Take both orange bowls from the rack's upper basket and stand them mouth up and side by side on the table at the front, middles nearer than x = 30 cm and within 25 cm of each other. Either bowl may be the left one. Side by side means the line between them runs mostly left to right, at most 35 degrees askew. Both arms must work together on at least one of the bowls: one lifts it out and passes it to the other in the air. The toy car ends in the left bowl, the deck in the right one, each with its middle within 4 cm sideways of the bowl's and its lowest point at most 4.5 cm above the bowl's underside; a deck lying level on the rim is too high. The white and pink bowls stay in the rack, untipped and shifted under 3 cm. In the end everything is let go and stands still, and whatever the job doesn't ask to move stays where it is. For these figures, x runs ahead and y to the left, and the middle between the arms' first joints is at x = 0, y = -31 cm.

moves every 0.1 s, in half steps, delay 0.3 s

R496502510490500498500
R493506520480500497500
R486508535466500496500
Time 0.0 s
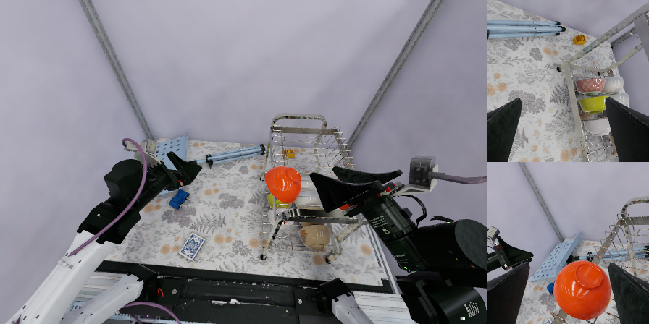C550 R544579314455477586578537550087 L457622347541521589577440479087

R482514547458500494500
R481528553448500495500
R482542551444502493500
R486546543444502493500
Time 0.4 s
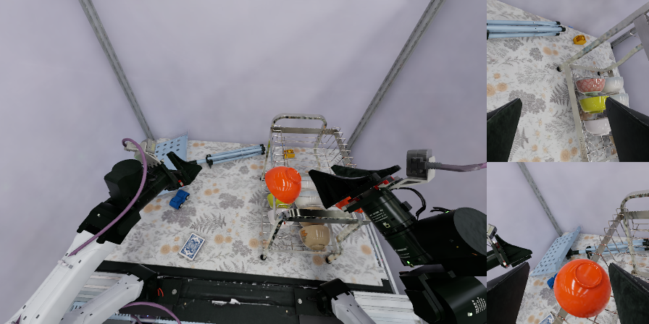C550 R544578316455484588579539548087 L457622347541521589577440479087

R488548533444502493500
R491550526444504495500
R491550520444504495500
R493556514444506495500
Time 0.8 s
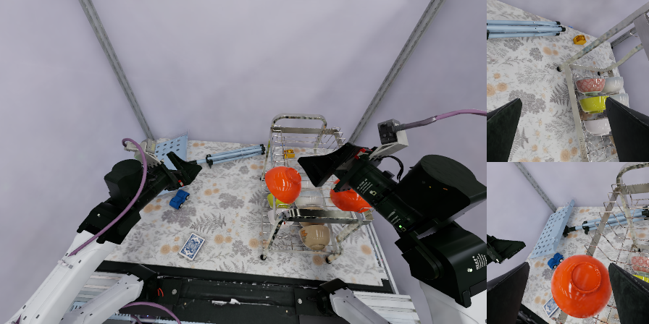C550 R541581324454506589580546538087 L457622347541521589577440479087

R492556510448506495500
R498546500460506496500
R498538492474504497500
R497528486486504499500
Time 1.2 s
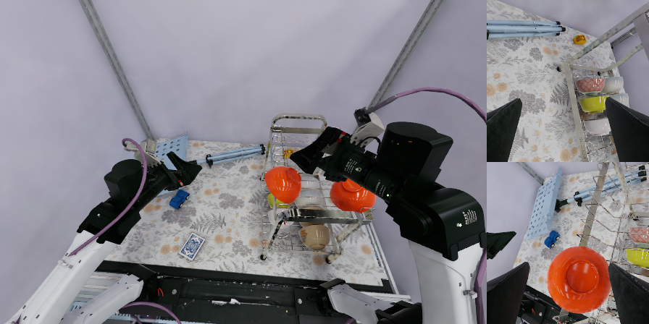C550 R538589331456534583583552522087 L457622347541521589577440479087

R495514484494504500500
R494514490
R494514498
R494514502498504500500
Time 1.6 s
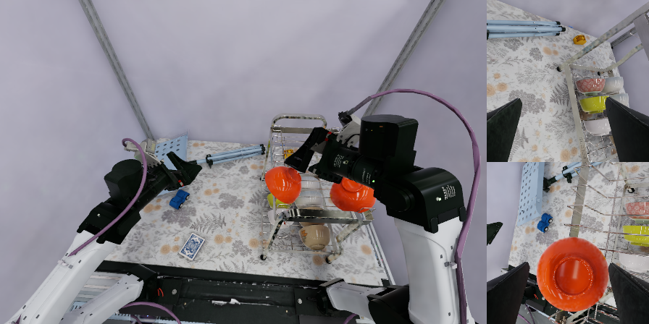C550 R537596332458547577584553513087 L457622347541521589577440479087

R492508504
R494498506
R496494506
R498486506506504502500
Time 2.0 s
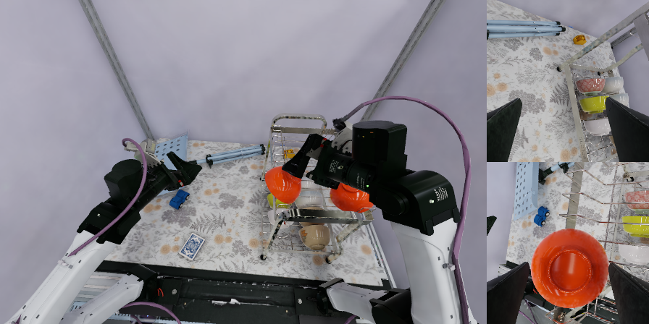C550 R536600330459552575585552510087 L457622347541521589577440479087

R498484506506504502500
R498484506506502502500
R498484506506502504500
R498484506506502504500
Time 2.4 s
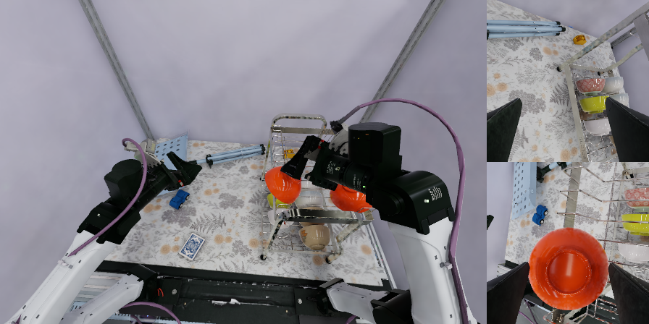C550 R535602330459553575585552510087 L457622347541521589577440479087

R498484504506502502500
R500486502
R500490502
hold
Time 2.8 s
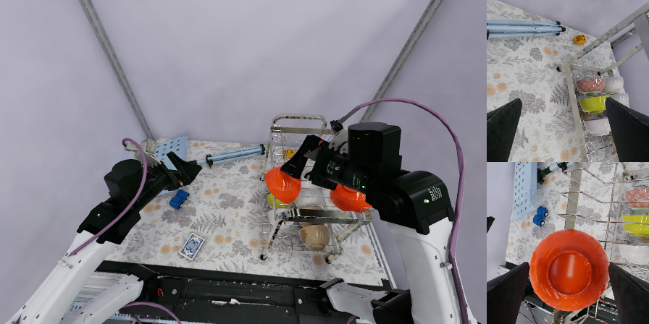C550 R535601331460552575585552509087 L457622347541521589577440479087

R500504502
R500504502
hold
hold
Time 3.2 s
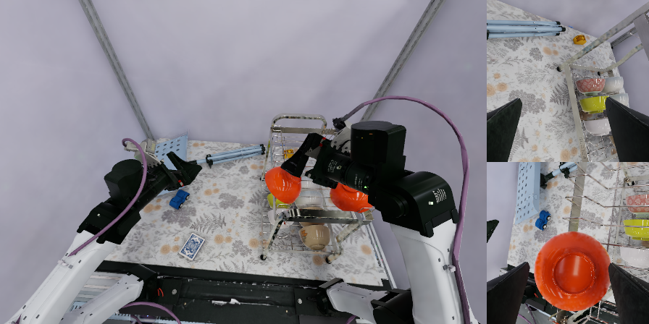C550 R535599331460550577585552510087 L457622347541521589577440479087

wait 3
R500514494500500500493
R498526490500500500493
R498526490500500500488
R498514492500500502492
R498500498502500502494
R496502500
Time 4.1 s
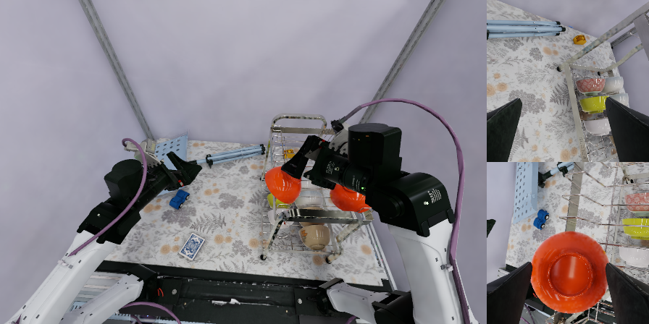C550 R535602331460551576585552510079 L457622347541521589577440479087

R498506500
R498506500
R498508500
R498506498
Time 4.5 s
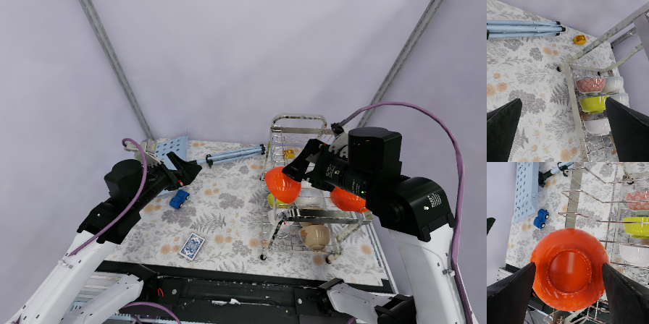C550 R535602330460550577585552510073 L457622347541521589577440479087

R500504498500500500460
R500498498502500500460
R502498498502500500460
R500508498498498498460
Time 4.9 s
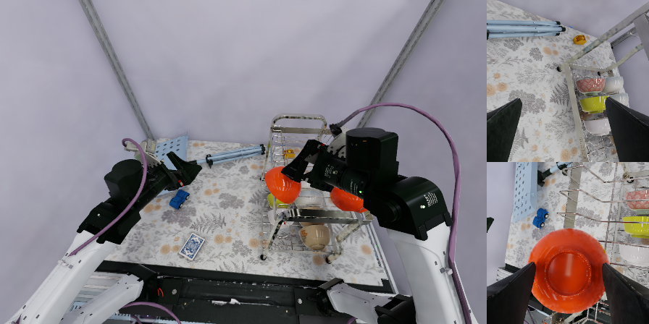C550 R535603330460550577585552510073 L457622347541521589577440479087

R498506498498498498460
R498506498498498500460
R506488500 L506486498506508502500
R514474503 L510472498510516504500
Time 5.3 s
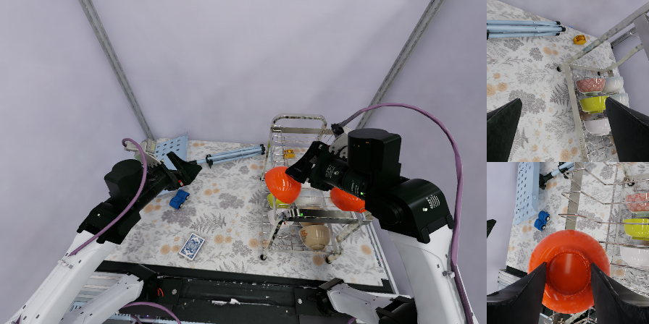C550 R535602330460549578584553510048 L457622347541521589577440479087

R512442507498496510490 L516452493518528507489
R508412508503494520490 L520430491527536511489
R484406507502490534490 L523408489535540512486
R464412500498486544490 L527398483541544514493
R444430493490484551490 L529400479543546514489
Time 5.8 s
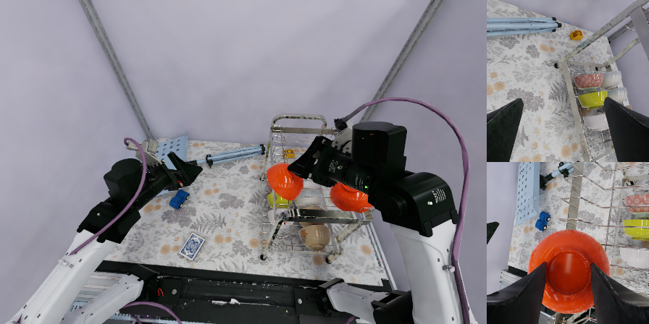C550 R536598332460549577583554509048 L458621346546521587576441474081

R434440495485484553490 L527402479543548514493
R428450500479484553490 L527402479543548514489
R422450504477484553490 L527400479545548514494
R416450504477482553490 L527402475545548514491
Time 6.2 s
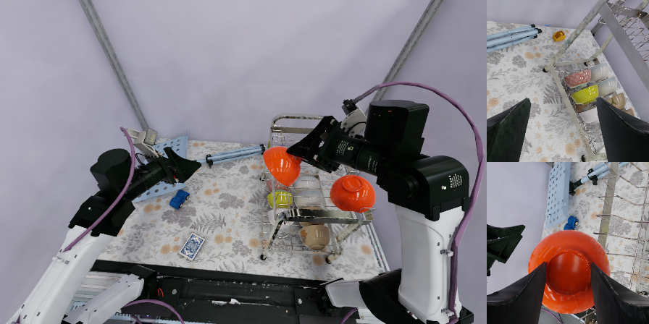C550 R533587334450542576574566513048 L461612345558514580573448456069

R414450504477482553490 L525404473545548516495
R416448504477484553490 L525406473545548516494
R416448506479486553490 L523408471545548516500
R440458505486490541490 L517438475533536512500
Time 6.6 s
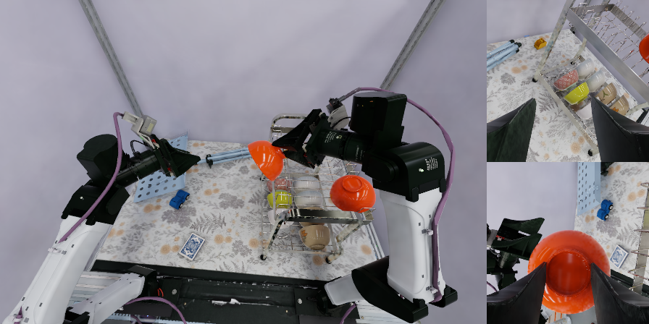C550 R521585336436540565555583504048 L464600344574505567563462433056

R444466509486490539490 L513448475529532511500
R450466508488490537490 L511458477523528511500
R448466505488490535490 L509454480523528511500
R462462498493490528490 L505464484518520509500
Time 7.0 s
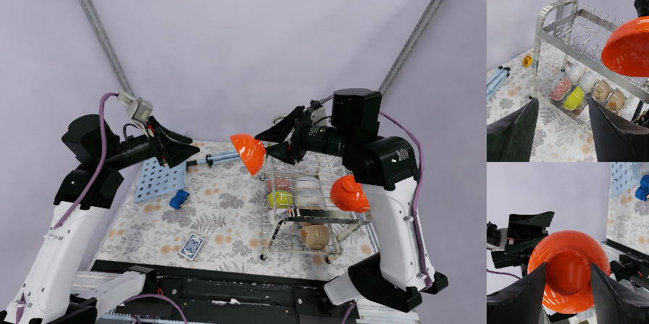C550 R510582337425534557538592495048 L468588342586499551550478416052

R468460496497492526490 L503472484516518507500
R472468499497492524490 L501478486512516505500
R472478499495492520490 L499476488512514505500
R476474495497492520490 L500476490512514505500
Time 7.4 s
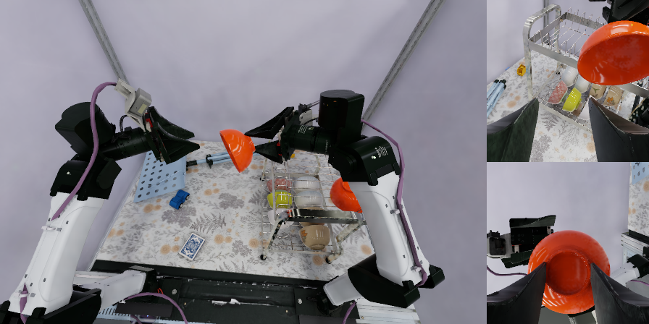C550 R504581339420529552527596488048 L469583340591498541540488409052

R478468491499494520490 L500478490512512505500
R478472493499494520490 L500478490512512505500
R480472491499494518490 L498480492512512505500
R487466489503494516490 L496484492508508504500
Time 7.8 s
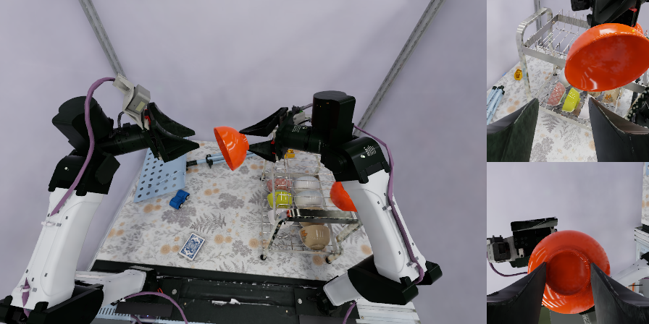C550 R501582340417526550521596484048 L470580339593497535535492407052

R495462486507496514490 L496490494506506502500
R499466486507496512490 L496494494
R501470486506496510490 L496494496
R503470484506496508490 L496494498
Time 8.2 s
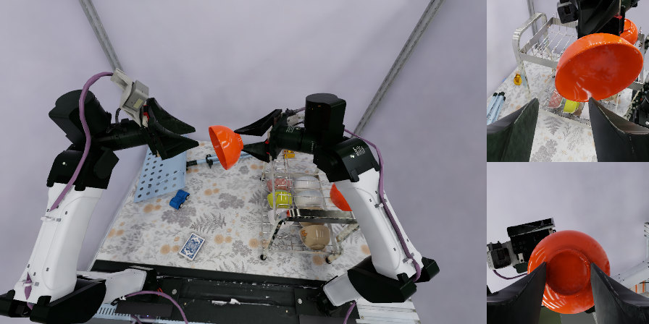C550 R497582341415524547516597480048 L471578338595497530530497405052

R503470484508496508490 L496494498
R503472486508496506490 L496494500
R503476488506498506490 L496494498
R504484492 L498494500
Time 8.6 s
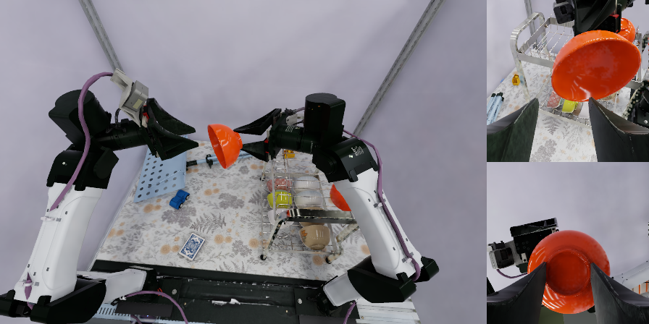C550 R496582341415523547515597479048 L471578338596497529529497404052

R502492498
hold
R500502504
R500502504
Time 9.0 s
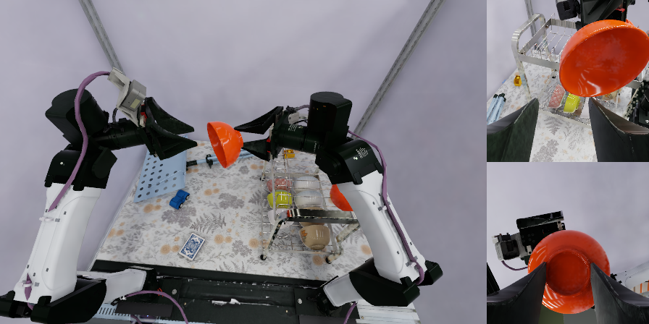C550 R497578339413519546512598483048 L470577338596497529529499404052

R500502504
R500502504
R500502504
R500502504
R500502504
R500504504
R498506504
R498508504
R498508504
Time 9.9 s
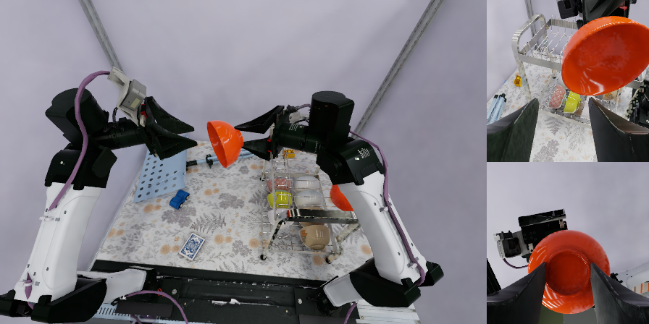C550 R497577338413518546511598484048 L470577338596497529529499404052

R498508504 L524498505500498502490
R500506504 L549498512500498502490
R500506502 L559498517500496502487
R500504502 L557502521498494502493
L543502526498490502491
L539500524500492500495
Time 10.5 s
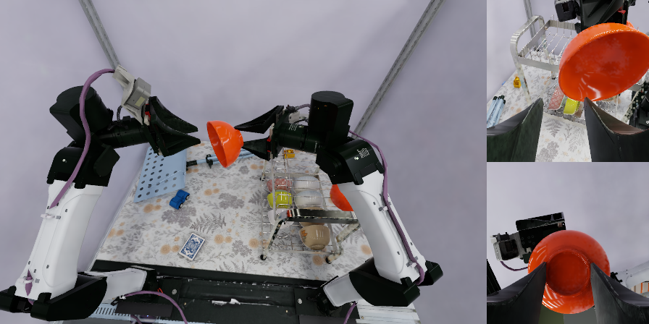C550 R497578339413518546512598483048 L474576338596498527527499404041

L527498517502494500500
L515498511502494500500
L504494506504494500500
L502492500
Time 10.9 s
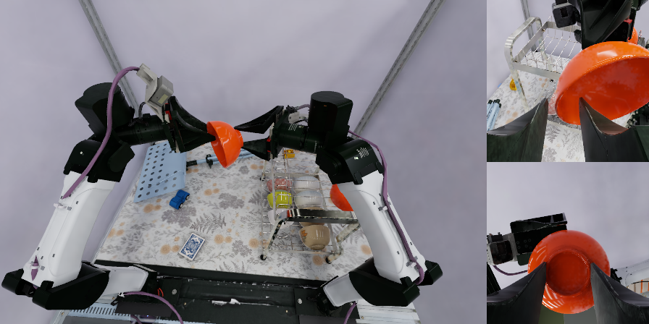C550 R497578339413518546512598483048 L482577341596499528528497404032

L504492498504498498469
L504492496504500498469
L504492496504500498482
L502492496
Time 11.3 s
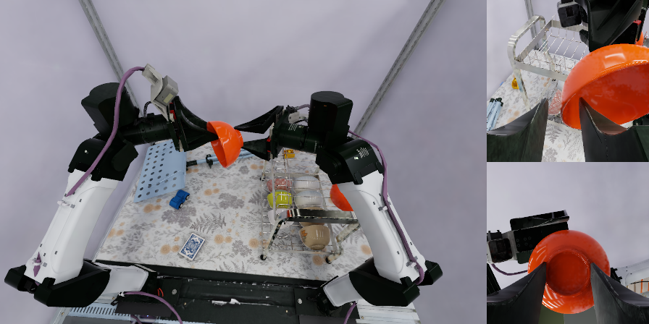C550 R497578339413518546512598483048 L482578342595500530530497405032

L502492496
L502492496
R500502500500500500519 L502492496
R500500500500500500519 L502492496
R500500500500500500518 L500492496
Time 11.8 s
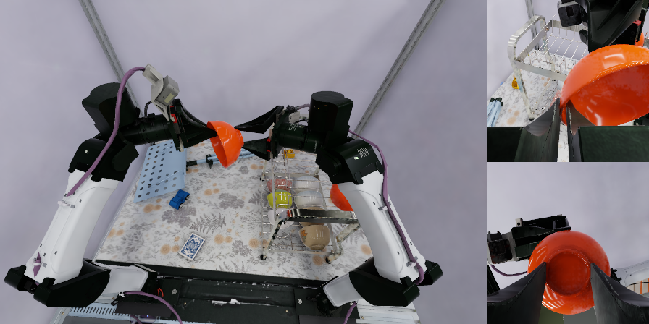C550 R497578339413518546512598483048 L483578342595500530530497405005

R498500498 L496498498
L494502502
L496506502
L498508504
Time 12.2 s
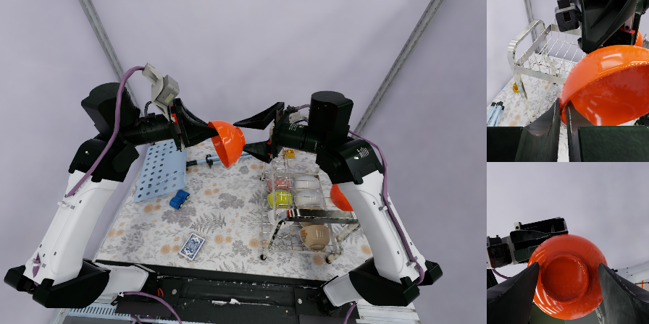C550 R497578339414519547511598482066 L484576341595498530530499405005

R516502503506502494500 L476518491492500502497
R534502508509508488500 L453528480488498505497
R548506508515512477500 L457556484478494509497
R556504503521516471500 L477576485473494513497
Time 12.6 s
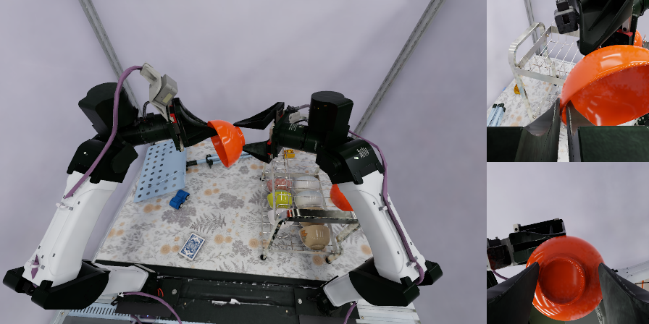C550 R497578339413519547512598483066 L483576341595498530530500405005

R552506501521516469500 L502590490467498516497
R550520502518518465506 L506608502463496520497
R554528501516518461506 L506616504459494524497
R554530503516518461505 L506612500463492524497
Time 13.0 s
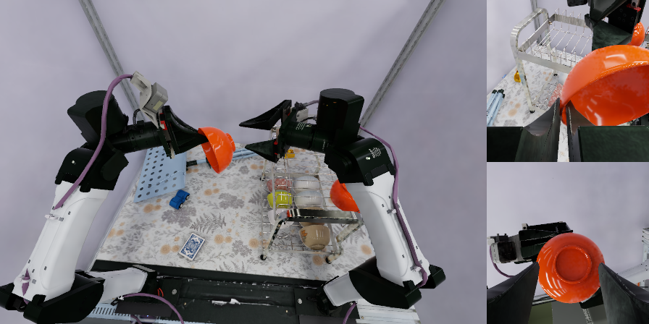C550 R502577338417521551518598489066 L477581339594502534534495406005

R560528501516518461500 L504612494463492526497
R560530499516518459500 L502614492465494528497
R560530497514518459500 L500608490467494528497
R562526493516516459505 L499608488467494530497
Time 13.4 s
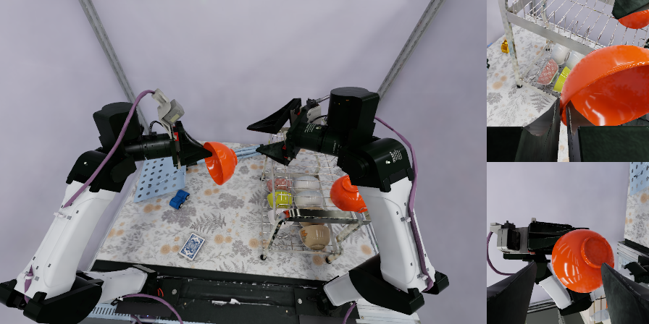C550 R508578337424528558532595496071 L478595339592517535538482409005

R564526493514516457505 L499610486467494530497
R562528495512516459500 L499606488467496530497
R564526493514516457500 L499612488468496532497
R564532495512516455500 L500614490468496534497
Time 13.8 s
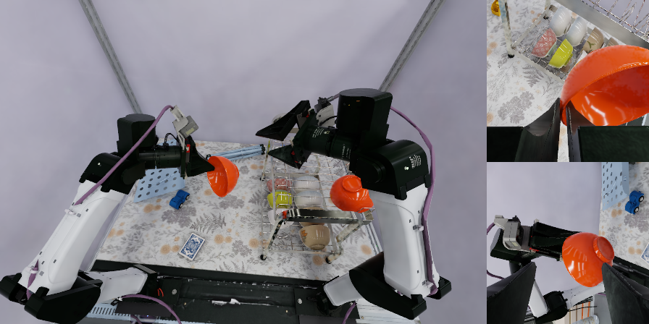C550 R514581336433535565547589500074 L479609338588532535544474414005

R562530493512514457500 L501610488468498532497
R562522491512514455505 L499612488468498534497
R564524491512514455505 L497612488468498534497
R560520489512512457500 L497604486470498534497
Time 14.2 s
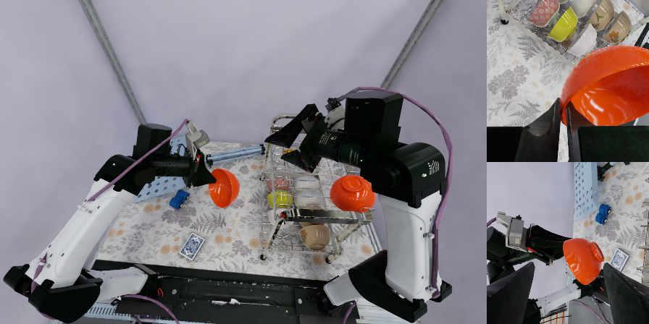C550 R521583335444542572561579502076 L479623336582548532550469419005

R560528489510512453500 L497608484470500534497
R563524487510512453500 L497608482470500536497
R561516487510512457500 L495600482472500533497
R564514489510512455500 L495602480472500535497
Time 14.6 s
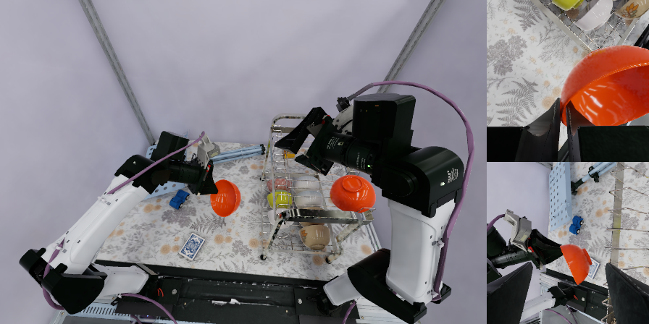C550 R528585334454545577573569503080 L479636336574562527555467424005

R565516487510512453500 L495604480470500538497
R560516489508510456500 L495596478472500535497
R564522491508512454506 L493602476470500538497
R568518489508512452506 L491604474470500540497
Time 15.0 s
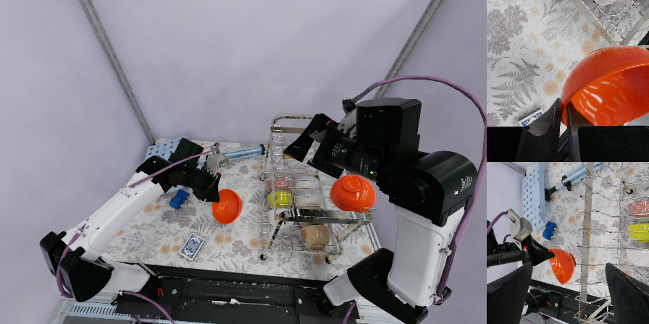C550 R535587332466549580584554502080 L480649335564575520561467428005

R563514487508510456500 L491594474472500535497
R566502489510510455500 L489598473470500538497
R568510489508512452500 L487600471470500540497
R562512491506512454500 L487590471472500537497
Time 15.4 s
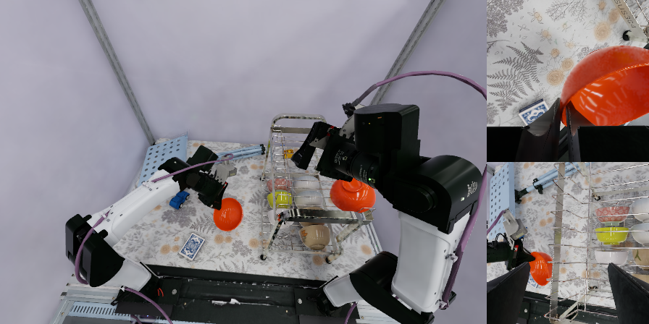C550 R542590330480551583594535501085 L480664334549586510566471430005

R564514489506512452500 L482594465472500541497
R568506489508512452500 L478596461472502543497
R564504493508512458500 L476584459474502539497
R566500493510514453500 L476586461476502535497
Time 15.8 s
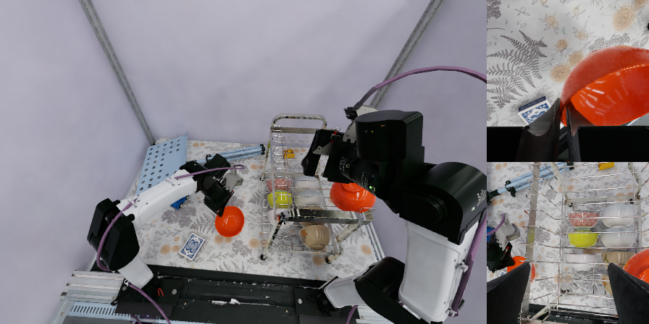C550 R549591329492551586599517500085 L481677333535594502569475432005

R570500493511514447500 L474584463477500531497
R574502490511514441500 L476576469483498523497
R582500488511516439500 L483570475487498517497
R578512490512516449500 L487546479491498510497
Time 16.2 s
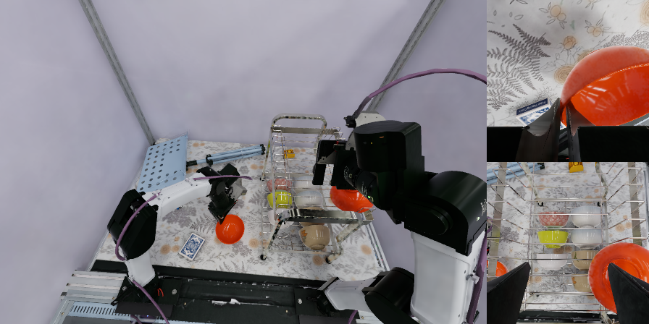C550 R556593326503550586600500497085 L480688330522597494571480432005

R572528492510514459500 L493526484492500506497
R550522500507512474500 L493514484492500506497
R530500505509510486500 L493514482492500506497
R519480511510508494500 L493514482492500506531
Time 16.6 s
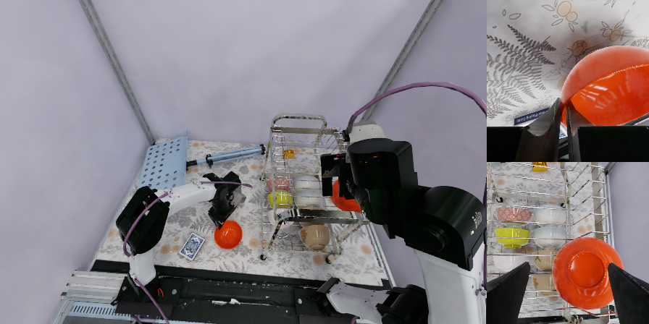C550 R566598323519545587596472494085 L478697329514599491573483433005

R511490513506508492500 L493514482492500506531
R510496509502508492500 L493512482490500506526
R510498508500508492500 L491508484490500506500
R508500506500506494500 L491504488492498504500
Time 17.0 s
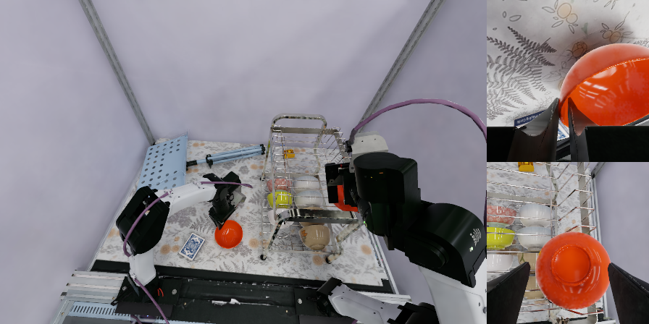C550 R569599322522541589594467491085 L478698329515599491572483433021

R506502504 L494498490
R506500500 L496496492
R506500498 L496466496
R504498496 L498438498
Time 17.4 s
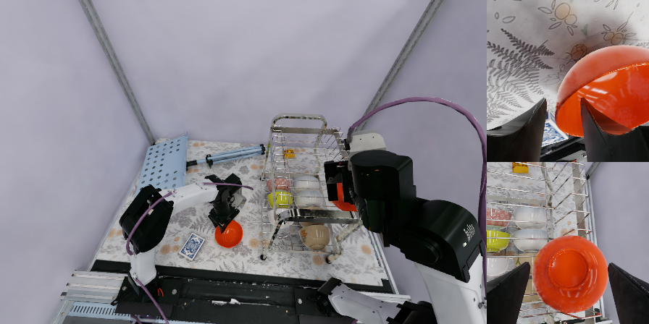C550 R570599323525540588593465489085 L478700328513599489573483433035

R502500496 L479426489508492500516
L465420484520482497516
L463434482522482497511
L445458475526476499519
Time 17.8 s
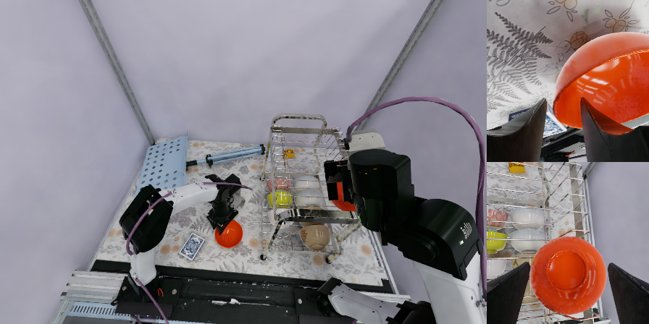C550 R571599323527539588592463488085 L476698326510598486574483434037

L439488475528472501518
L443504479524474503513
L449500488528472499513
L462496502534472494512
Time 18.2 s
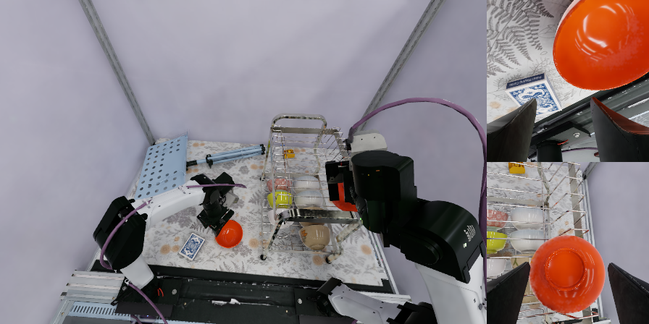C550 R571599323527539588592464488085 L472689321512599493578486438056

L460500500532472494509
L472496507528478497500
L481496515526480495500
L483500517522482497500
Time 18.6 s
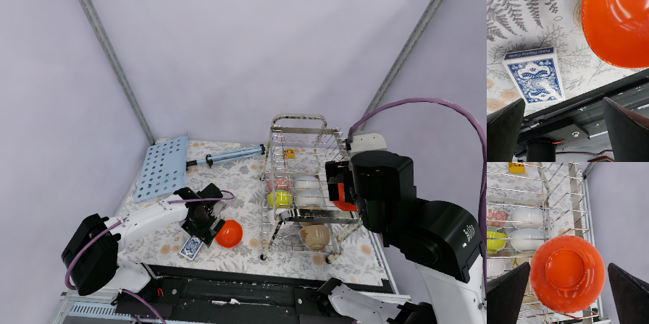C550 R571599323527539588592464488085 L460691313509600503585493448080

L479502511520484497500
L481498513520484497500
L485496515520486495500
L487496515520486495500
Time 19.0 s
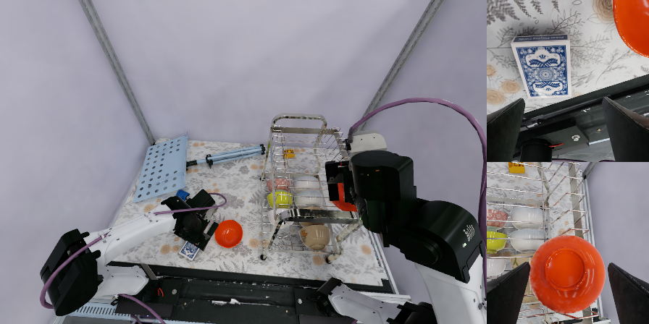C550 R571599323527539588592464488085 L456691310509599510589497455081

L487496517518488495500
L487496517518488497500
L489496519516488497500
L493496520514490497500
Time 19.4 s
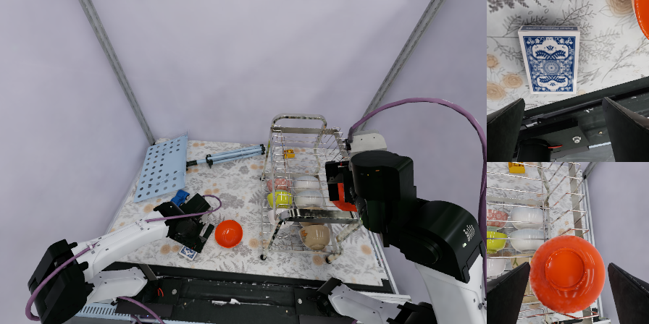C550 R571599323527539588592464488085 L453692308509598515591498459081

L497496522514492497500
L499496522512494497500
L499496522512494497500
L501494522512496497500
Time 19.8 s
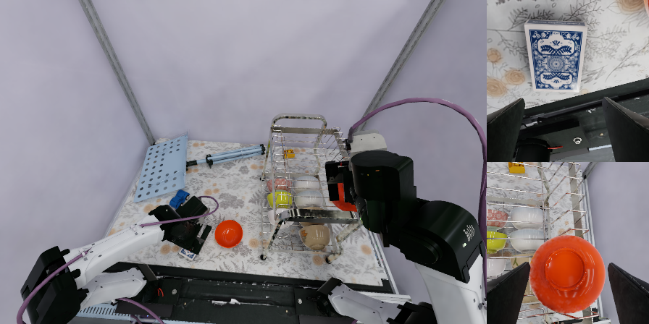C550 R571599323527539588592464488085 L451692308508598517592499461081

L501494520510496498500
L501496514508498498500
L500500508
hold
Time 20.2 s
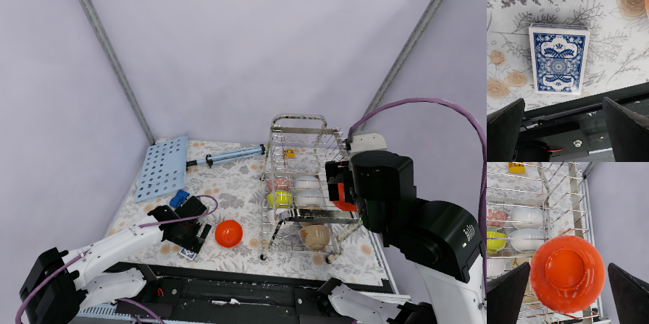C550 R571599323527539588592464488085 L451692309509598520593500463081

hold
hold
hold
hold
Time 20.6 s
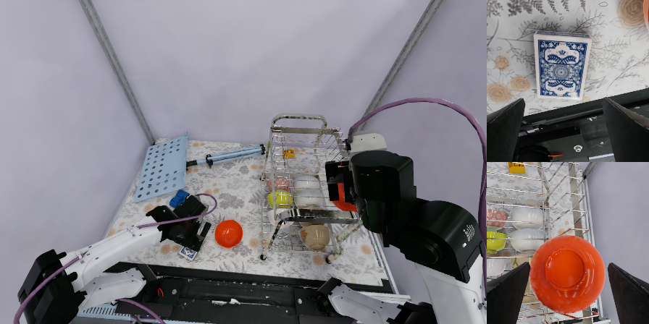C550 R571599323527539588592464488085 L451691311509597523593500464081

L498522500498506500500
L498542502498512500500
L498562506498514500500
L504570510498518500500
L511564513500516498500
L517556517502512496500
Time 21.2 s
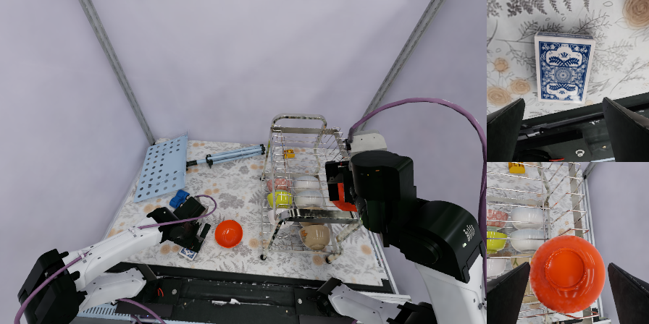C550 R571599323527539588592464488085 L450695310509597523593501463081

L519532515504508494500
L517516513504506492500
L514504509502506494500
L510502504500506496500
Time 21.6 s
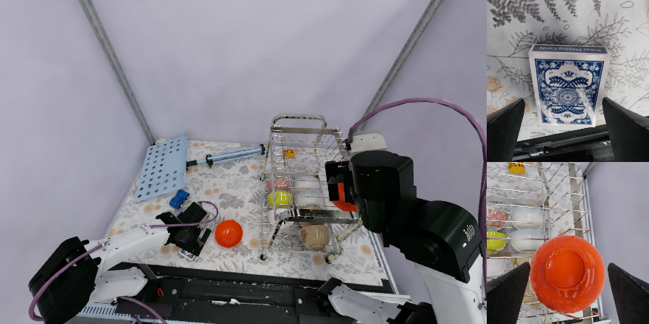C550 R571599323527539588592464488085 L449704311507598521591502460081

L508500500498506496500
L506502498498506498500
L504502498498506498460
L504502498498504498460
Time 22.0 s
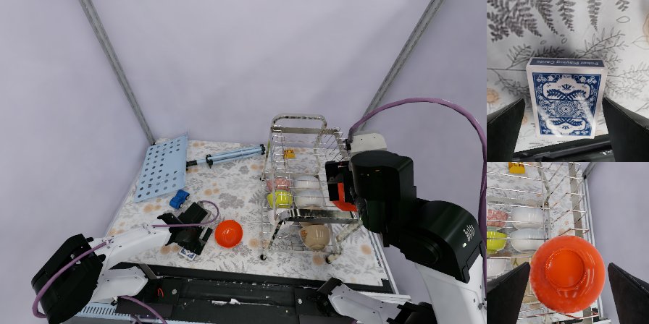C550 R571599323527539588592464488085 L450706312509597524591502459081

L502502498498502500460
L500500498498500500460
L500500498498500500460
L500500498498500500460
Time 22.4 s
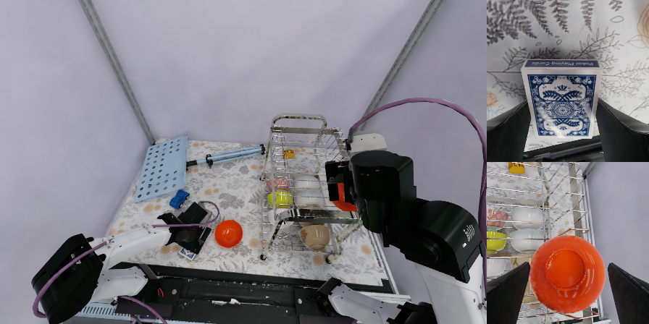C550 R571599323527539588592464488085 L451706312510597523590500457064

L500470496500504498490
L500438494502506496490
L506398496511516487490
L514362507523526479490
L539368522533532474490
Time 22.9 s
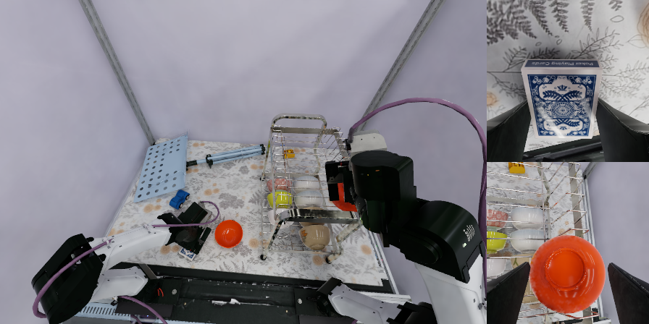C550 R571599323527539588592464488085 L450706312510597522590500456064

L555392527531536478490
L571430529527536483490
L586446530525534483490
L594450537527530481490
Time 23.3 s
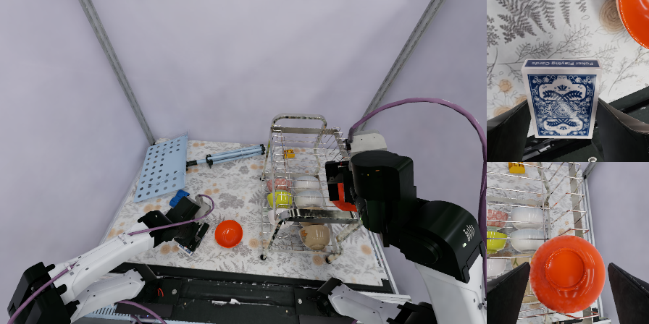C550 R571599323527539588592464488085 L454689314524592531585496447064

L606444545529528477490
L615440548531526472490
L618438546533524470490
L600442539529520473490
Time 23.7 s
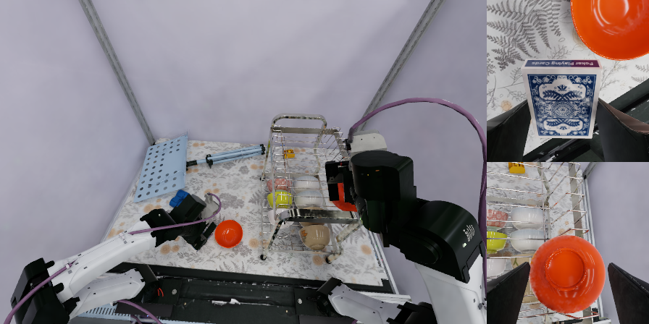C550 R571599323527539588592464488085 L461686315531589532576497435064

L592442534527516473490
L584442530525514475490
L579444524523512475490
L575444522521512477490
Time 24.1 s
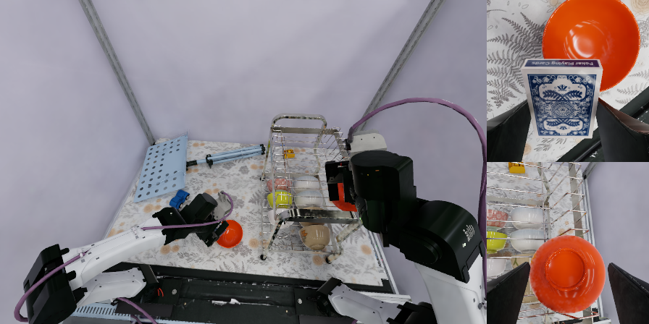C550 R571599323527539588592464488085 L474683319542584535566498425064

L567446521519510477490
L561446521517508479490
L557446519517508479490
L555446517517508479490
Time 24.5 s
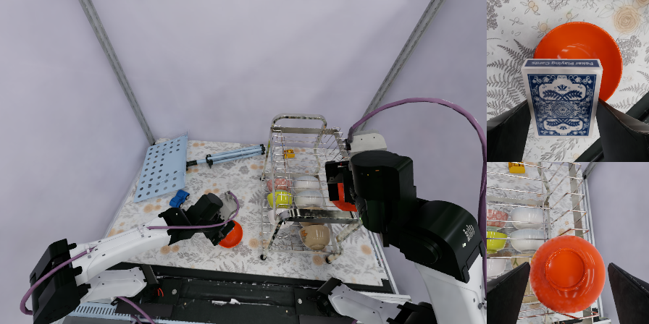C550 R571599323527539588592464488085 L481682321548580536562499421064

L555448515517508479490
L555448513515506479490
L551450514515506481490
L545450514513504483490
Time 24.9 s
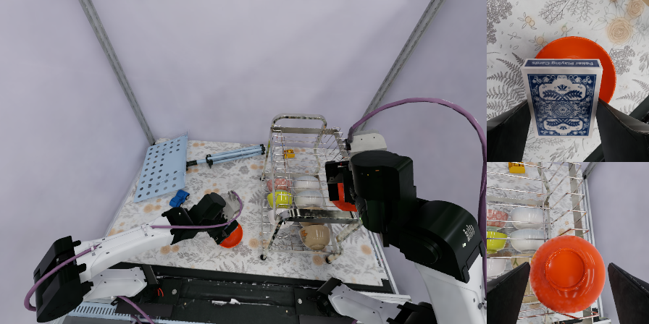C550 R571599323527539588592464488085 L485681322551578537559499420064

L539450514513502483490
L537450514511502483490
L535452512511502483490
L533452512511502483490
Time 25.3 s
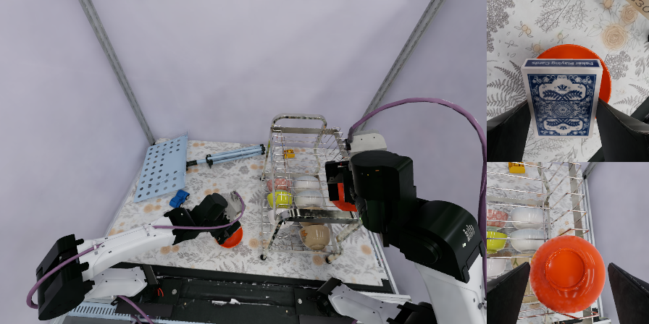C550 R571599323527539588592464488085 L487681322553577537558499419064

L531456511511502485490
L520470507508500490490
L508482504504500494490
L500492502
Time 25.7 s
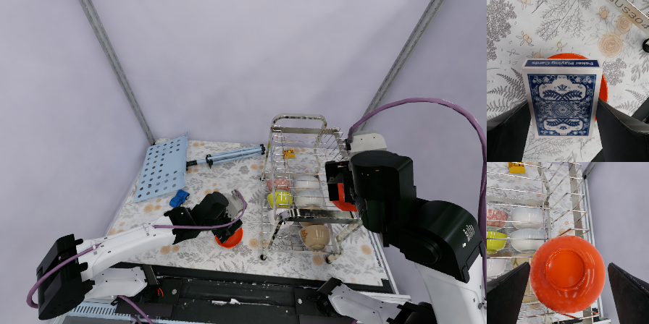C550 R571599323527539588592464488085 L489678323556574538557499418064

L496494500
L496496500
L496496500
hold
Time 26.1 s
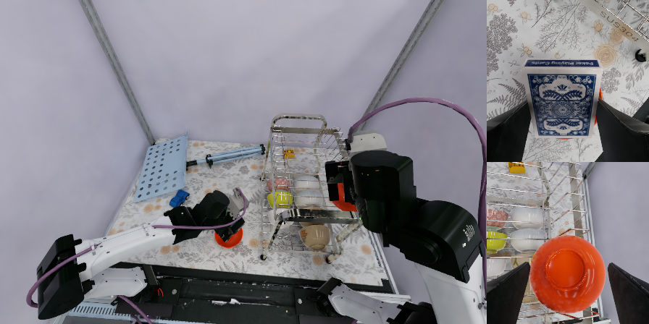C550 R571599323527539588592464488085 L492675323558571539556500417064

L496504500
L498504500
L498504500
L498504500
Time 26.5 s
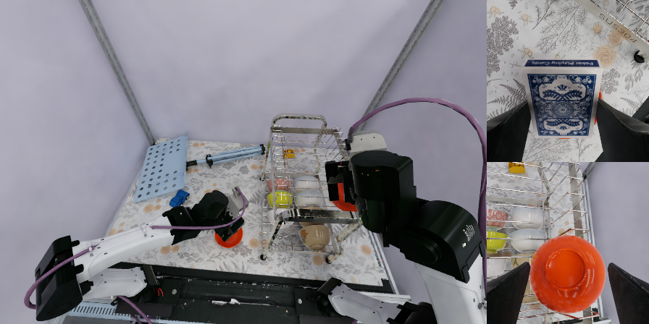C550 R571599323527539588592464488085 L492674323559570540556500417064

L498504498
L500504498
L498504498
L498504500
L498526500
L500550498
L498578496
L496604496
L496602496
L500582502
R504518506500500500494 L504558504
R510538509500500500494 L504546504
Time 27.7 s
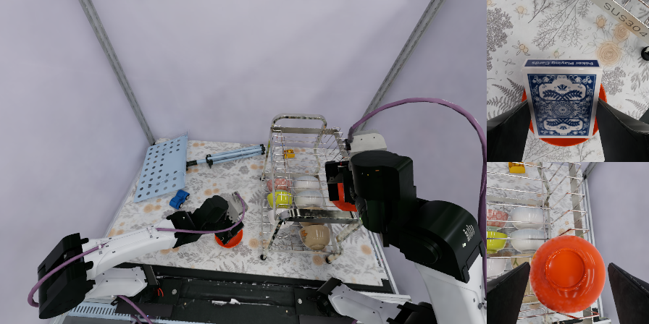C550 R571599323527539588592464488085 L491681323559570540556499417064

R508532510502498500488 L502536502
R504504508506498504492 L496530498
R496486506508496506494 L494524498
R494490508506498502500 L492524494
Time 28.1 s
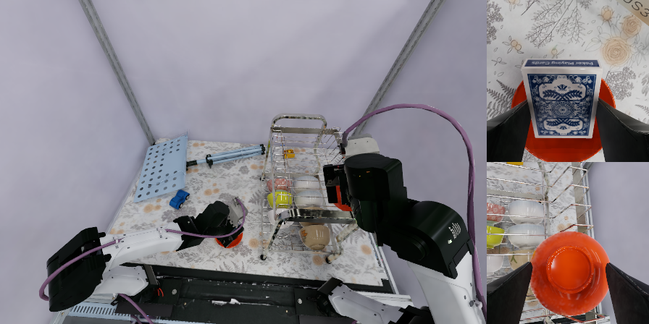C550 R571603323528542586592462489080 L492690323559571540556499417064

R496488506506498502500 L490526492
R498488506 L488528493496498506490
R500490504 L490526494496498506490
R500492504 L494516496
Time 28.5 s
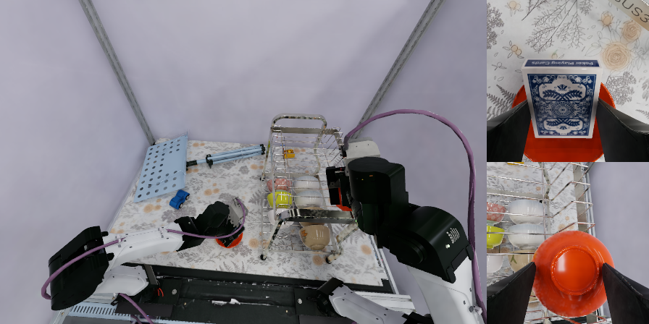C550 R572605323527541587592463489073 L493691324560569541556499417064

R502496502502500500460 L498506498500500502514
R502498500502500500460 L500500500500500500513
R502500498500500500460 L500498500502500500512
R496510496496498500460
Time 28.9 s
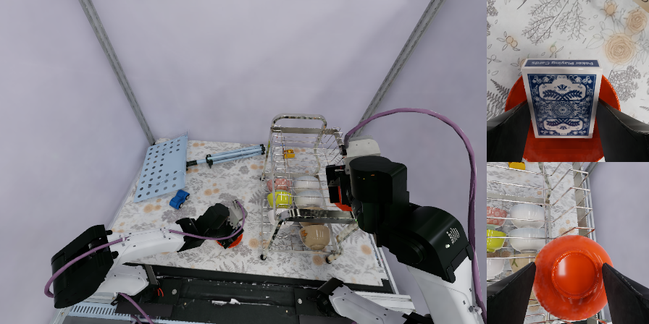C550 R572604324526540588592463489067 L491694323558571539557499418064

R496508496496498500460 L498502498
R498508496496500500460 L496502496
R500508496 L498502496
R492490500 L479478485
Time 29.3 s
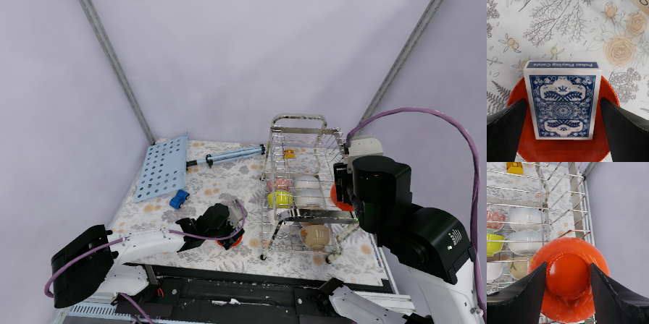C550 R573603325527538589592463487048 L492694324559570540557499418076

R486474503 L463454476
R470450507501498512490 L470412491500500490500
R461430512509496526490 L485386513497498480500
R460430510516494535490 L499392530495498480495
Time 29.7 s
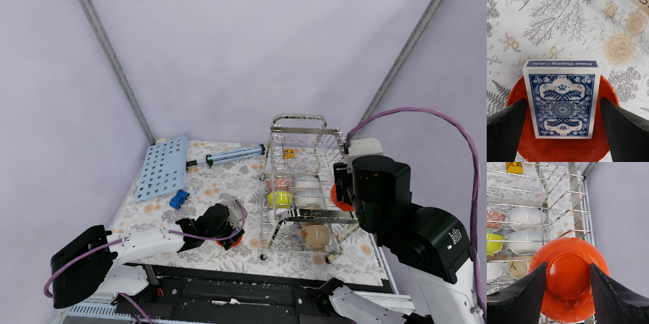C550 R572602325527539588592463488048 L491693323559570540557500418076

R462440508518492539490 L510394542495500478495
R462452508518492539490 L516400537497502478500
R474460503515494529490 L513424523497504484500
R474460505515494529490 L511420523499504482500
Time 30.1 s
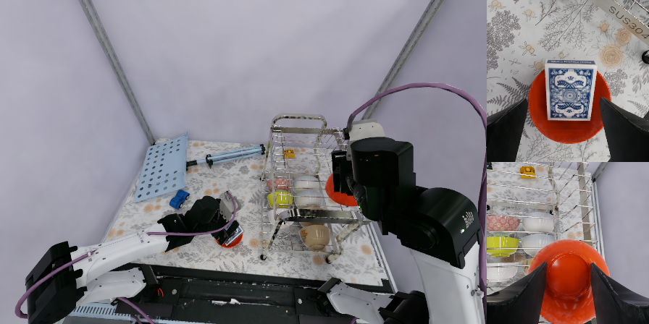C550 R567595327521541589595471490047 L489678325564564543559496419073

R472460507514494531490 L507414526499504480500
R466456510516494535490 L506400534501504478500
R474458509513496529490 L505412528501504480500
R472464509511496529490 L505408522503506480495
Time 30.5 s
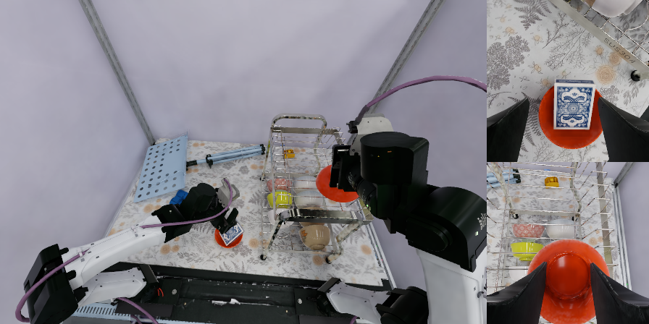C550 R562592327511540591599485494047 L490668330568559543558491419071

R471460511512494533490 L499410520501506482495
R465460512512492537490 L495396524503506480500
R472462509512494531490 L497408522505504482500
R468462510512494531490 L495410516505506482500
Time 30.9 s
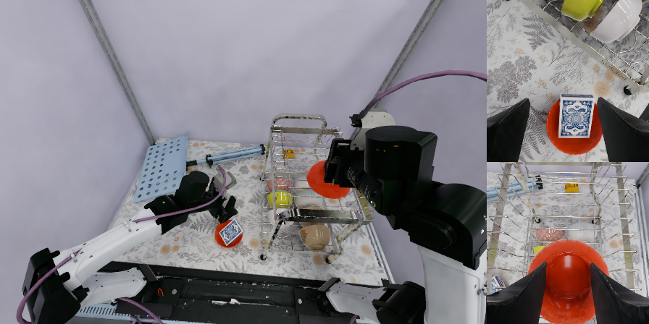C550 R557589328503540592600498498047 L491657334573552544558488419069

R465460512512494533490 L491414512503506484500
R461456516512492539490 L485396519507506482500
R469456514512494533490 L489406517507506482500
R467454516512494535490 L486408509507508484495
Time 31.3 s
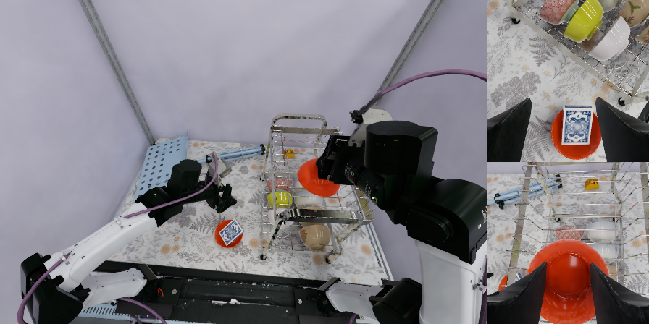C550 R552589329494541591599511502047 L490645338577545545556485419067

R463452514512492535490 L484410505505508484495
R459454514510492540490 L478396507509508484500
R469450512512494533490 L482410505509506486500
R465448512512494535490 L482412499509508486500
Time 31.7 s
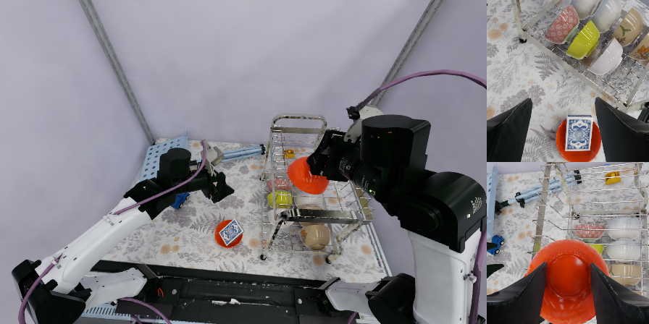C550 R547590331487543589598522504047 L488635341580538547555484418065

R463448514512492537490 L478414495507508488500
R459450514510492540490 L472398495509508486500
R469450514510494534490 L476410495509506486500
R465452516508492534490 L475416489509508488494
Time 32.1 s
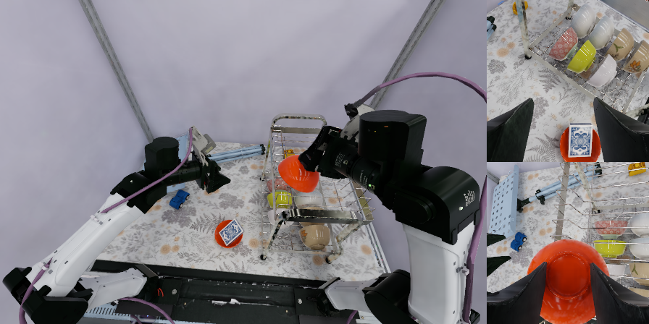C550 R542589332478544587594535506047 L486623343583530548554485417062

R463452516508492534490 L473422485509510490494
R461450514506490538490 L465402484513508487500
R468448510510492532490 L473412483513508489500
R466444510510492534490 L473418477512510491500
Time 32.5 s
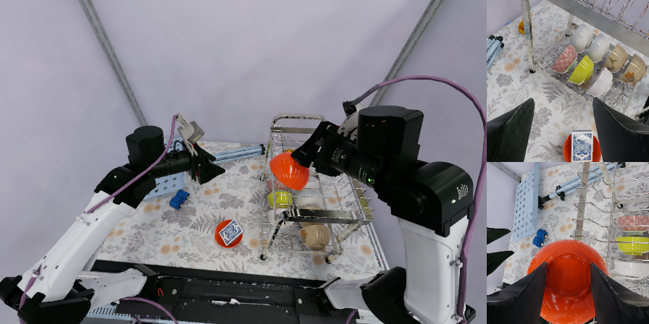C550 R536588333468544584587549508047 L482610344585522548552486416059

R462442510510492536490 L473420471512510491500
R459440512508492538490 L464410470514508491500
R469442512512494533490 L471426473512508493500
R467444514510494534490 L472428465512510493494
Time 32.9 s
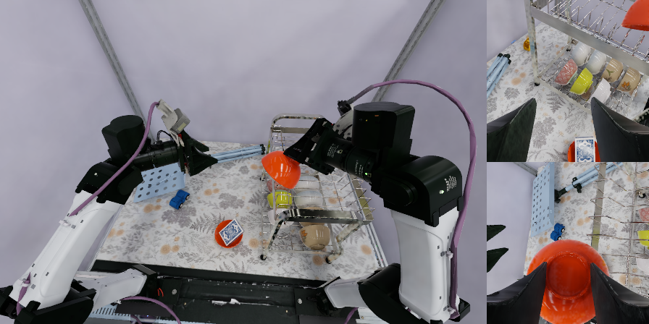C550 R531588334460544580580559508047 L477598343586513548550489414057

R467444514508492534490 L470430461512510495494
R461446514504490536490 L464420456514510495500
R467452514505492530490 L472432461512508495500
R457450514502490536490 L485460471506508498500
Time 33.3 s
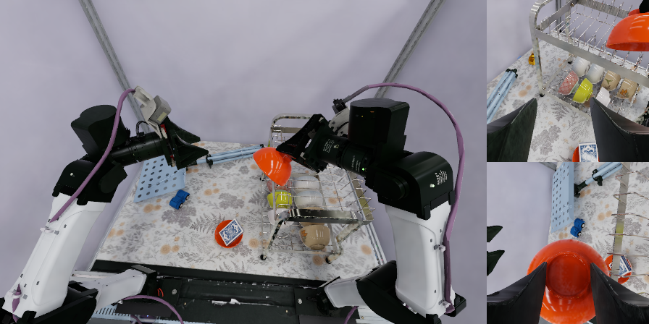C550 R527586335452542577572569507047 L474588341587507548548494413055

R451442512500488544490 L495492484498508500500
R437442515494484550490 L498500490494504500500
R429450519491482553490 L496498494
R423456522487482553490 L496498494
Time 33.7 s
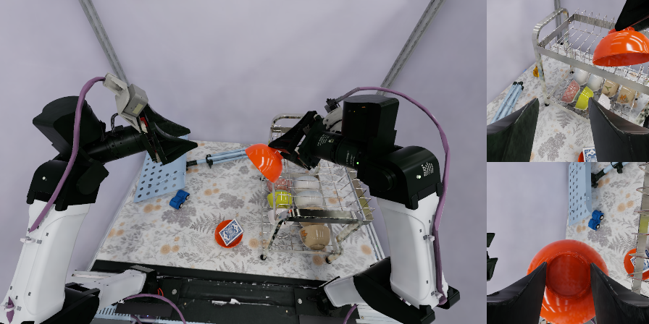C550 R521585336445541573563577505047 L469577336588500547547500412051

R423456518484480551490 L496496496
R444450511494486542490 L496496496
R446448505496484538490 L496496498
R452452500498486536490
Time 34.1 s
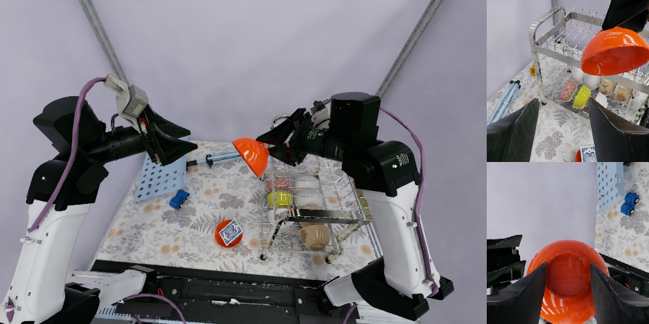C550 R512584339432536564544590497047 L469577335589501545545499411051

R452452498498484534490
R462460500501488528490
R468460500503488524490
R472460497503490522490
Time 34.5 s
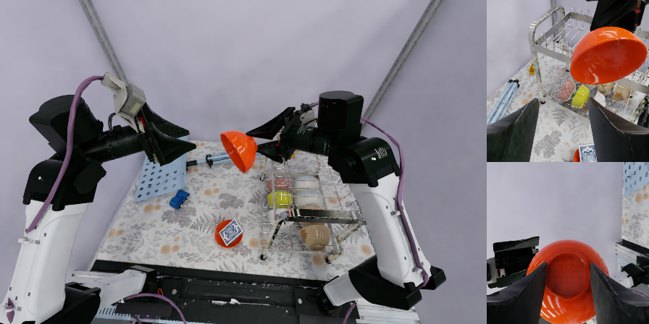C550 R505583341424531557531595490047 L469577335589501545545498411051

R472462495503490520490
R472466495503490520490
R472470497503490518490
R474472499503490518490
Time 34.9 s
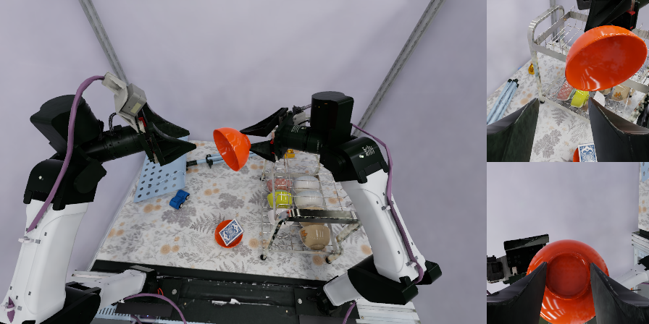C550 R500582341419527552522596483047 L469577335589502545545498411051

R480468499505492516490
R486468497509494514490
R490468496511496511490
R492470496512496509490
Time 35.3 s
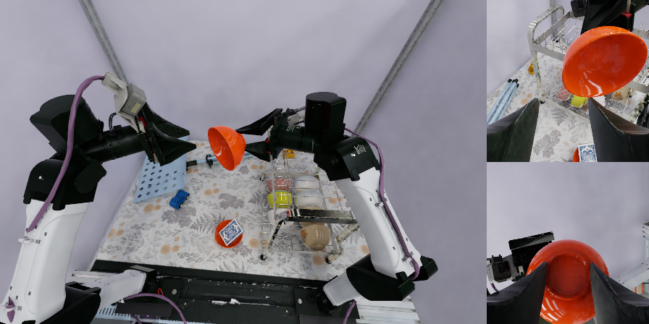C550 R497583341416525547517596479047 L469577335589502545545498411051

R494468494514496507490
R496468494514496507490
R496470494514498505490
R498476496512498505490
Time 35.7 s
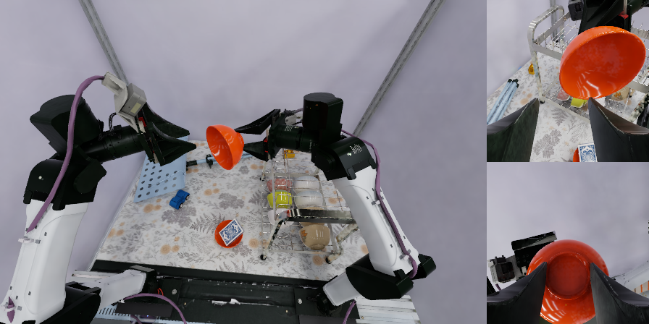C550 R496583342415524546515596476047 L469577335589502545545498411051

R500482496508500504490
R502488498
R504494496
R504496496
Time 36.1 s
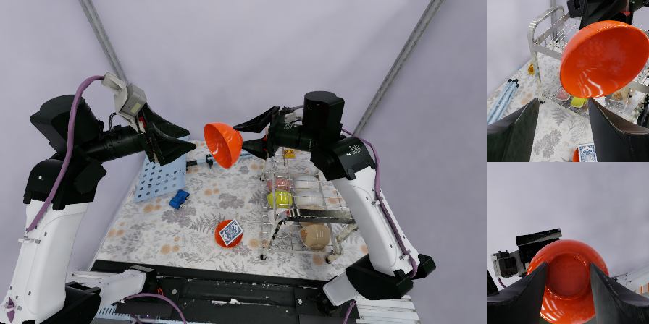C550 R495580341413520546513597481047 L469577335589502545545498411051

R504498496
R504498496
R504498496
R504498496
R504498498
hold
R500504502
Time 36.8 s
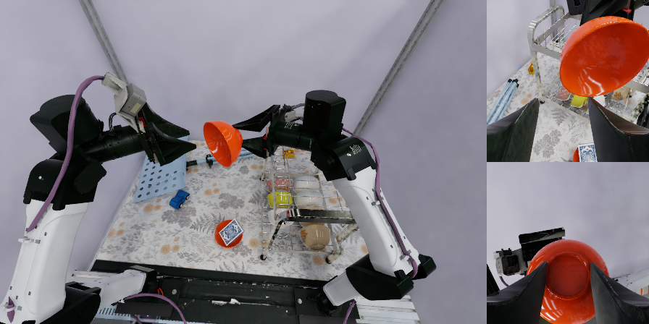C550 R495579341413518546512598483047 L469577335589502545545498411051

R500504502
R500504502
R500504502
hold
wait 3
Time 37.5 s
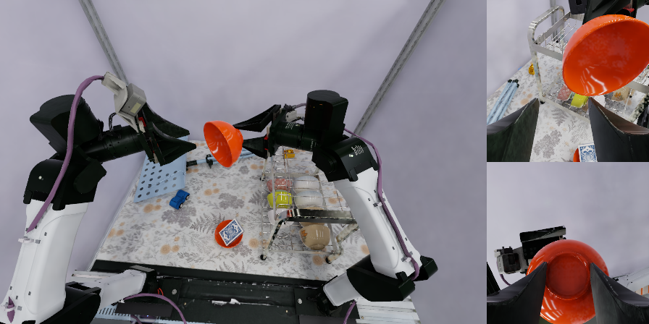C550 R495578341413518546512598483047 L469577335589501545545498411051

hold
L522500509498496504490
L545498518496492508490
L555502525496490508488
L554518529492492508494
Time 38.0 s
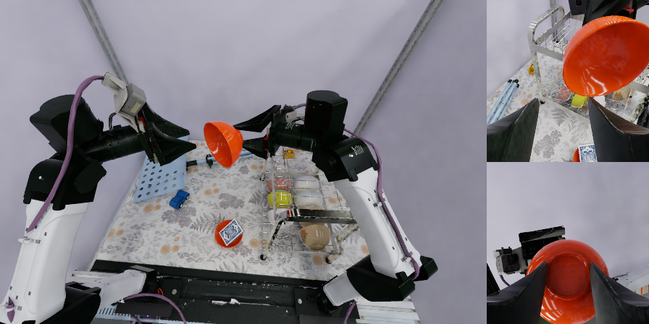C550 R496579340413519546512598483047 L469577335589501545545498411051

L538530536492490508491
L536524534494492506494
L527516521496494506500
L516510509
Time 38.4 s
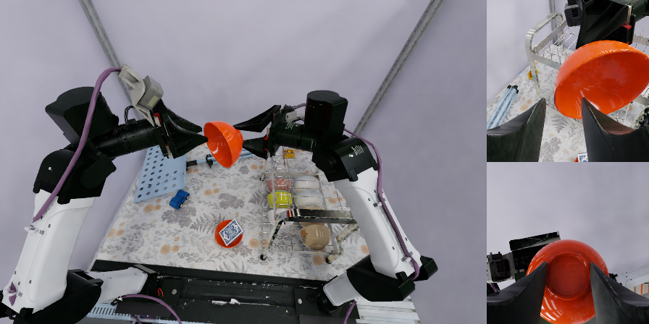C550 R496579340413519546512598483047 L477574337589502546546499411036

L506506502
L504506498
L506508496500502504470
L508508494500502504470
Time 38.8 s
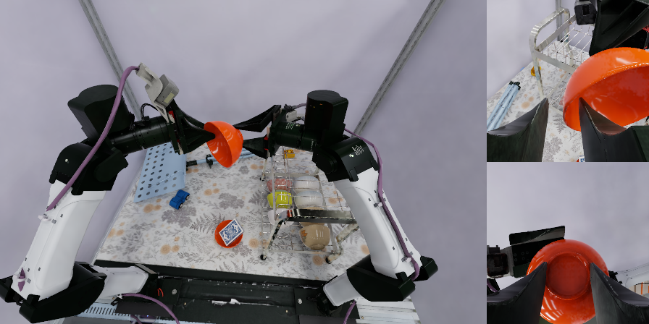C550 R496578340413518546512598483047 L480576341587505549549497413031

L506508494500502504482
L504506498
L504506496
L504506498
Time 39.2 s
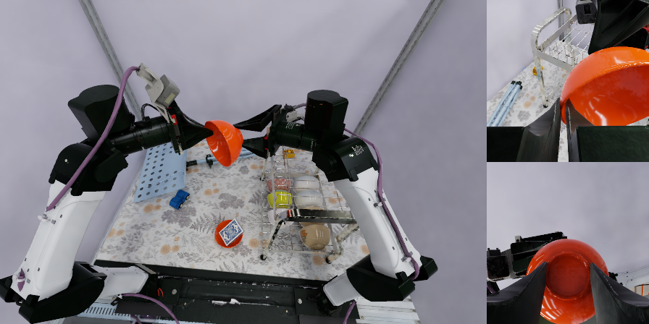C550 R496578341414519547512598483047 L480576341587505550550498413005

R498502498500498500520 L504506498
R498502498500498500520 L502506498
R498502498500498500519 L502506498
hold
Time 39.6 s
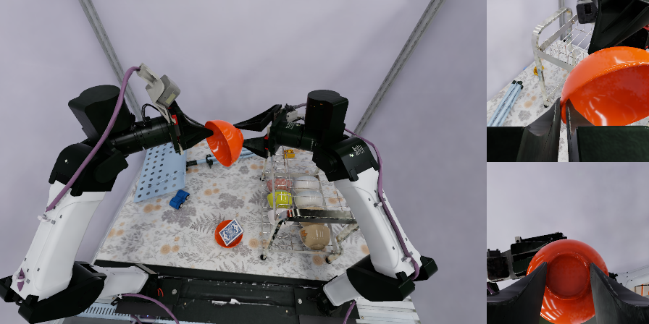C550 R496578341414519547512598483047 L480576341586505550550499414005

L498496504
L498494504
L498494504
R528500507 L477502489498500498497
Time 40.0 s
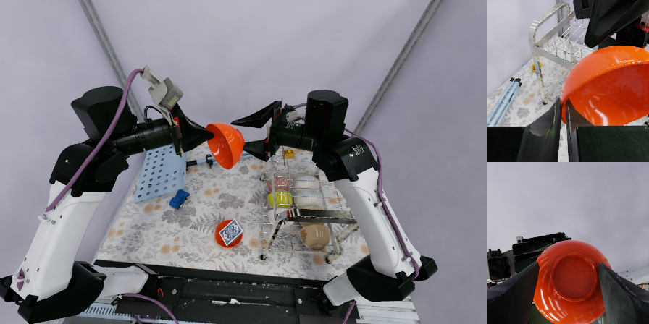C550 R496578341413518546512598483066 L481578340587507549549499413004

R557498511 L459510474496500502497
R559498511 L457512472
R568496503 L461536476490498508497
R561494483 L471564483485500517497
R569492473 L474596499477498525497
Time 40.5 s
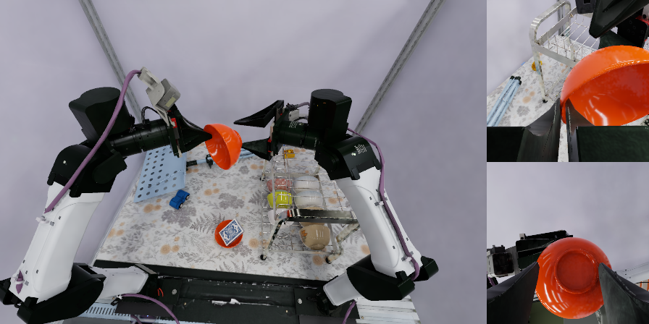C550 R499578342413518546511598484066 L478578340586508550550498414004

R559490471 L478588507477498521497
R537490470 L474592503475498523497
R515494471 L472594499475498523497
R507498478 L468604496473498527497
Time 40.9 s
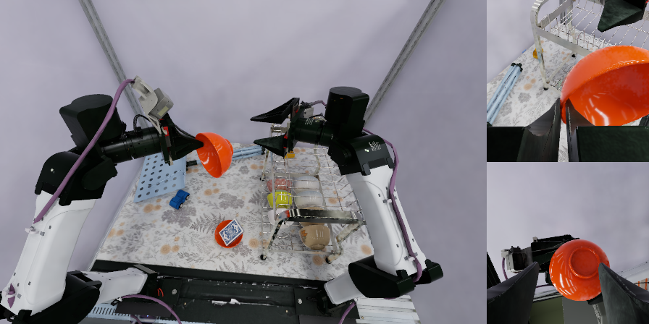C550 R509578345414518547511598483066 L474585338585515550551497414004

R507498482 L476586495477498521497
R507498484 L472584491477498521497
R507498486 L468586492477498523497
R506496490 L462600492473496527497
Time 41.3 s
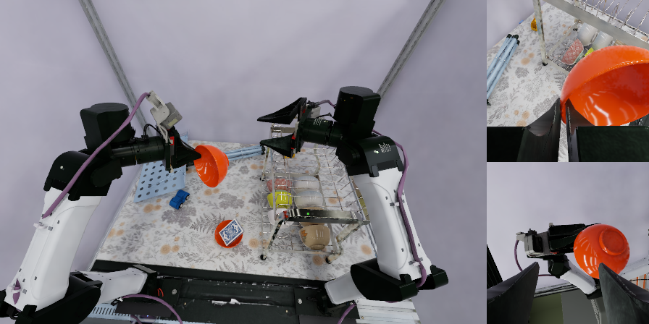C550 R511577343413517546511598484066 L471595339582528550553494415004

R506496494 L470582491477496521497
L470584491475496523497
R502502506 L466590492475496523497
R500502506 L462604494471496527497
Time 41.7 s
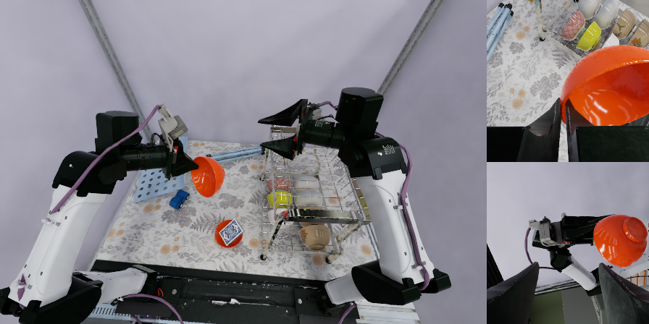C550 R511577340413518545512598483066 L467608338578542546554491416004

R498502506 L468586494475496521497
R498502506 L468584492475496521497
R498502504 L466586492475496523497
R498502504 L461602490469496528497
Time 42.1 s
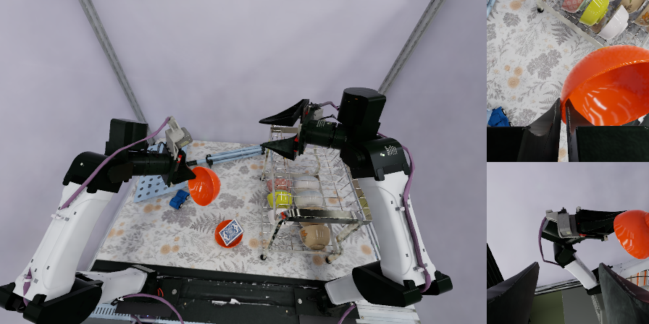C550 R512577340413518546511598483066 L464617337573553543556489418004

R498502504 L467582490475496521498
R498502504 L467584490473496523498
R498502504 L463586488473496523498
R498502504 L461598488469496528498
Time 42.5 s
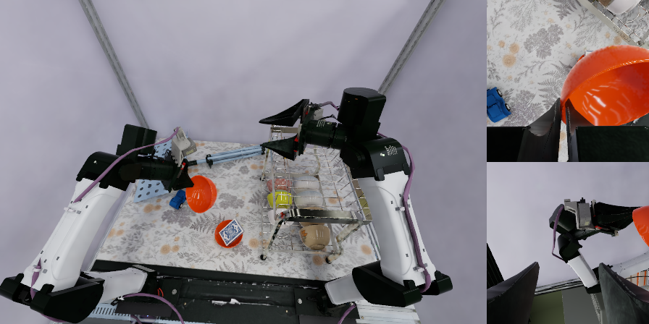C550 R512577340413518546511598483066 L461628337567564538558487420004

R498502504 L467582488473496521498
R498502504 L465582486473498523498
L463582484473498523498
L459596484469498528498
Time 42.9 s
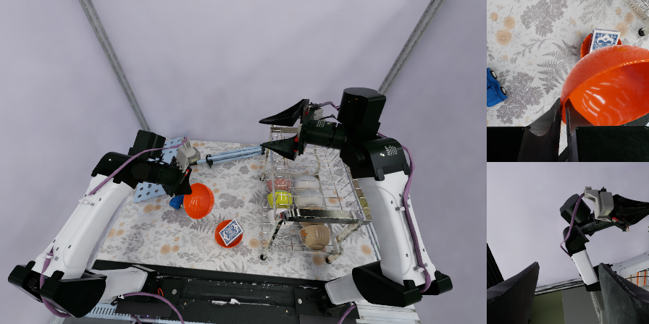C550 R512577340413518546511598483066 L457639337559574532561485422004

L455608482465496530498
L453608480465496530498
L453604480467496530498
L453598482469496530498
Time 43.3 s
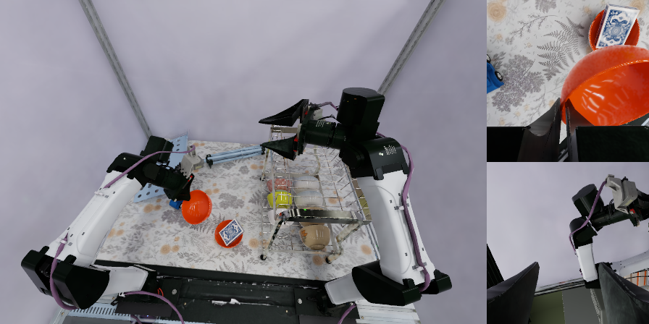C550 R512577341413518546512598483066 L453652336549584523563483425004

L455598484469496530498
L455598484469496530498
L463572484477498523498
L461570480477498523498
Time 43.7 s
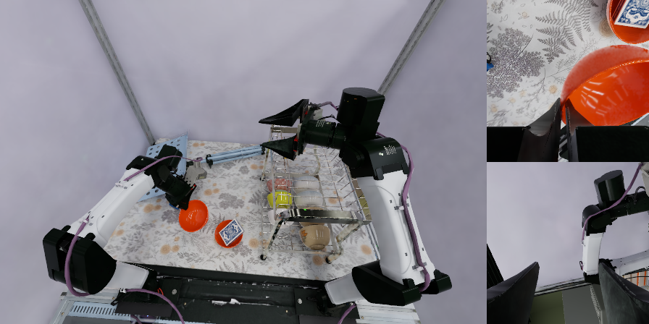C550 R512577341413518546512598483066 L448668335537592510567481428004

L459570474477498523498
L454584466471498527498
L456594462471498525498
L460590466475500523498
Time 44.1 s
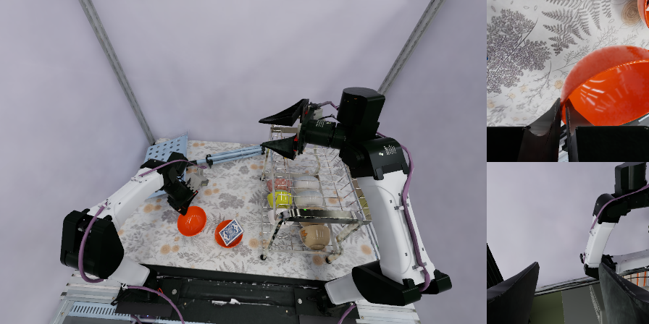C550 R512577341413518546511598483066 L444679335526597501570482431004

L471576471483500515498
L479562479489500511498
L485540481492500506498
L487522483492500504498
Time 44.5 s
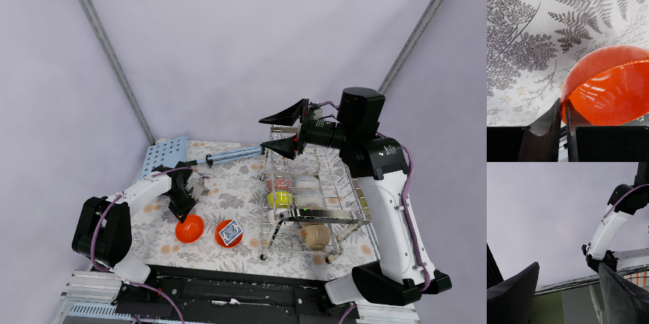C550 R512577341413518546511598483066 L440693332516598491572482433004

L487512481492498504498
L487512481492498504498
L487512481492500504532
L487512481492500504532
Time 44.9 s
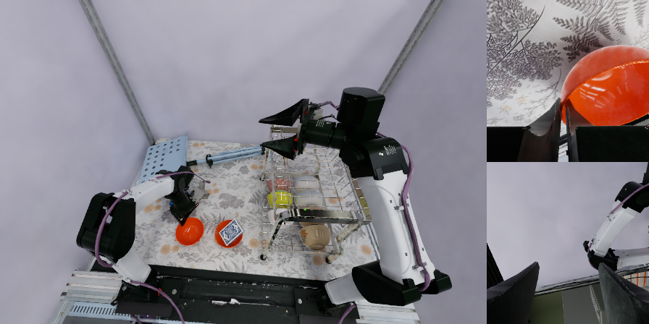C550 R512577341413518546511598483066 L439697332514599490572483433004

L487510479490498504526
L491502482490498502500
L493500488492500502500
L496498490
L498496492
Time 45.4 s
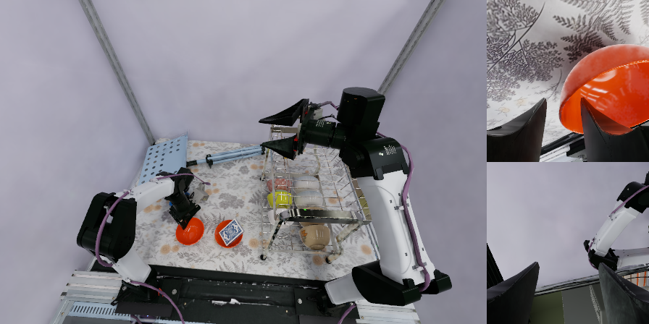C550 R512577341413518546511598483066 L438699331513599490572484433035

L500466494
L500436498500500498500
L502436504
L493432522517492489507
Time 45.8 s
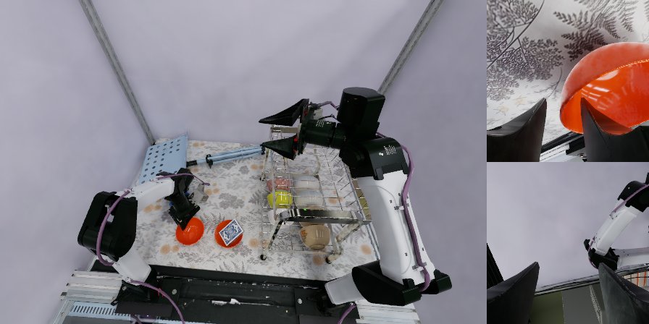C550 R512577341413518546511598483066 L438699330512598488573483434035

L481436531529484481507
L472448539539478476513
L472462547547478472508
L474480545549480472513
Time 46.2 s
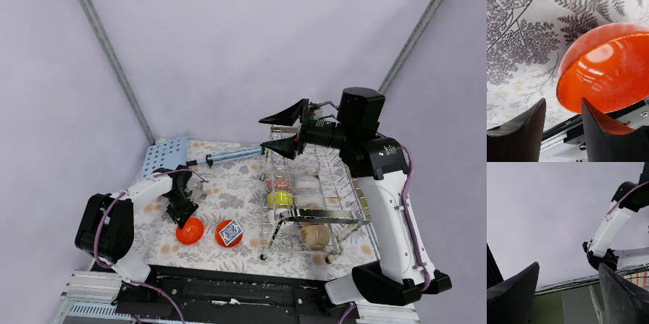C550 R512577341413518546511598483066 L436693330513598488574482435039

L476488551551482471508
L475484559557484475513
L473478567561484477508
L475476571565486481512
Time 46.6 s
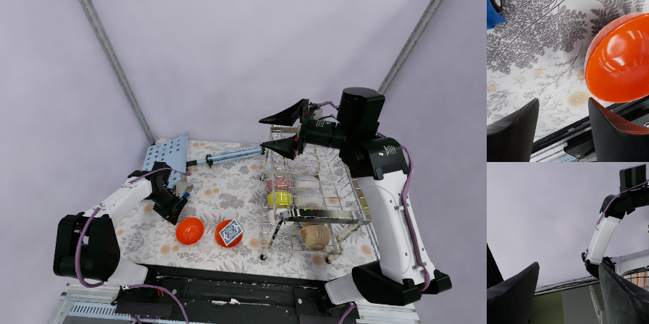C550 R512577341413518546511598483066 L429688332521598504581485443051

L475476571565486483507
L489478563553492487505
L495480564553494487500
L501482566552494489500
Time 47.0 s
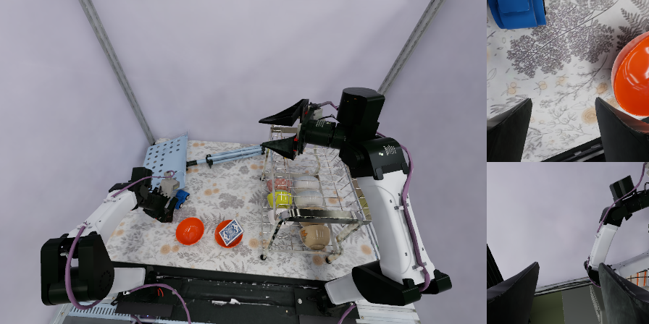C550 R512577341413518546511598483066 L421689337527591530587490452068

L501484560549492488500
L505480558545492488500
L509476558543492488500
L513478555541492488500
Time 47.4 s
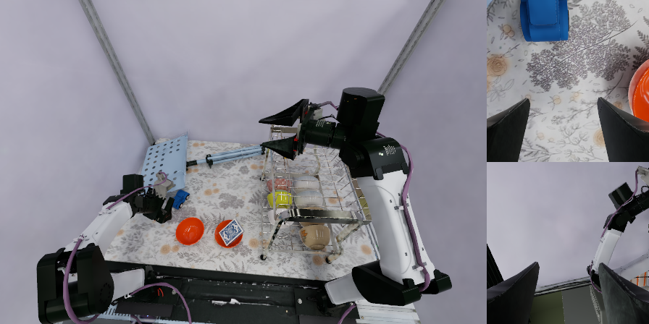C550 R512577341413518546511598483066 L419690340528585545589495455070

L515478551539492486500
L514476549539492486500
L512470545535496488500
L510466542530498491500
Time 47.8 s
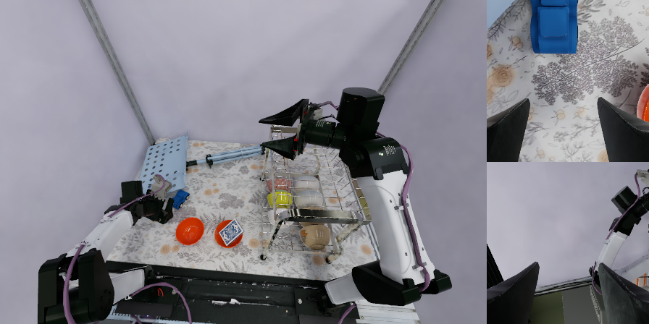C550 R512577341413518546511598483066 L419693343528577557591498459070

L508462538526500493500
L508464534522500495500
L507468528518500495500
L509470526518500495500
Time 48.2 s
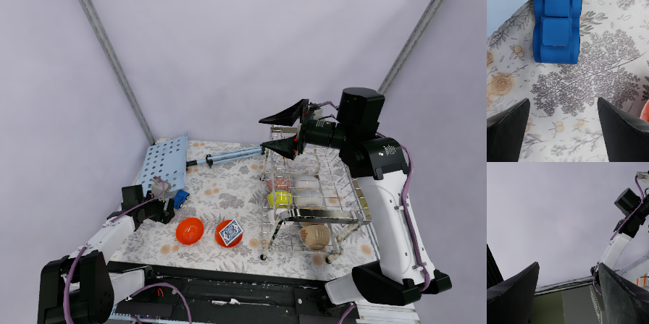C550 R512577341413518546511598483066 L420694345528572563592498461070

L509474522516502495500
L507480516512502497500
L504490510506502498500
L504498502
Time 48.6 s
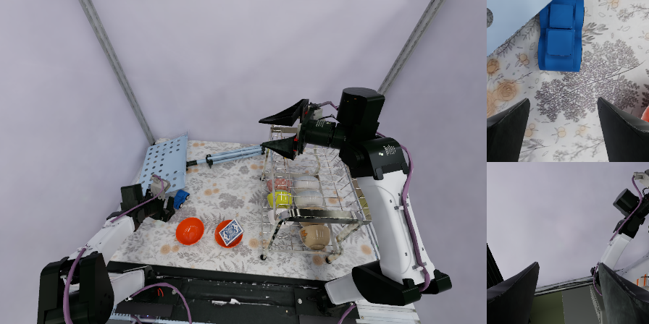C550 R512577341413518546511598483066 L420692347529568567593499462070

L502502500
L502504498
L500504498
L500504498
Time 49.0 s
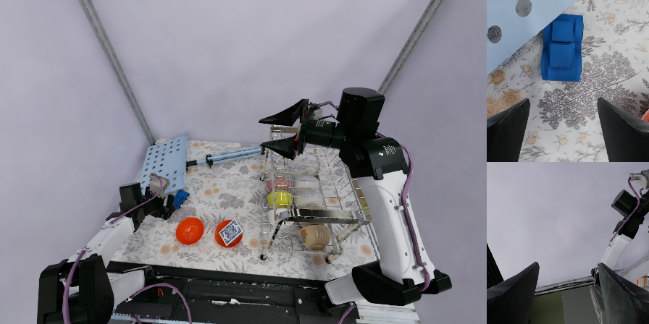C550 R512577341413518546511598483066 L420690349530565570592499462070

L500504498
L500504498
L500504498
L498504498
L500504498
L500516506502502498500
L501528514506506498500
L503542524510508496500
L506542536516510495500
L506530548520508497500
L507518554520504499500
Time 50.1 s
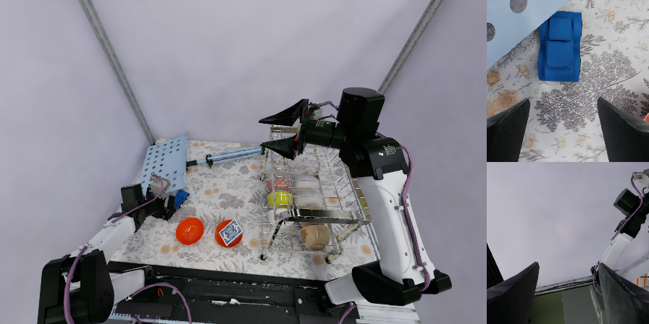C550 R512577341413518546511598483066 L421693349532565569592497461070

L509510558520502501500
L513508555518502501500
L512502541514502501500
L503494530510498502500
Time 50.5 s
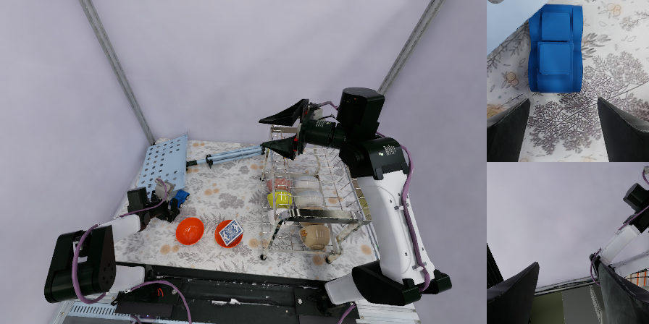C550 R512577341413518546511598483066 L422702353535563569591495458070

L497486522510496504500
L497488516506496502500
L497490512506498504460
L496492510504498502460
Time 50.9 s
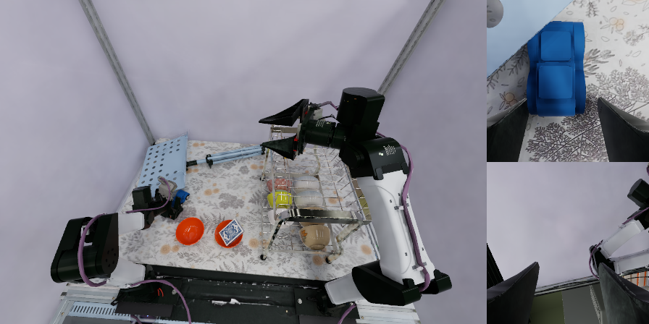C550 R512577341413518546511598483066 L424704357537561571590496456070

L496494508504498502460
L496494508504498502460
L498494508502498502460
L498496504502500502460
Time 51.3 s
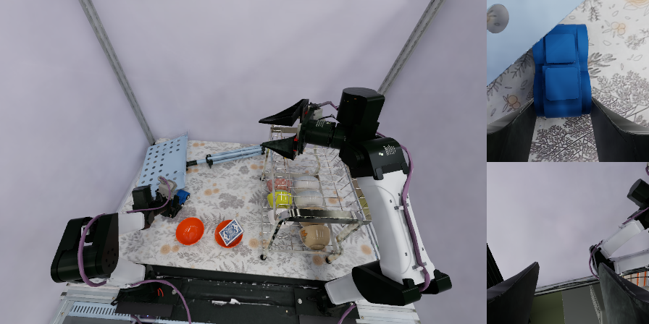C550 R512577341413518546511598483066 L424703358536560572590497457054

L495486480
L492476458
L495464432496500500490
L498462414488502501490
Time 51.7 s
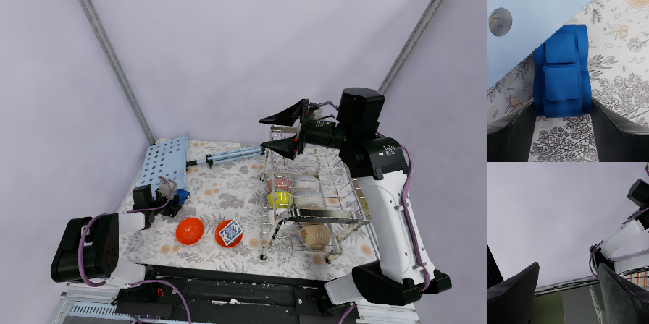C550 R512577341413518546511598483066 L424703358535559573591499458054

L500480428486502501490
L513488437470504501490
L523488447458502504490
L531468446450502510490
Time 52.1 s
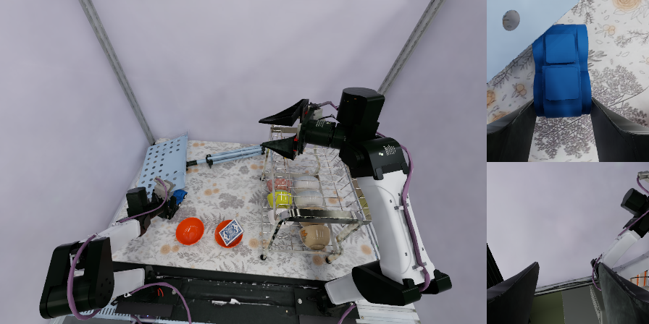C550 R512577341413518546511598483066 L423694353533557575591502459054

L534436448455502514490
L534428426453498518490
L533436402447496521490
L532454386445494521490
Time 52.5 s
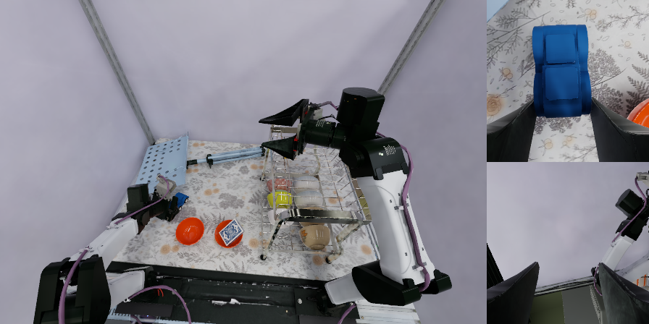C550 R512577341413518546511598483066 L427690348533567566590498456054

L528466380449492521490
L520474385453490518490
L509480405463490516490
L504480422471490515490
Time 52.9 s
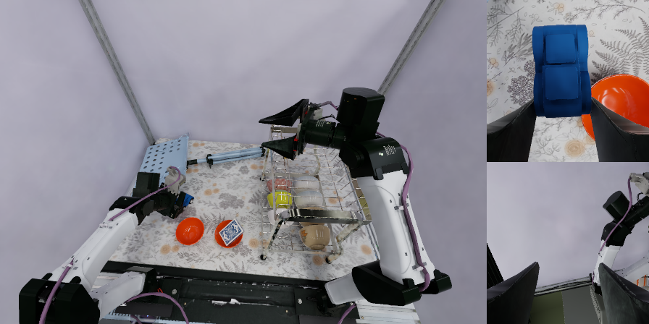C550 R512577341413518546511598483066 L435678342530578555588499453054

L501482432477490513490
L503482438481492513490
L503480448485492511490
L500482456489492511490
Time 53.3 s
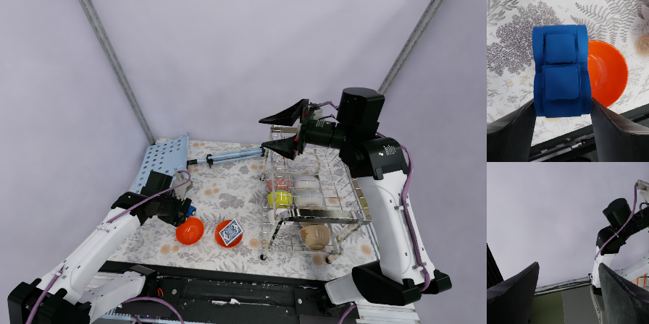C550 R512577341413518546511598483066 L440675328523589540589497454054

L498482464490492508490
L494484468490494508490
L495482470492494506490
L497482472492496506490
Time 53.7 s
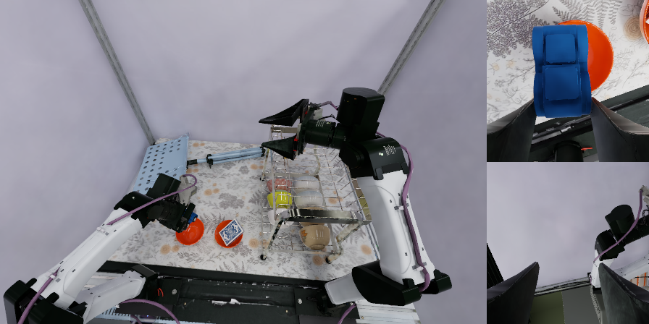C550 R512577341413518546511598483066 L443674322520592534589498455054

L497484472492496506490
L495486476494496506490
L491488482494496506490
L489488487496496504490
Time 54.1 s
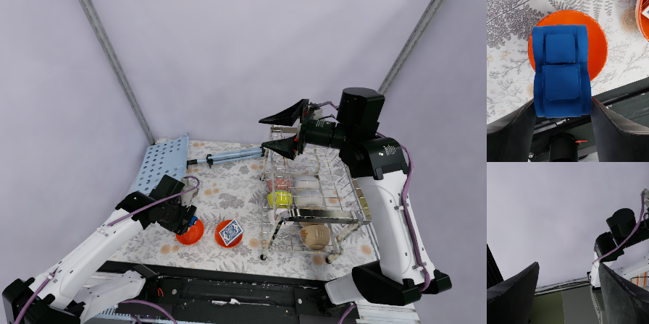C550 R512577341413518546511598483066 L445673319517593532590498456054

L489488489496498504490
L490488491
L490488491
L492490492
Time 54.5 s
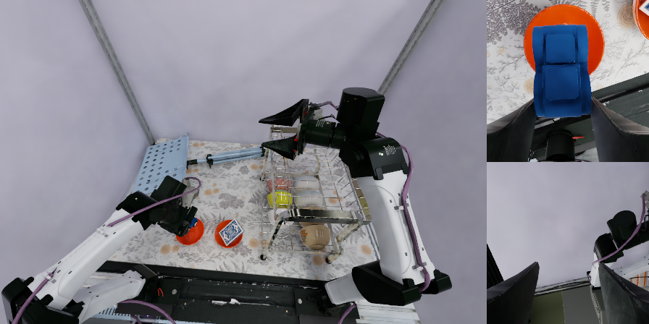C550 R512577341413518546511598483066 L445673318516594531590498457054

L492496492
L494500494
L496500498
hold
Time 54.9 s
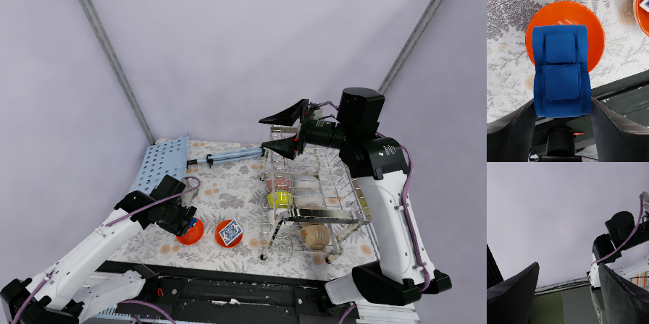C550 R512577341413518546511598483066 L444671317515594530590499457054

hold
hold
L506504504492500504490
L508508508484500509490
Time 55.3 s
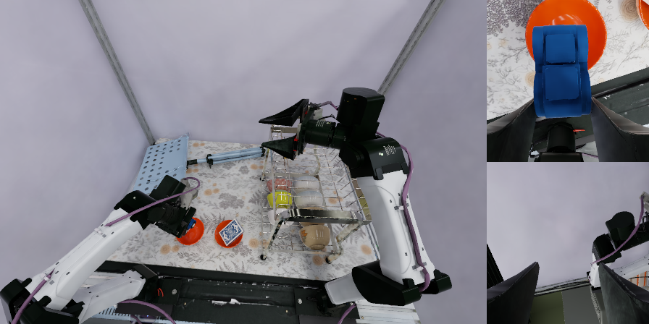C550 R512577341413518546511598483066 L444671316514595529590499457054

L510538509479500511490
L510568506477500511490
L506586498484500507490
L504594496490500502490
L502586494
L506570500
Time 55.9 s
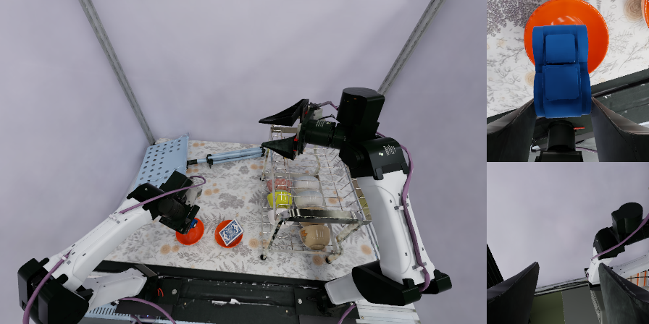C550 R512577341413518546511598483066 L445674318510597522590500457054

L506548502
L506534502
L504526498
L502524492
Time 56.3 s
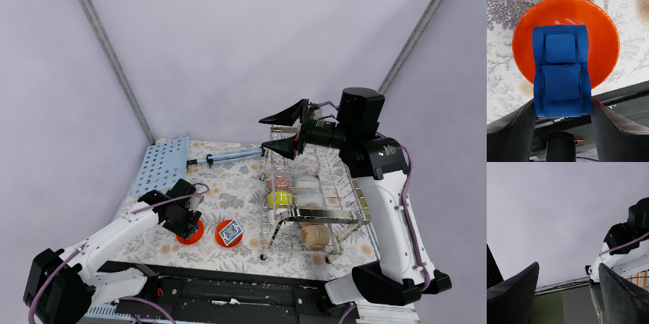C550 R512577341413518546511598483066 L444685318509598519590500457054

L499524488494498502514
L497524486494498502513
L497522488494500502512
L500514492
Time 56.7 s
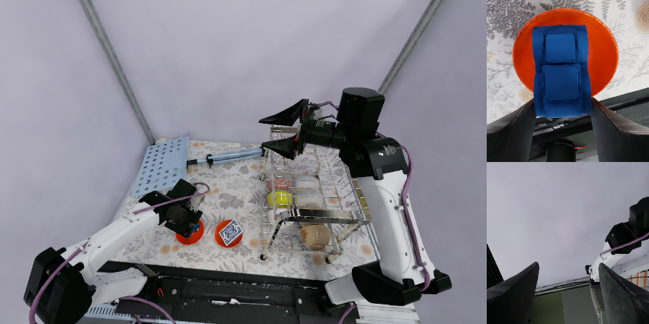C550 R512577341413518546511598483066 L445686319510597521590500457054

L502506498
hold
hold
L498470494
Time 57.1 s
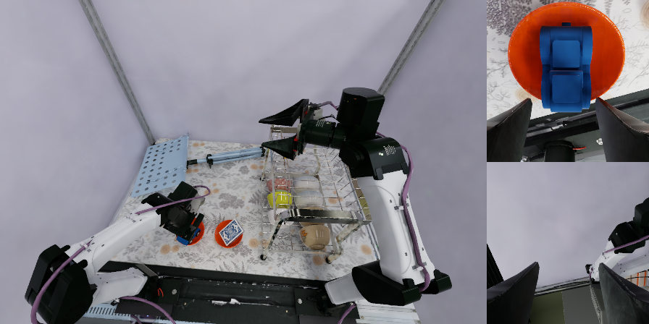C550 R512577341413518546511598483066 L445689318509598518591500458066

L495440488
L495392488
L498352494
L494334490
L487336477
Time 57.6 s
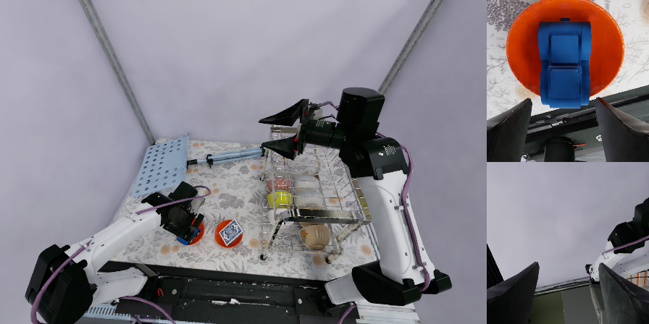C550 R512577341413518546511598483066 L445686317508598517590500457066

L480390467490500504500
L480442465488500507500
L480488467486500509500
L485496477488498507500
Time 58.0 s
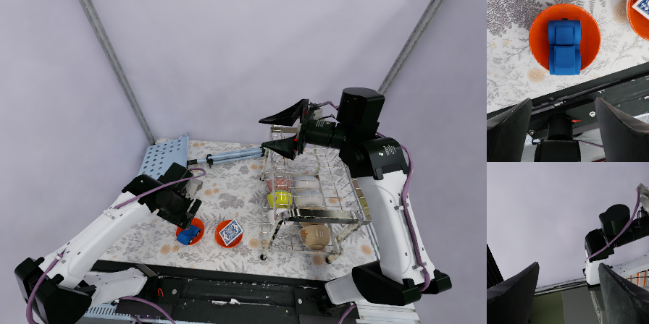C550 R512577341413518546511598483066 L447662320512596524590499457066

L491494486494498504500
L494492490
L496492494
L498490498
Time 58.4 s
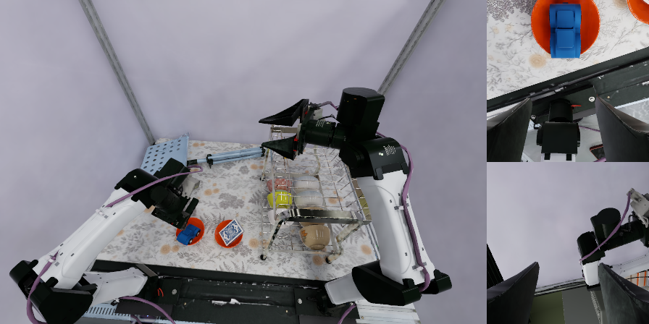C550 R512577341413518546511598483066 L445659316509598519590500457066

L500490502
L502492504
L502496504
hold
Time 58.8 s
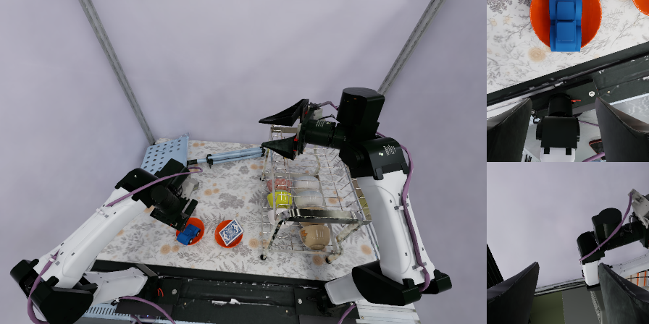C550 R512577341413518546511598483066 L444658315508598517591500458066

hold
hold
hold
hold
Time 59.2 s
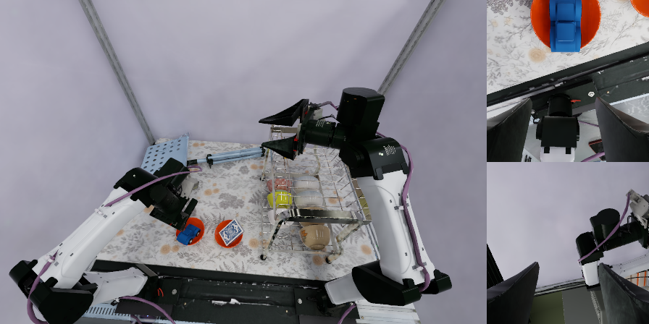C550 R512577341413518546511598483066 L444658315508598518591500458066

hold
hold
hold
hold
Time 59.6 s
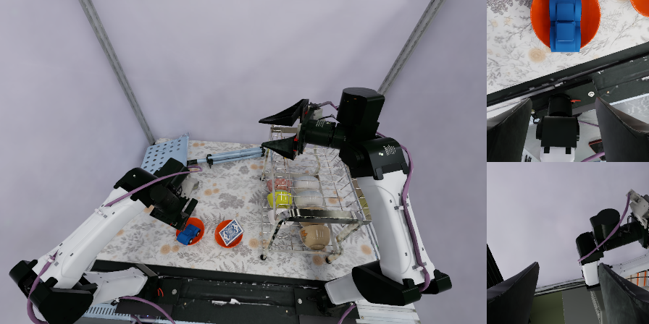C550 R512577341413518546511598483066 L444658315508598518591500458066

hold
hold
hold
hold
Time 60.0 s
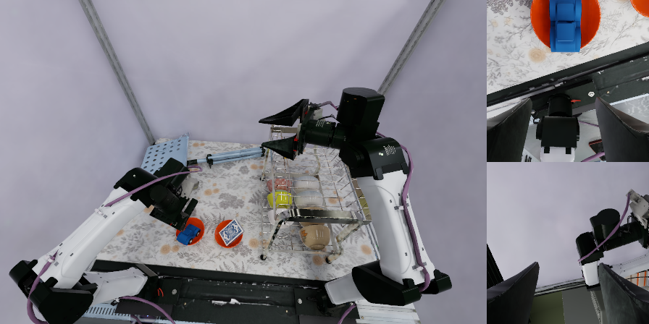C550 R512577341413518546511598483066 L444658315508598518591500458066

done
